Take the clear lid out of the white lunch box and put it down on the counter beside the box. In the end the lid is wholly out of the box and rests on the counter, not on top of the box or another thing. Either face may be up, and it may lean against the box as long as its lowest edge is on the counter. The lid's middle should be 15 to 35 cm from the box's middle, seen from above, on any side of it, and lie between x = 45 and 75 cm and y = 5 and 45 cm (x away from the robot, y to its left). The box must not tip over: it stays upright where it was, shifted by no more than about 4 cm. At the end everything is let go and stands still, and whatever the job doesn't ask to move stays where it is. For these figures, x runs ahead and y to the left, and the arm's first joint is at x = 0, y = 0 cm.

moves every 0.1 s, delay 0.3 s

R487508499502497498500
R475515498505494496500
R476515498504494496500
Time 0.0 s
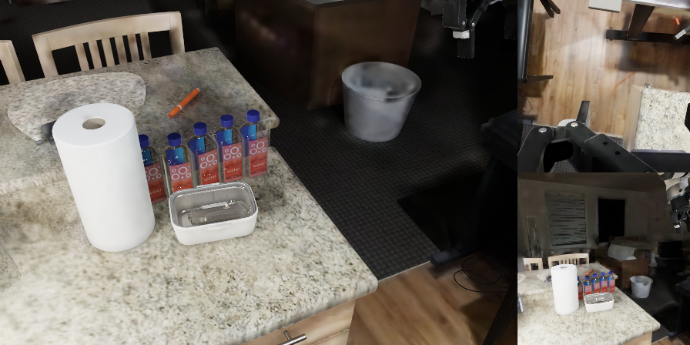C539 R581565401519596480413507450088e581499297

R472518495506493495500
R471519494507492494500
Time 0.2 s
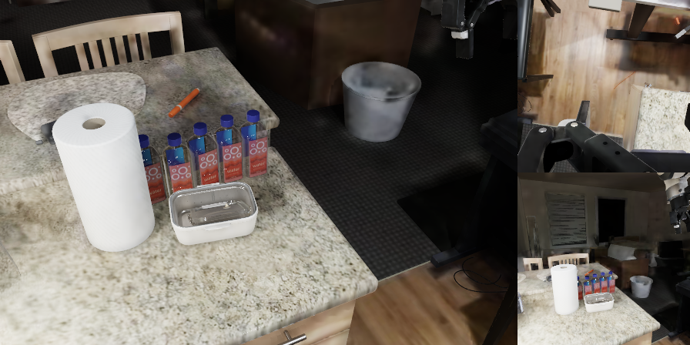C539 R578566401520596481415508449088e581499296

R470521493509492494500
R467522491509491493500
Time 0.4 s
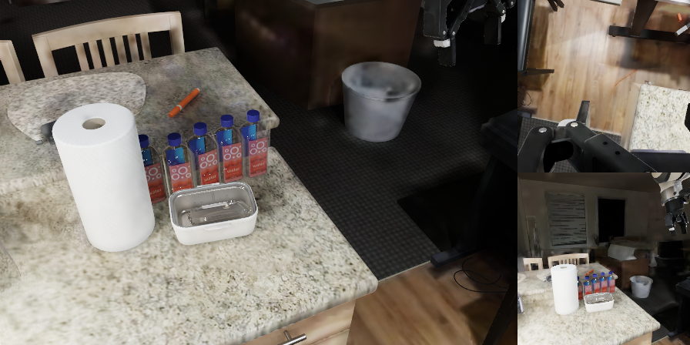C539 R573569402523596483417510445088e580499296

R465523490510490493500
R465524491510490493500
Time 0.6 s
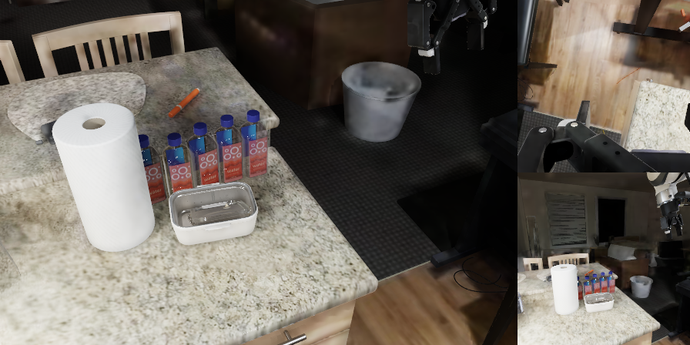C539 R567572402526596487420514442088e580499295

R465524491510490493500
R466524492510490493500
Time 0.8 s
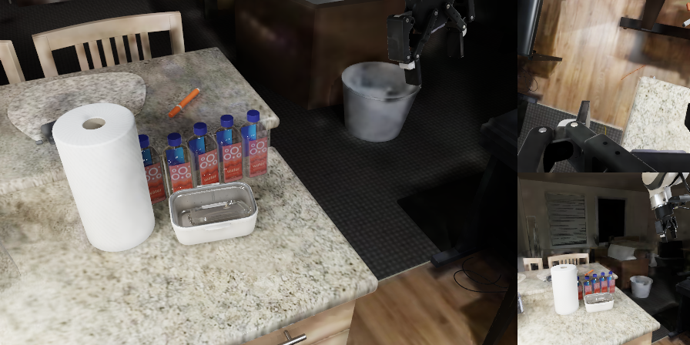C539 R561576401529595492424518438088e579499294

R466523493510490494500
R466523493510490494500
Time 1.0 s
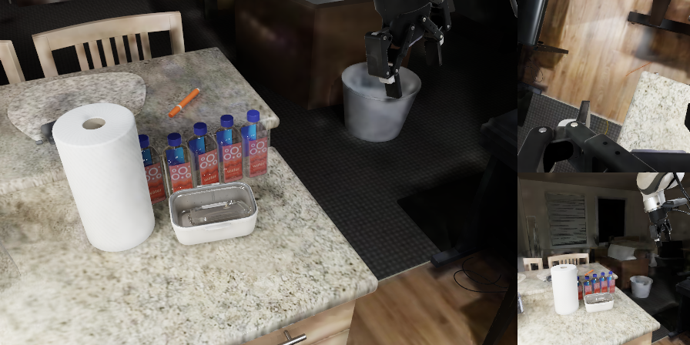C539 R555580401532595498428523435088e579499293

R466523494510490494500
R466523495509490493500
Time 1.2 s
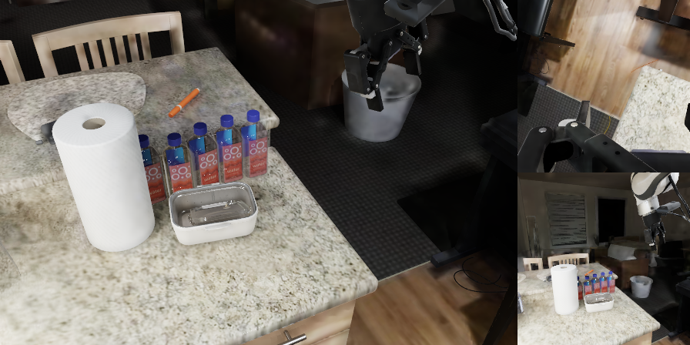C539 R548583400535594504432528432088e578499292

R465524497509490493500
R464525498509490493500
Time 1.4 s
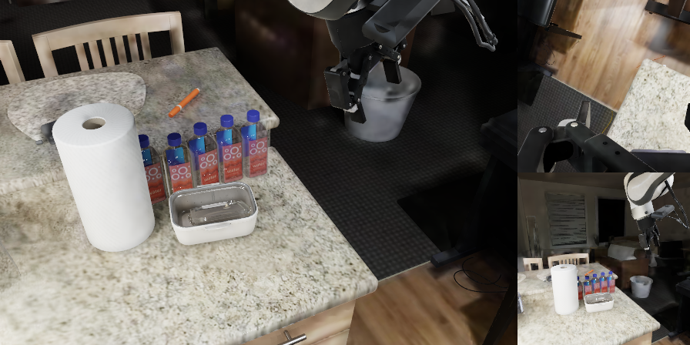C539 R542587399537592510437533429088e578499292

R463526499509491493500
R463526499509491493500
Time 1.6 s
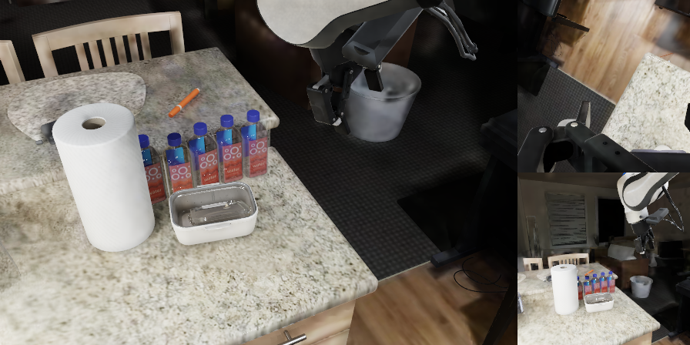C539 R536590398539591516442538427088e576499293

R462526499509490494500
R462525500509490494500
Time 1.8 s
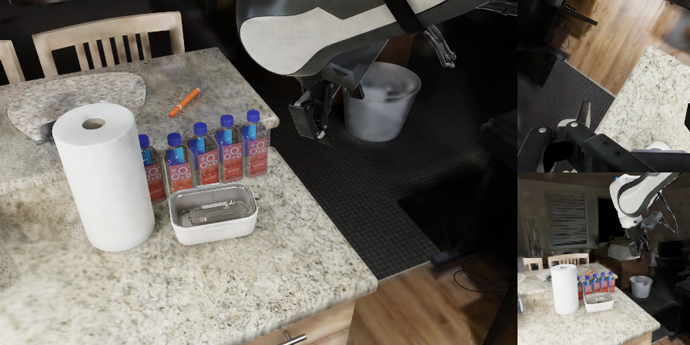C539 R530594398541588522448542426088e574499294

R462525500509490494500
R461525500509490494500
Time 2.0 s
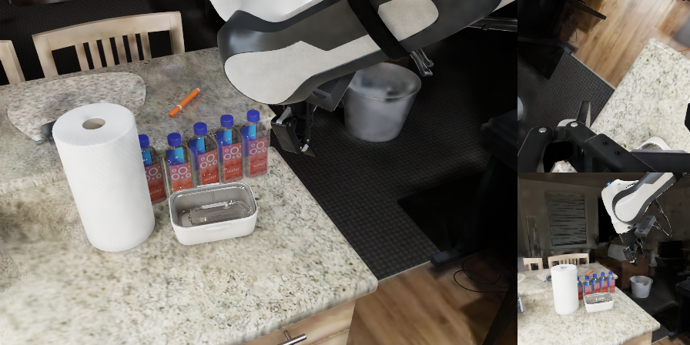C539 R524598398543586527453547425088e572500296

R460525500509490494500
R459524501509490494500
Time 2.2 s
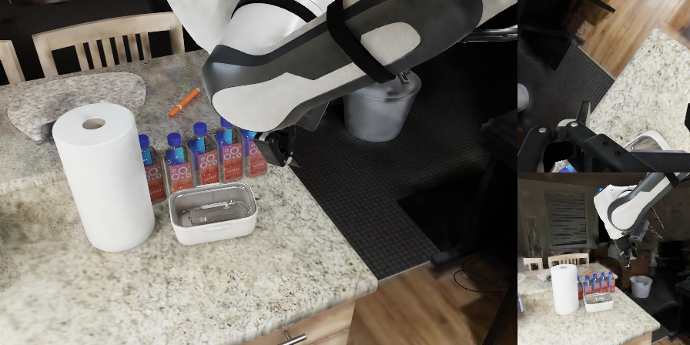C539 R518601397544584533459551425088e569500299

R457523502509490494500
R456523503508491494500
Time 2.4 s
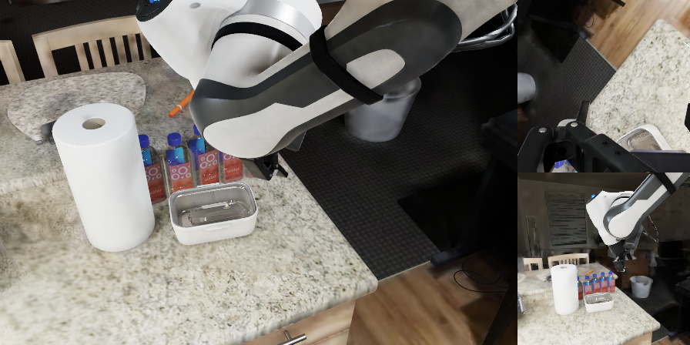C539 R512606396544581539465556425088e566500302

R455524504508491495500
R455524504508491494500
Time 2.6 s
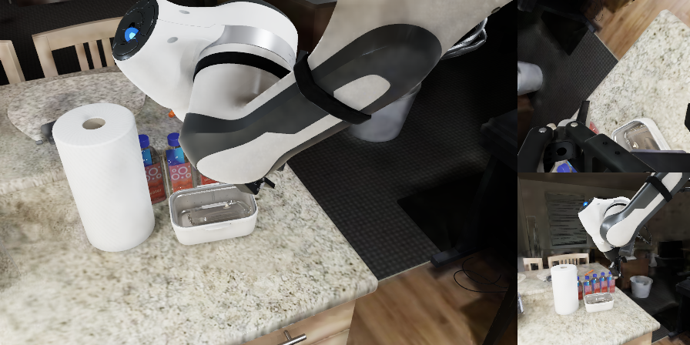C539 R506609396544577545472560425088e563501305

R456523504509491494500
R458524504509491493500
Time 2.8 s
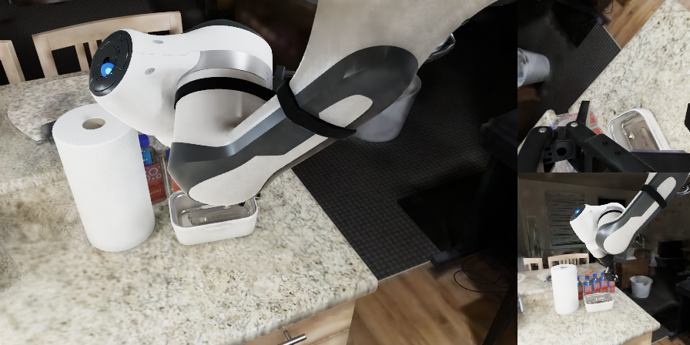C539 R500613395543575550477563426088e559503308

R459526504509491493500
R460527505509491493500
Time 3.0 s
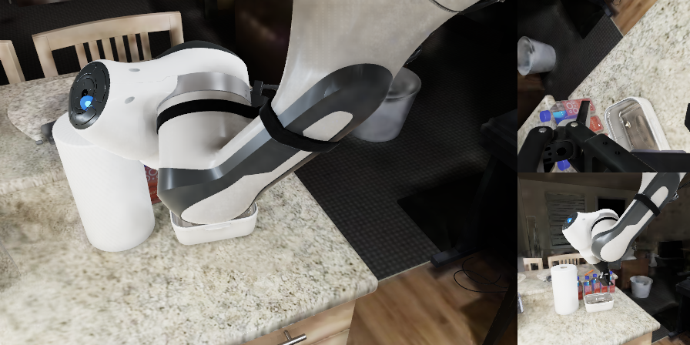C539 R493617396542572556483566427088e554505312

R463531507510491493500
R466533508510491493500
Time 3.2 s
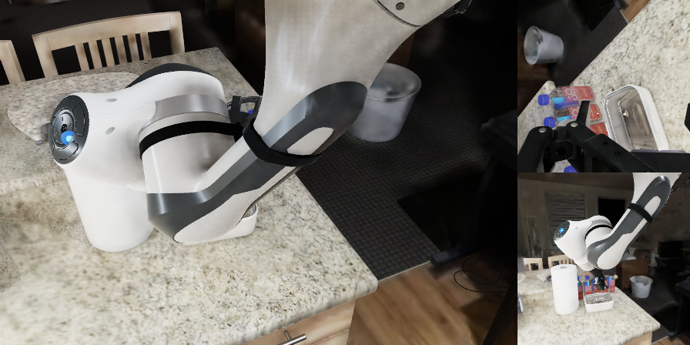C539 R487621395541568561490570429088e550507316

R471533509509492494500
R478525508508495495500
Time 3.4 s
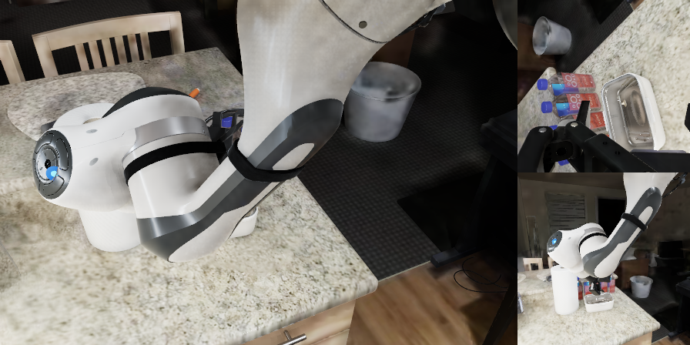C539 R481625396539565566496572431088e545510319

R486522510507496496500
R491518512506497497500
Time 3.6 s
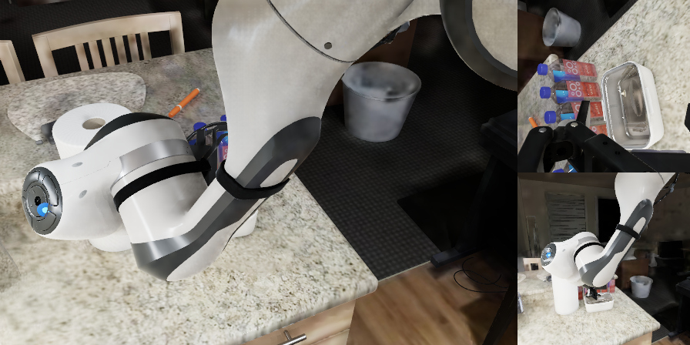C539 R477631396537561570502575434088e540514322

R495516512506497497500
R497513511506498497500
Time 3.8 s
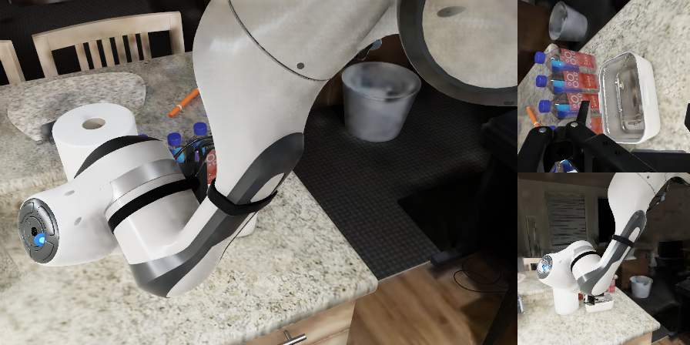C539 R475635396536559572505576435088e537516324

R498511509505498498500
R498508507505499498500
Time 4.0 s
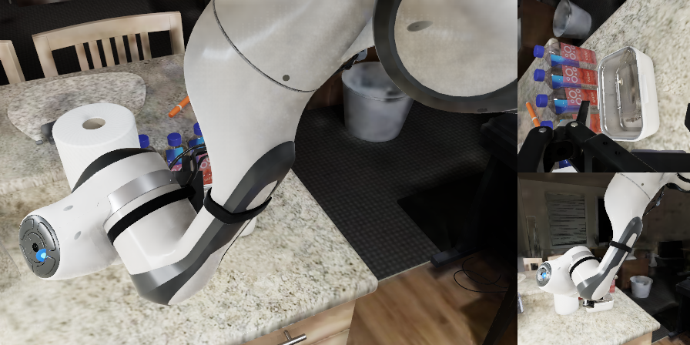C539 R473639398535557574508577437088e534519326

R498506507505499499500
R498505507505499499500
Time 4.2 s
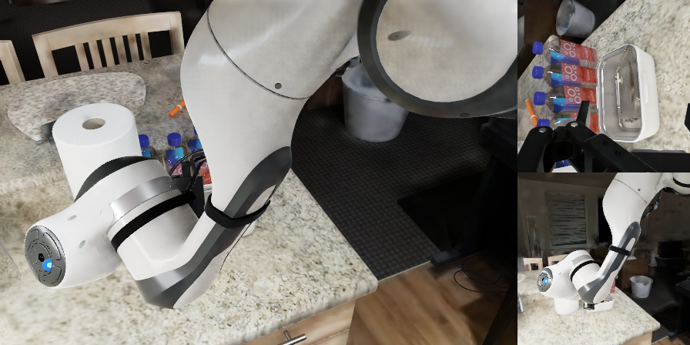C539 R473641399535556575510578438088e533521327

R498506507504499499500
R498505506504499498500
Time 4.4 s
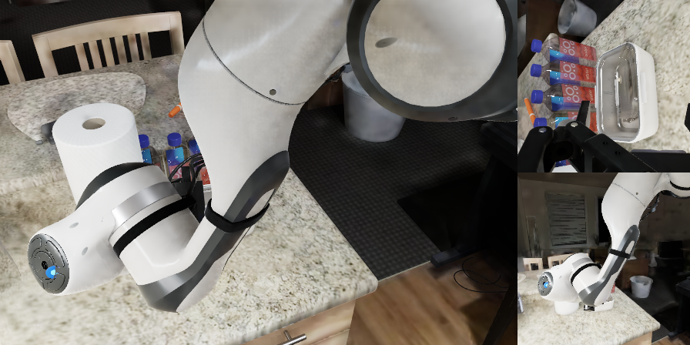C539 R473643399535555576510578439088e532522328

R498503505504499499500
R499500505504500499500
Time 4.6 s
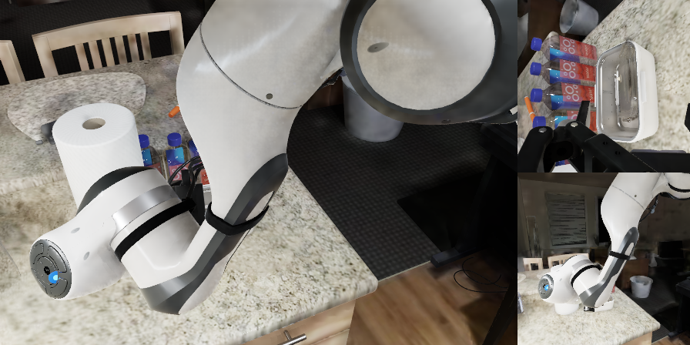C539 R473644399534554577511579439088e531522328

R499498504503500499500
R499496504503500499500
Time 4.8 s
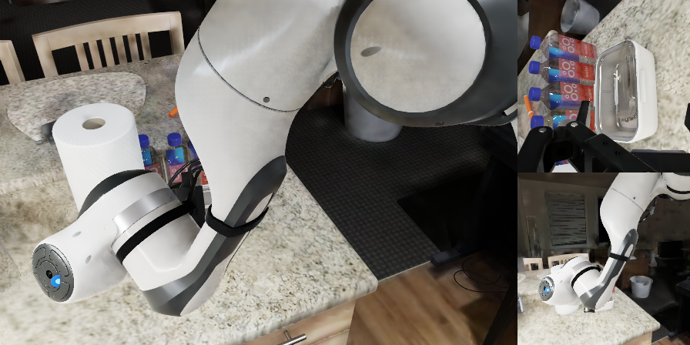C539 R473645400534554577512579440088e531523329

R500496504503500500500
R500497503
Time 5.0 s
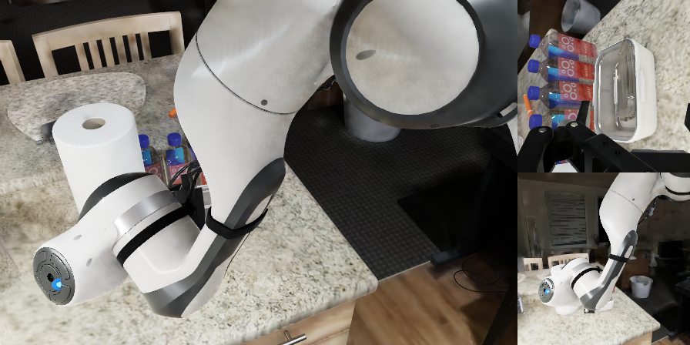C539 R473645400534554577512579440088e530523329

R500499502
hold
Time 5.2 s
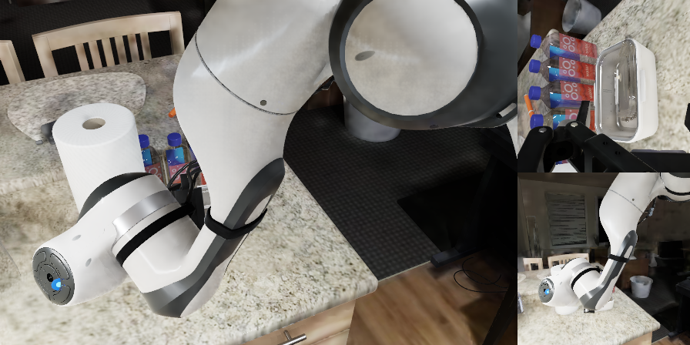C539 R472645400534553578512580441088e530524329

hold
hold
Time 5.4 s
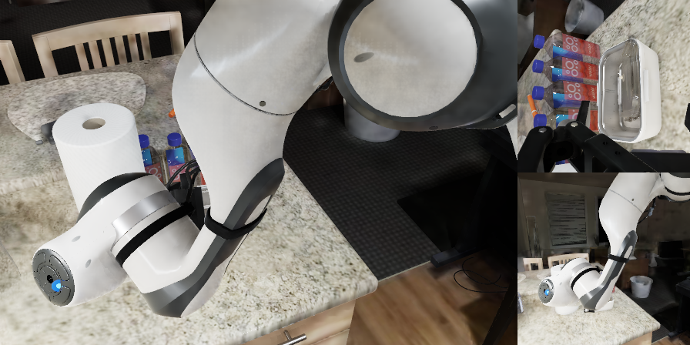C539 R473644401534552578512580442088e530524329

hold
hold
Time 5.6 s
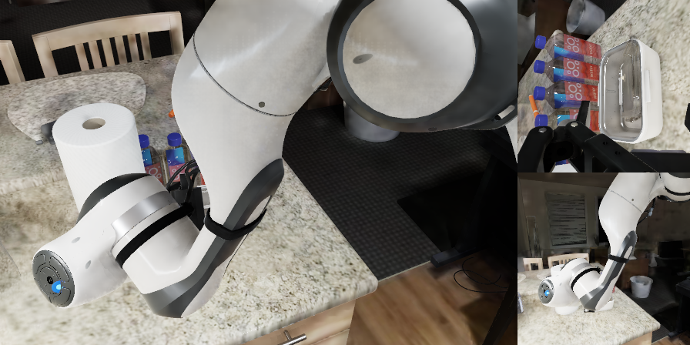C539 R472644401534552579512580442088e530524328

R503508509500501500500
R505517518500502500500
R507523524
R507525525499502500500
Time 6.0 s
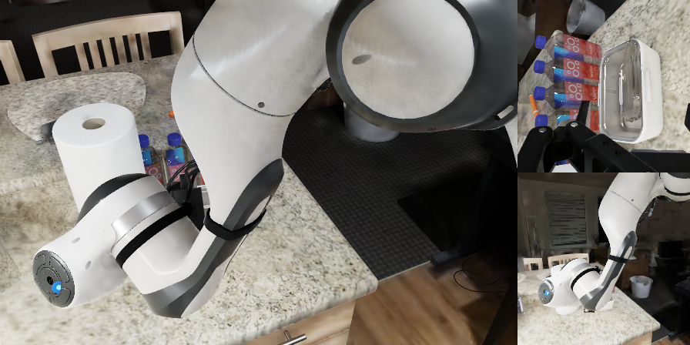C539 R473645401534551579512581442088e530524329

R505524522
R502519516
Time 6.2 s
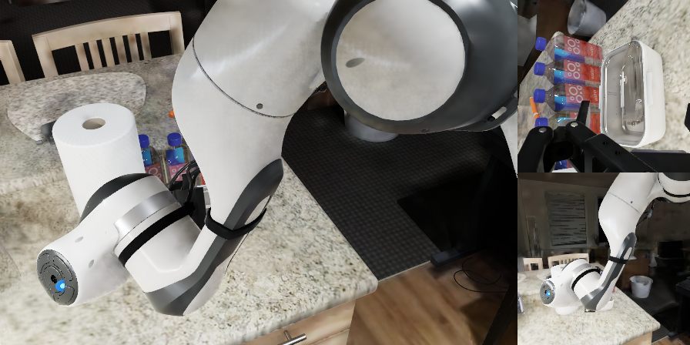C539 R474647404535550579512581443088e529526330

R500515513498501502500
R500512511498500502500
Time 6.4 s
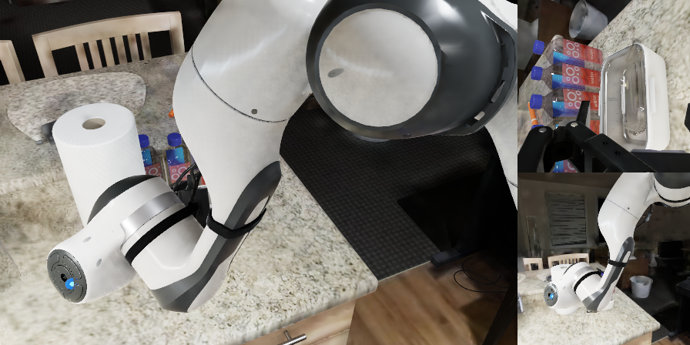C539 R476650408537549579512582443088e528528332

R500511510497500502500
R501511509497500502500
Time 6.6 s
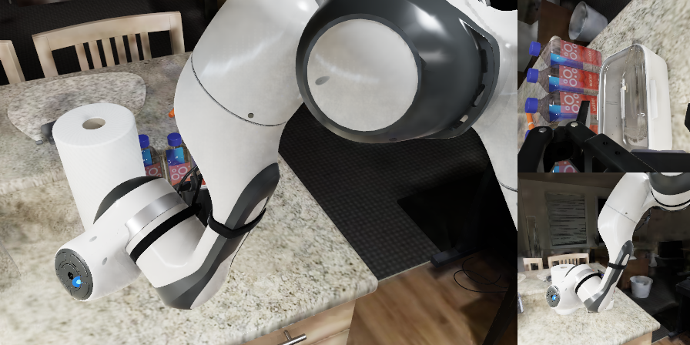C539 R477652410538549579512582443088e527530333

R502511509497500502500
R502511508497499502500
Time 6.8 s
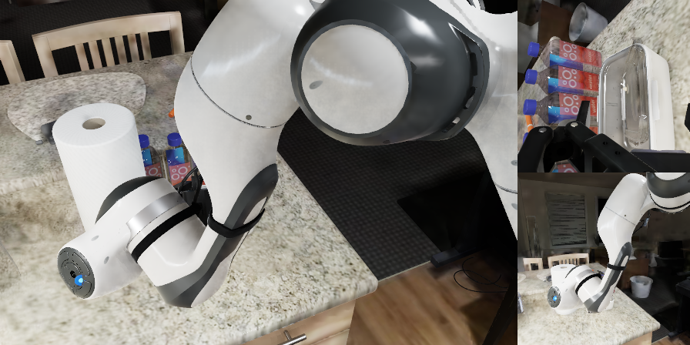C539 R477653412538549579512582444088e527531334

R501511508497499502500
R501509506497499502500
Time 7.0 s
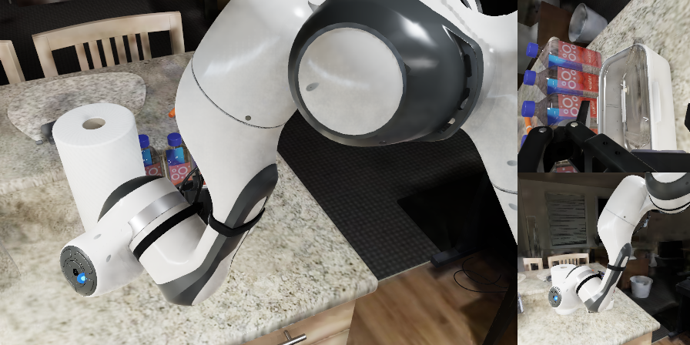C539 R477653413538549578512582444088e526531335

R500508504497499502500
R499506502497499502500
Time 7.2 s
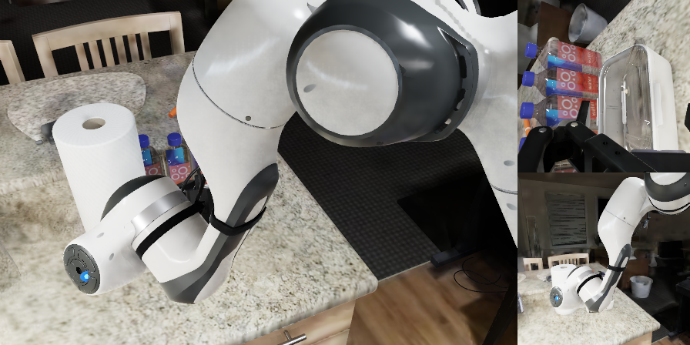C539 R478654414538549579512582444088e526532336

R498505501497499502500
R498505500497499502500
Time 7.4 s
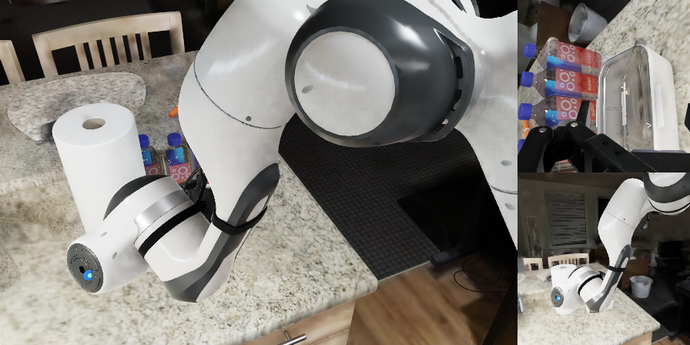C539 R478655415538549578512582444088e526532336

R498505500497499502500
R499504500
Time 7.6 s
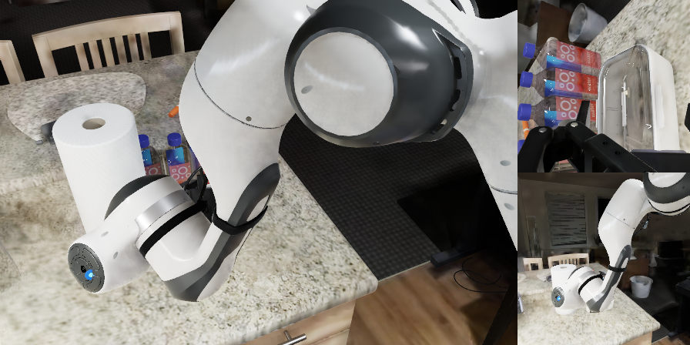C539 R478655415538549578512582444088e526532336

R500503500
hold
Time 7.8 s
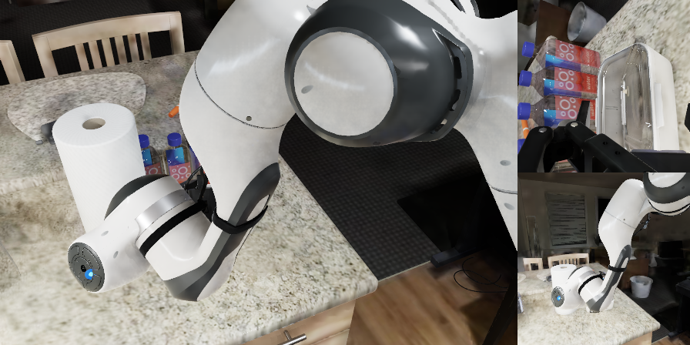C539 R478656415537550578511581443088e527532336

hold
hold
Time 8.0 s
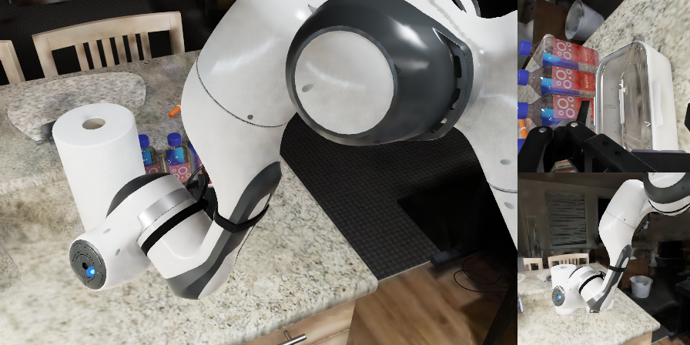C539 R478656415537551578510581442088e527532337

hold
hold
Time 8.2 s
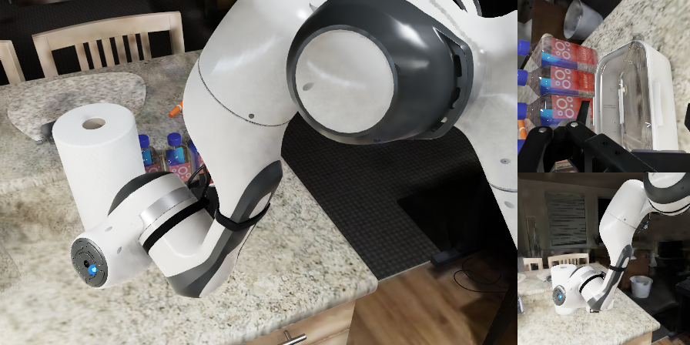C539 R478656416537551578510581442088e527532337

hold
R502499500
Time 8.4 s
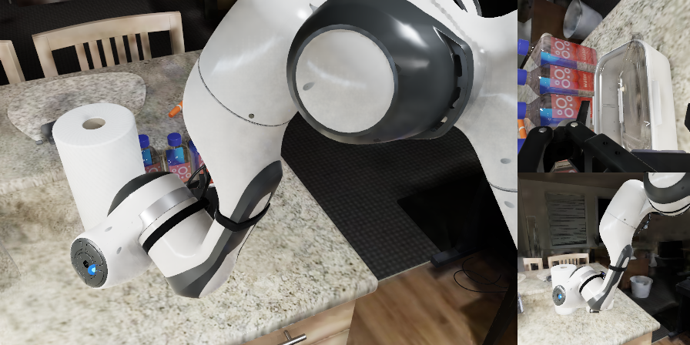C539 R477656415537552578510581442088e527532337

R502499500
R502499500
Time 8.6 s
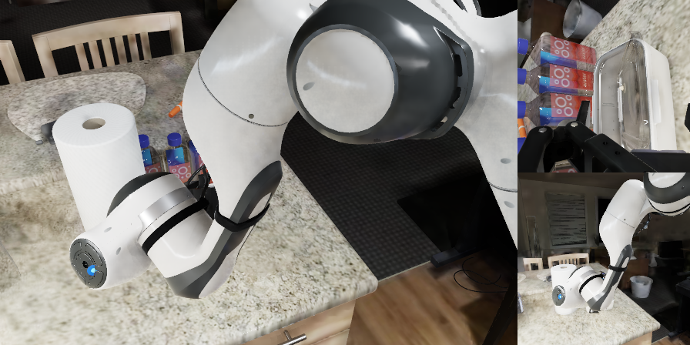C539 R478657415537552577511580441088e527532337

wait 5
R500498500500500500460
R500498500500500500460
R500498500500500500460
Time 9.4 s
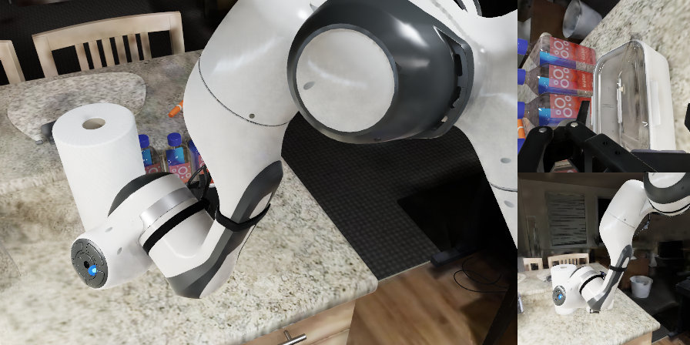C539 R478657415537552577511580441088e527532337

R500498500501500500460
R500498500501500500460
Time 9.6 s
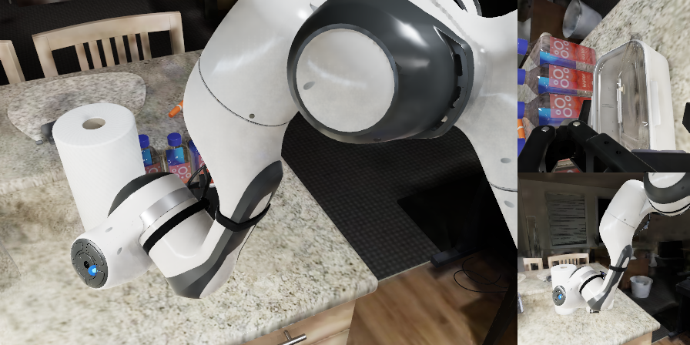C539 R478657415537552577511580441075e527532337

R500498500501501500460
R501498500500501500460
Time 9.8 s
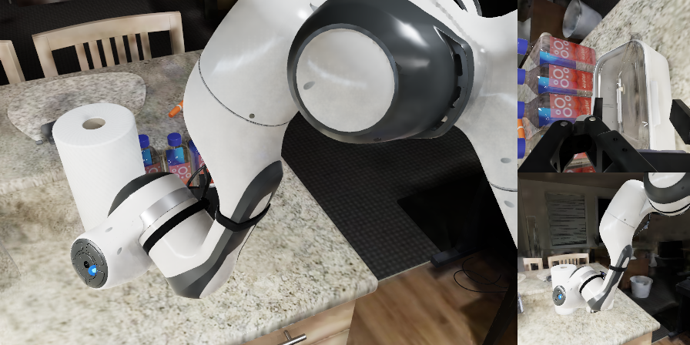C539 R478657415537552577511580441056e527532337

R501498500500501500463
R501499500500501500473
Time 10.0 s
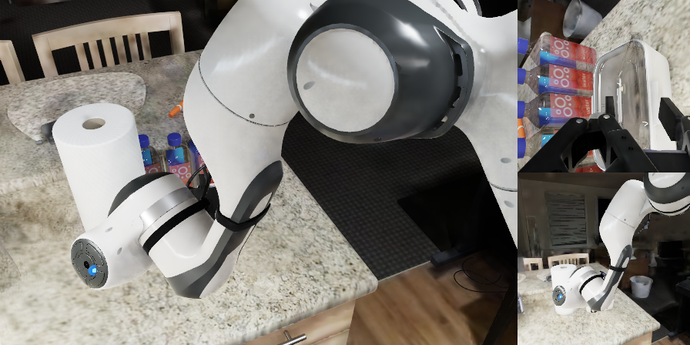C539 R478657415536552578511580441037e527532337

R501499499500501500483
R501499499500501500489
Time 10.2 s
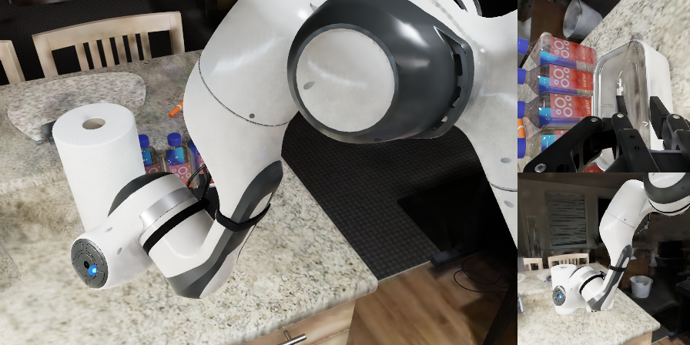C539 R478657415537552578511580441017e527532337

R501499499500501500489
R501499499500501500489
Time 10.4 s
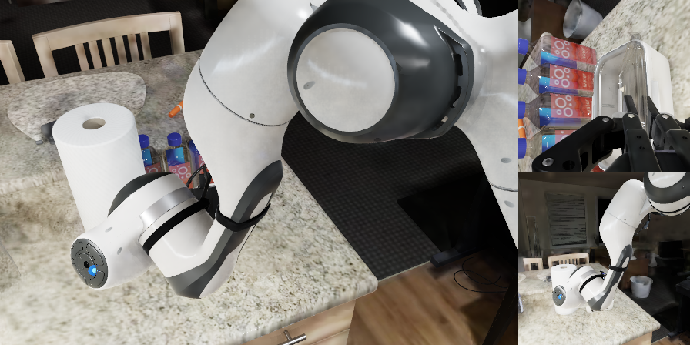C539 R478656415537551578511580442011e527532337

hold
hold
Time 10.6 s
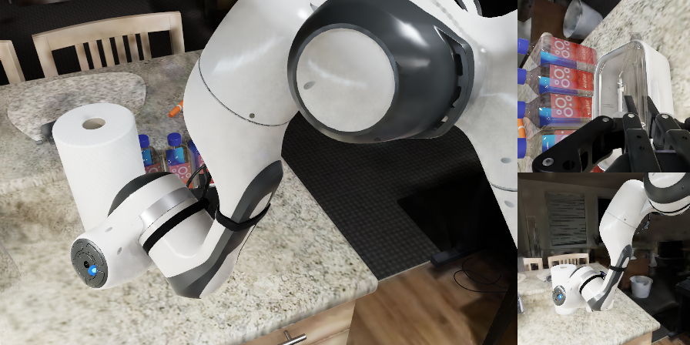C539 R478656415537551578511580442011e527532337

hold
hold
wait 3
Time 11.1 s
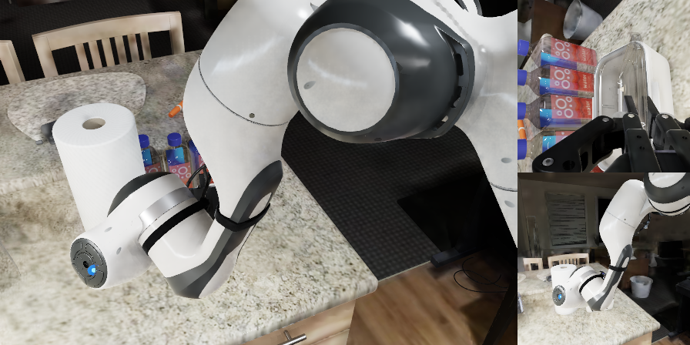C539 R478656415537551577511580442011e527532337

hold
R500485496502500500490
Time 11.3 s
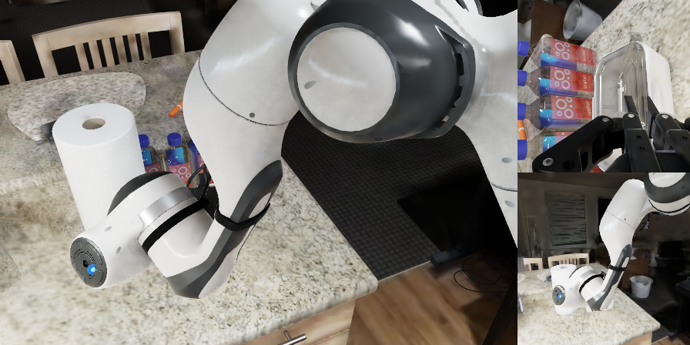C539 R478656415537551577510580441011e527532337

R501470491505500501490
R500451482507499502490
R499438474509498502490
R494447464509497503490
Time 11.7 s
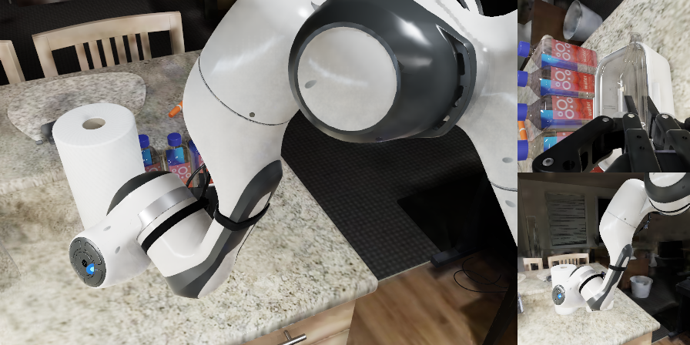C539 R478654415538550578510581442011e528531336

R489462457508495503491
R486478454507495503492
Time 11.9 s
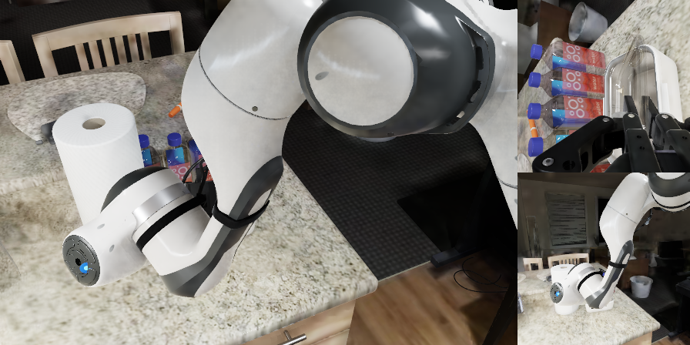C539 R477646412537548580510583445009e529527333

R491490468505496502492
R489498471504496502492
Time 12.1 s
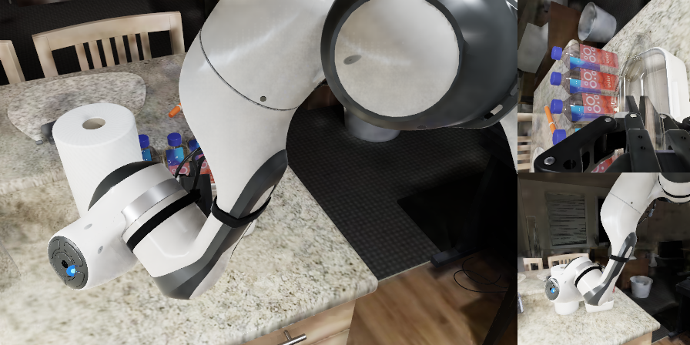C539 R474638407535545582511585449008e531523328

R486502471504496502492
R481504466504496503492
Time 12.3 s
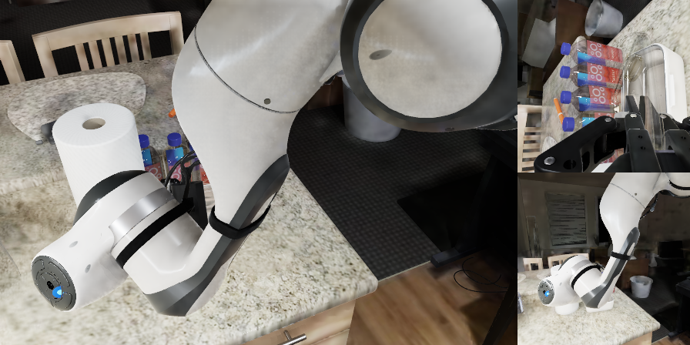C539 R472636399532543584512587451008e531521325

R483503472504496502492
R480506470504496502492
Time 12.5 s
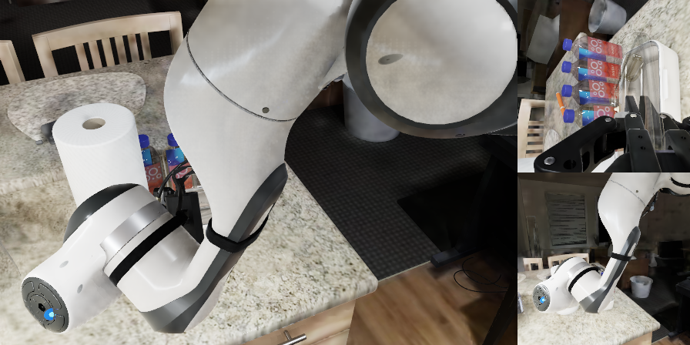C539 R470636396531542585513587453008e530521323

R479509469503496502492
R476512465503496503492
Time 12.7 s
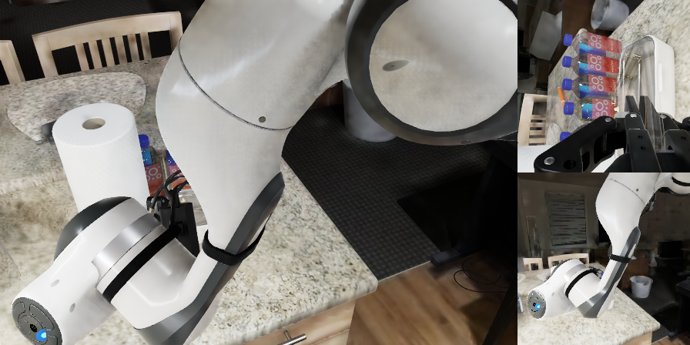C539 R467636390528541587513588454008e529521321

R480511473503497503492
R479517474503497502492
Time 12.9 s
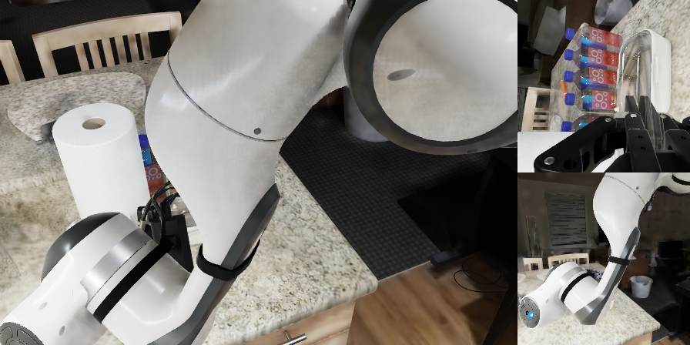C539 R465636385526540588514589456008e528521319

R477523475503497502492
R474529472503497503492
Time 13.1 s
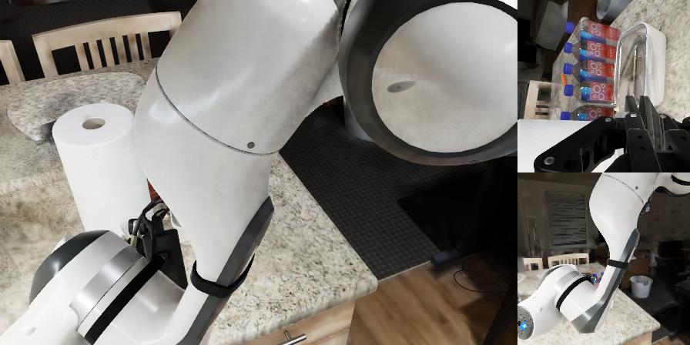C539 R462637380524539589515589457008e526522318

R477525480503497503492
R479533485503498503492
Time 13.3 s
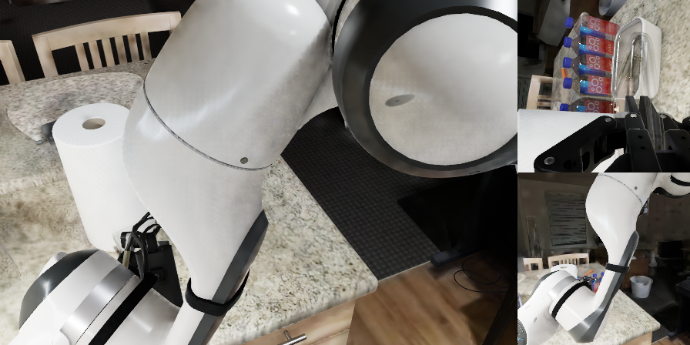C539 R461639376522538590516589458008e524523317

R481538491503498502492
R482542494503498502492
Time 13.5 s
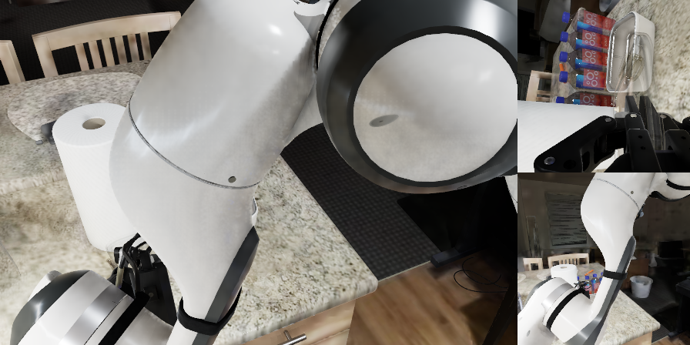C539 R458642371520538590516590459008e522525316

R482539496503498502492
R484536500503498503492
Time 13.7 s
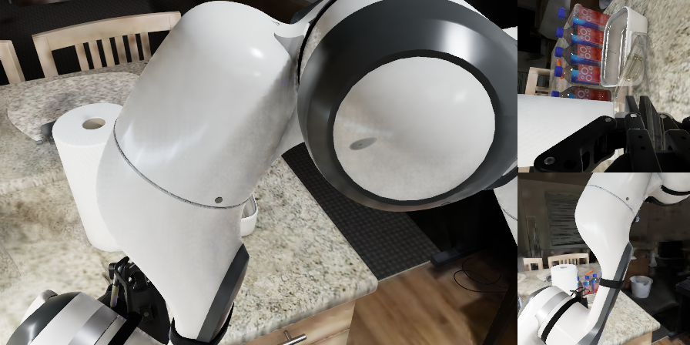C539 R457646368520537591516590459008e519528316

R485530503503498503492
R487526505503498503492
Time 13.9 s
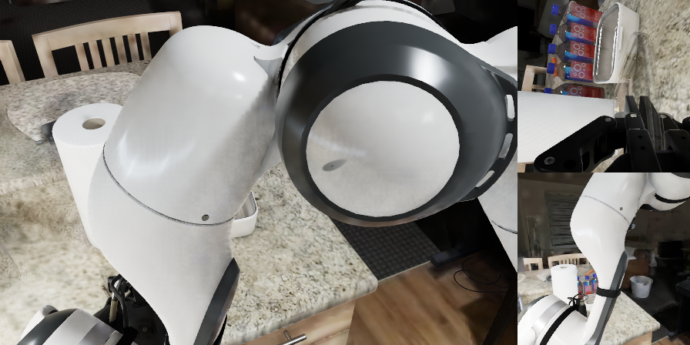C539 R456652367520537591517590459008e516532316

R488522506503498502492
R488519505503498502492
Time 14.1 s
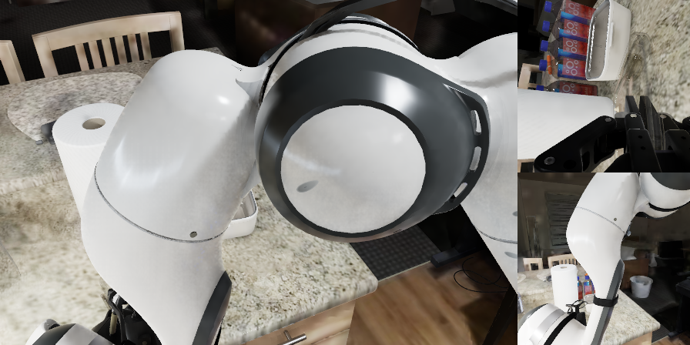C539 R456656366519537591516590459008e514535317

R488517505503498502492
R489516504503498503492
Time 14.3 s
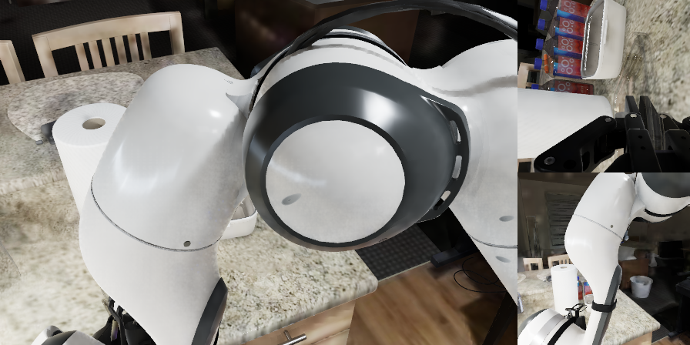C539 R456658366519537591516590460008e513537317

R489515504503498503492
R489516504503498503492
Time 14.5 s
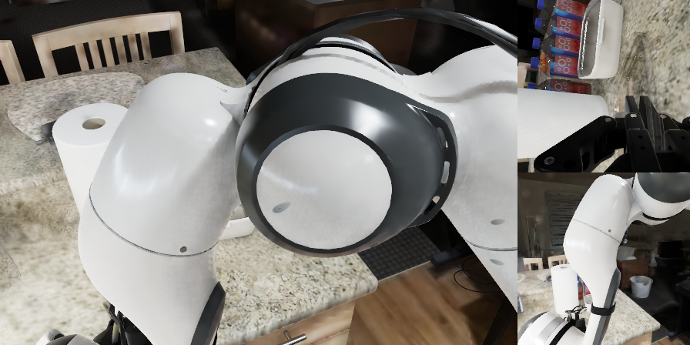C539 R455660366520537591517590460008e512538317

R490513505503498502492
R490510505503498502492
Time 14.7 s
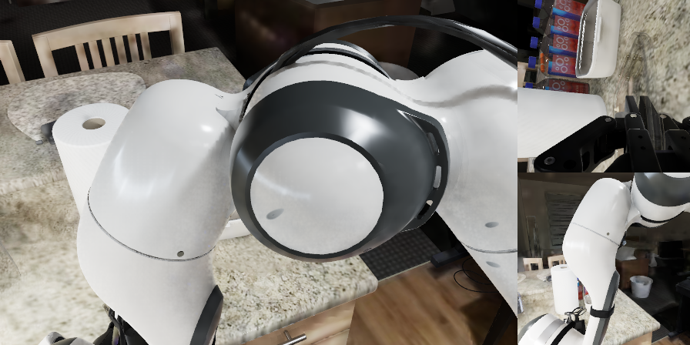C539 R455662366519537591516590460008e511540317

R490508505503498502492
R490506505503498502492
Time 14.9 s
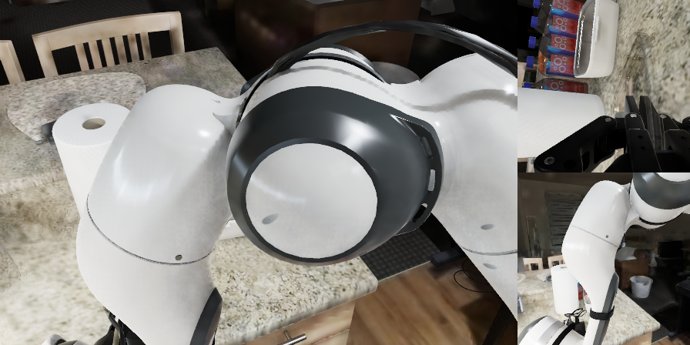C539 R455663366519537591516590460008e510540317

R490506505503498502492
R492506503502499502492
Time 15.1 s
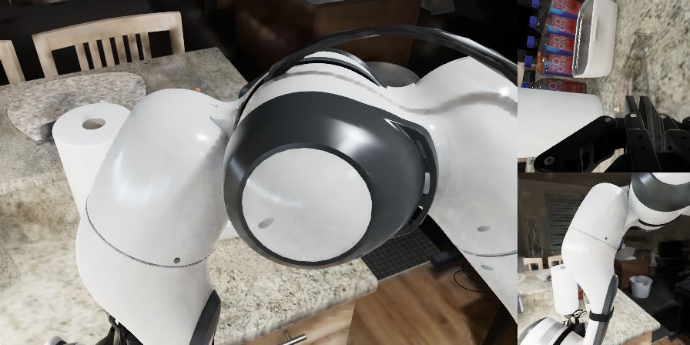C539 R455664366520537591516590460008e510541317

R495505502
R497503501
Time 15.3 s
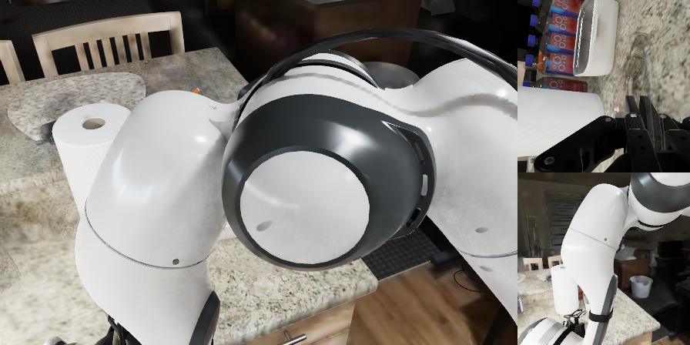C539 R454664367518536591516591461008e510542317

hold
hold
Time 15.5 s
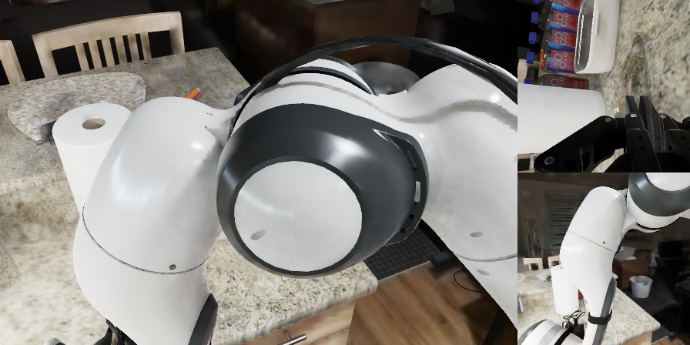C539 R453665367518536592516591462008e509543317

hold
hold
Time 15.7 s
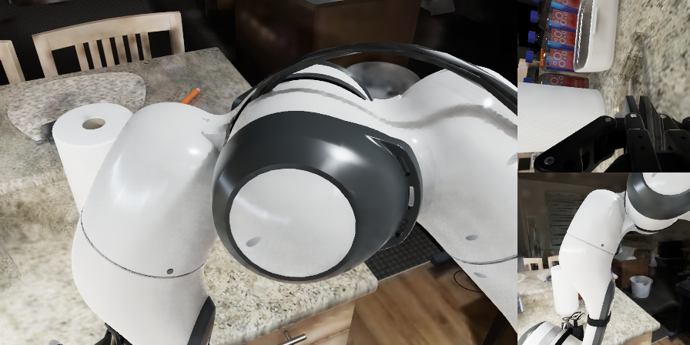C539 R452665367518535592515591462008e508544317

R502499500
R502499500
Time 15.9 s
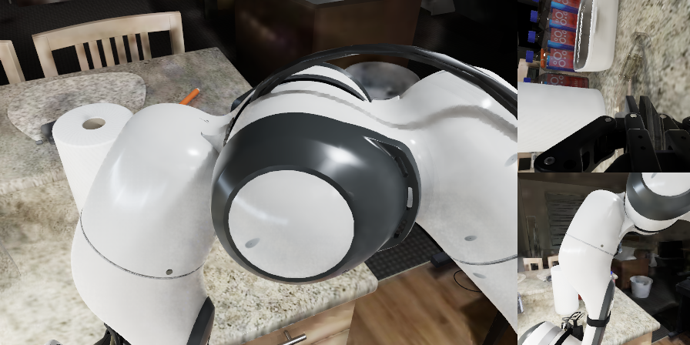C539 R452665367518535592515591462008e508544317

R502499500
R502499500
R502499500
R502499500
R501500501498500499540
R501502502497500499540
R500503503496500498540
R500505504494500498540
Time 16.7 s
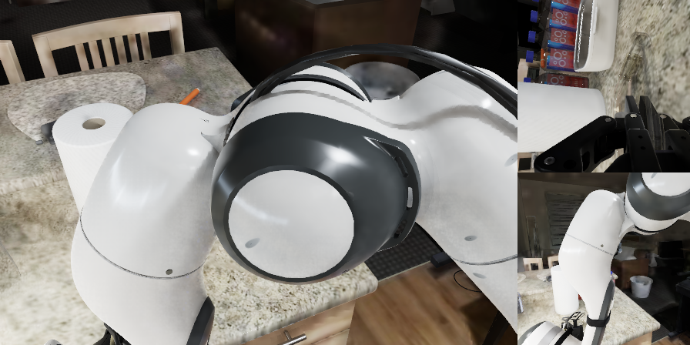C539 R452665367518535592515591462009e508544317

R499506504493499497540
R498508504492499497540
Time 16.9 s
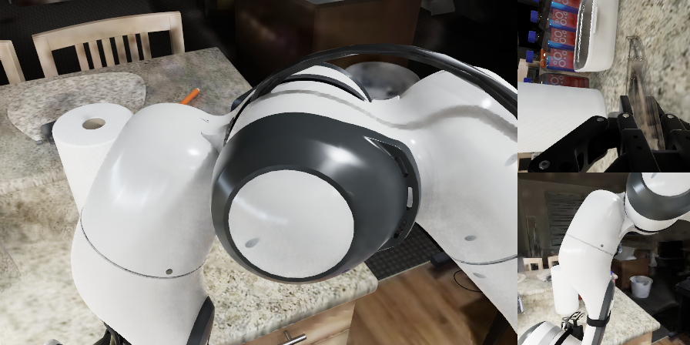C539 R452665368518535592515591462028e508544317

R497508503491499496540
R496507503491499496532
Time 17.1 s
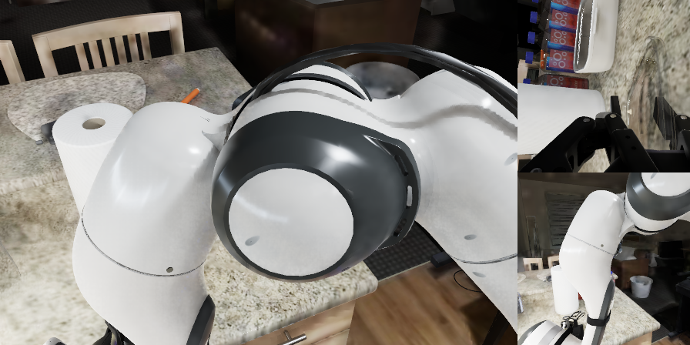C539 R453666368518536592515591461046e509544318

R494505491492500497524
R492503479493500498514
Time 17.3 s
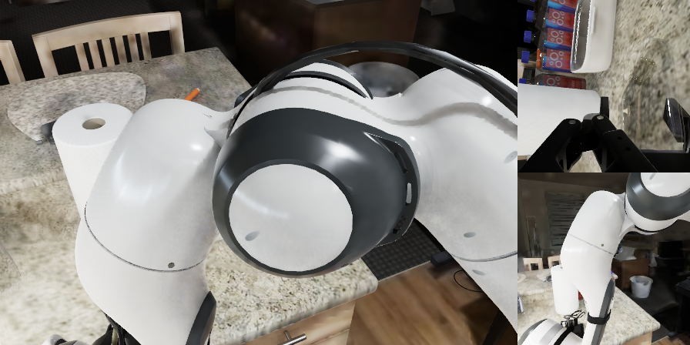C539 R453667369518538591516590460064e509544319

R491496465493500498505
R490489456493500497500
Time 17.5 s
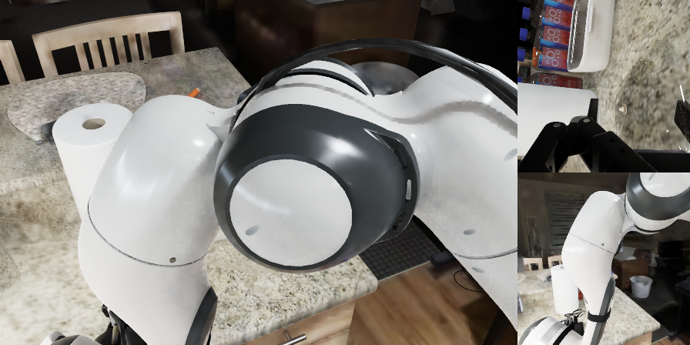C539 R452667370518539590517589458082e509544319

R492487463495500497500
R494468468494501496500
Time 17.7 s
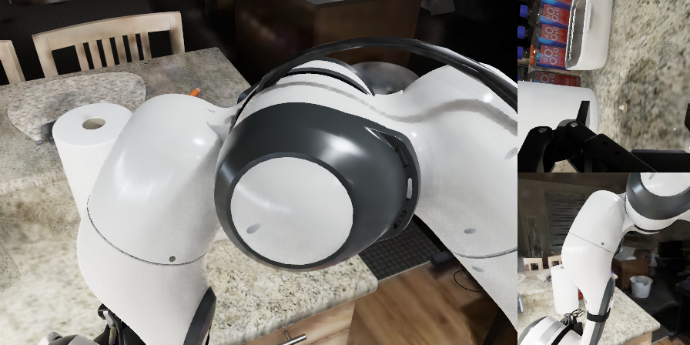C539 R451667366518541589517588456088e509543318

R496453472492501495500
R498443475490501495500
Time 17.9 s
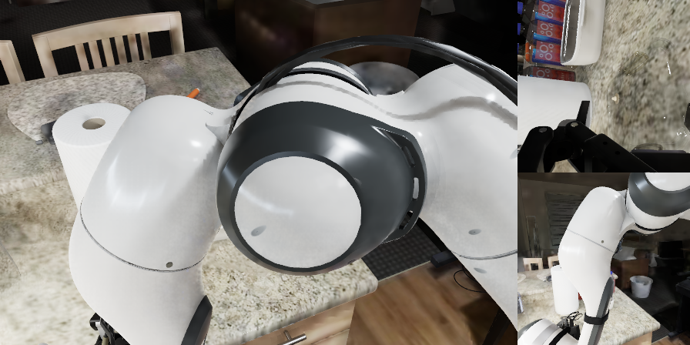C539 R449666360517543589517587454088e509542317

R499438476490500495500
R504456484492500495500
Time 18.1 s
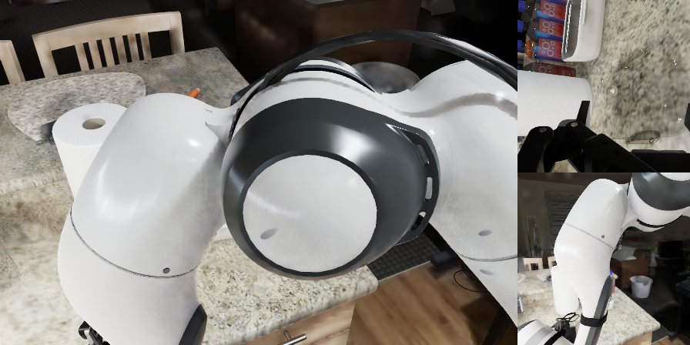C539 R448661356518544588518586453088e510539315

R508475491494500496500
R510493496496500496500
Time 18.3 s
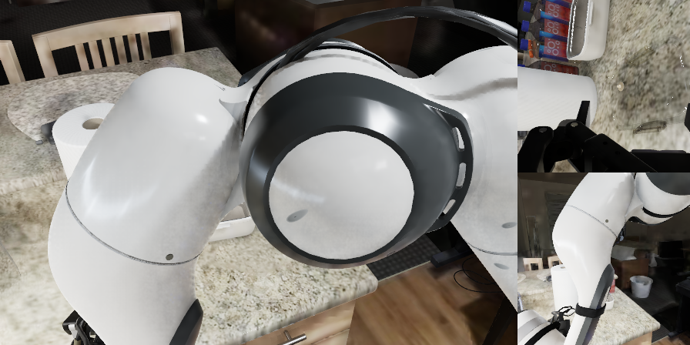C539 R446652352519548586519584449088e514534313

R510503498496500496500
R508505498496500497500
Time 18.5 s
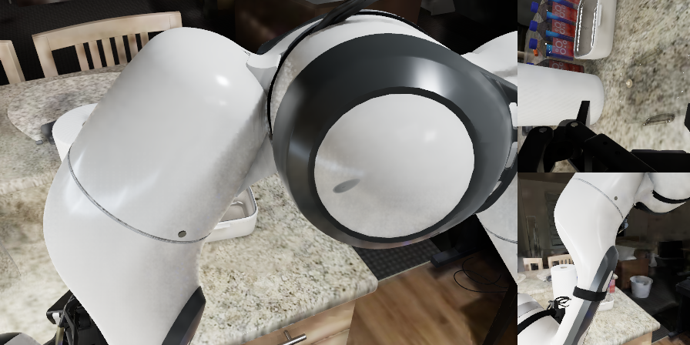C539 R445645350519549585519583448088e516530312

R506504497496500497500
R503502497497500498500
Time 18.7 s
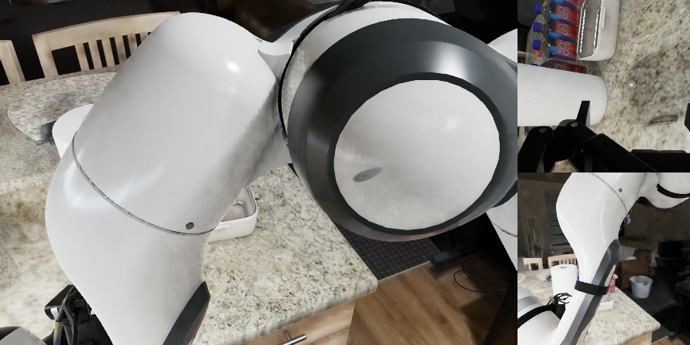C539 R446645350519549585520583448088e517529312

R501501497
R499500498
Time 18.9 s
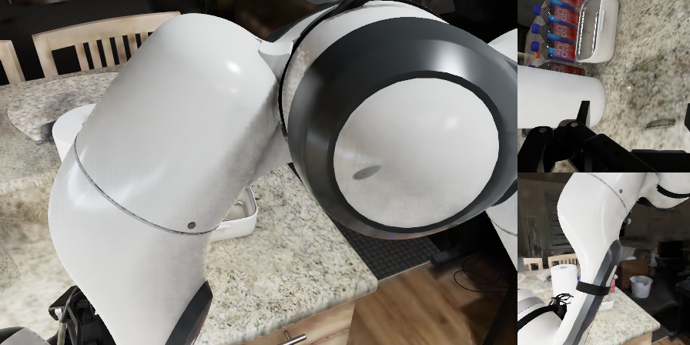C539 R447645350520549585521582447088e517529312

hold
hold
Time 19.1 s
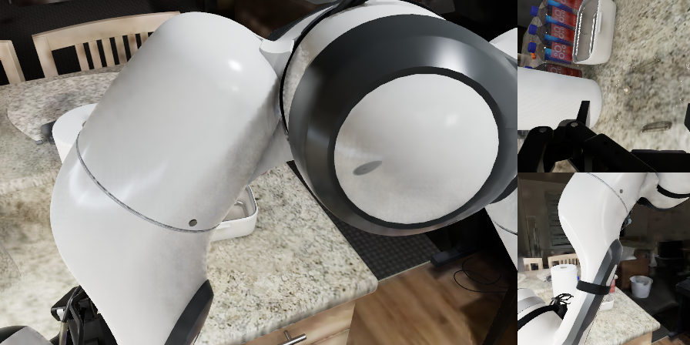C539 R448646350521550584522581446088e517529313

hold
hold
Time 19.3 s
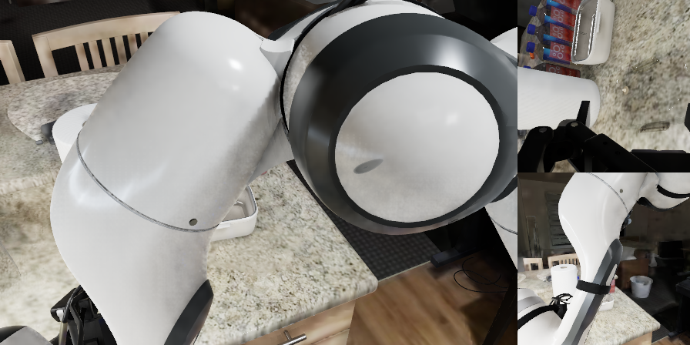C539 R448646350521550584522581446088e517529313

hold
hold
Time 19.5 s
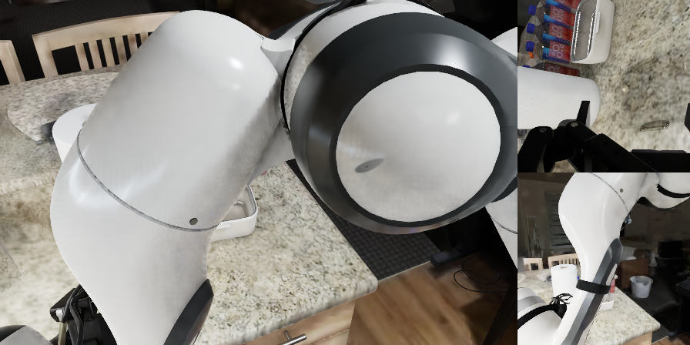C539 R448646350521551584522581445088e518529313

hold
hold
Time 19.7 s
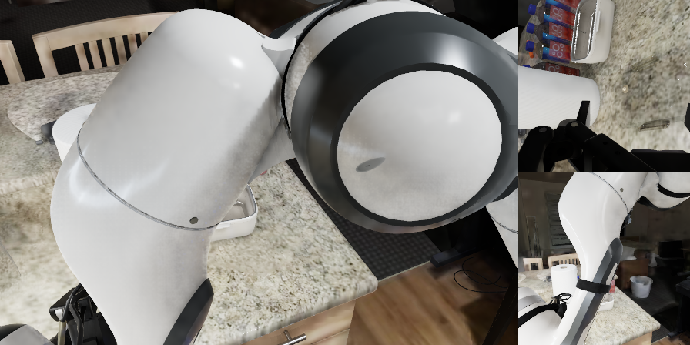C539 R447646350521551584522581445088e518529313

hold
hold
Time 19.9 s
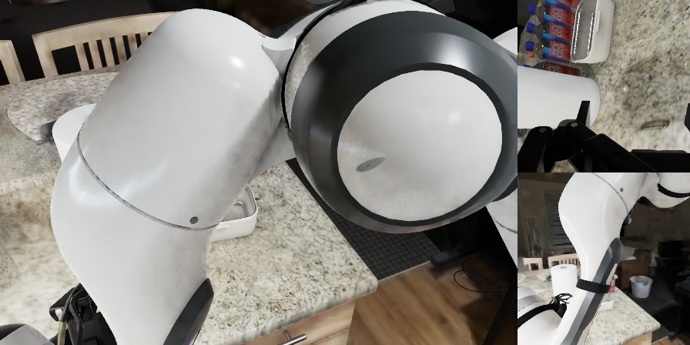C539 R447646350521551584522581445088e518529313

hold
hold
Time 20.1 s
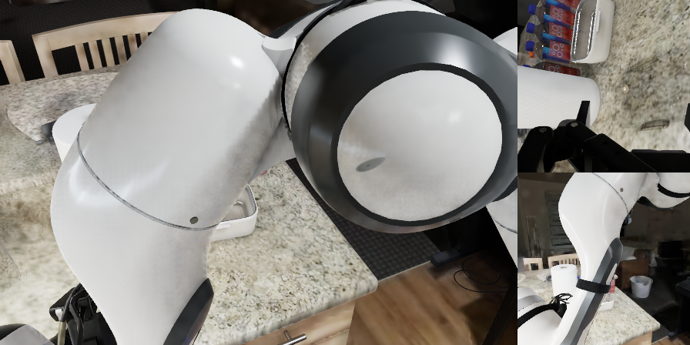C539 R447646350521551584522581445088e518529313

hold
hold
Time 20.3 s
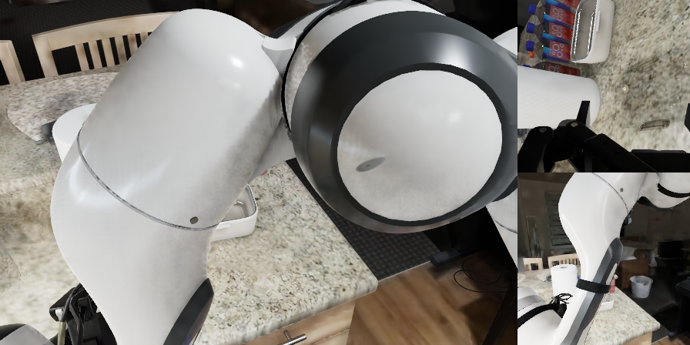C539 R447646350521551584522581445088e518529313

hold
hold
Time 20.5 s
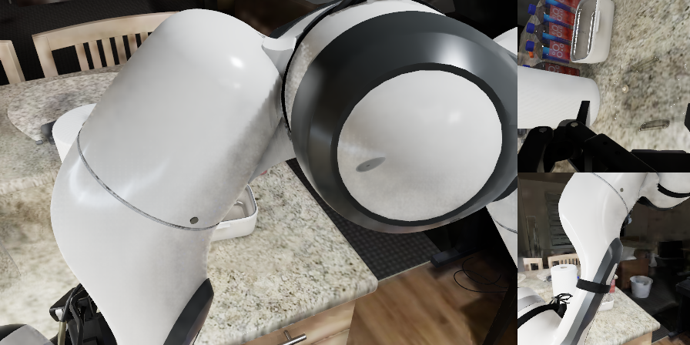C539 R448646350521551584522581445088e518529313

hold
hold
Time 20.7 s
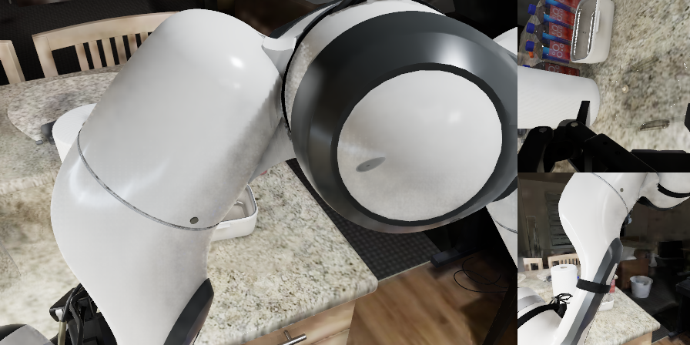C539 R448646350521551584522581445088e518529313

done
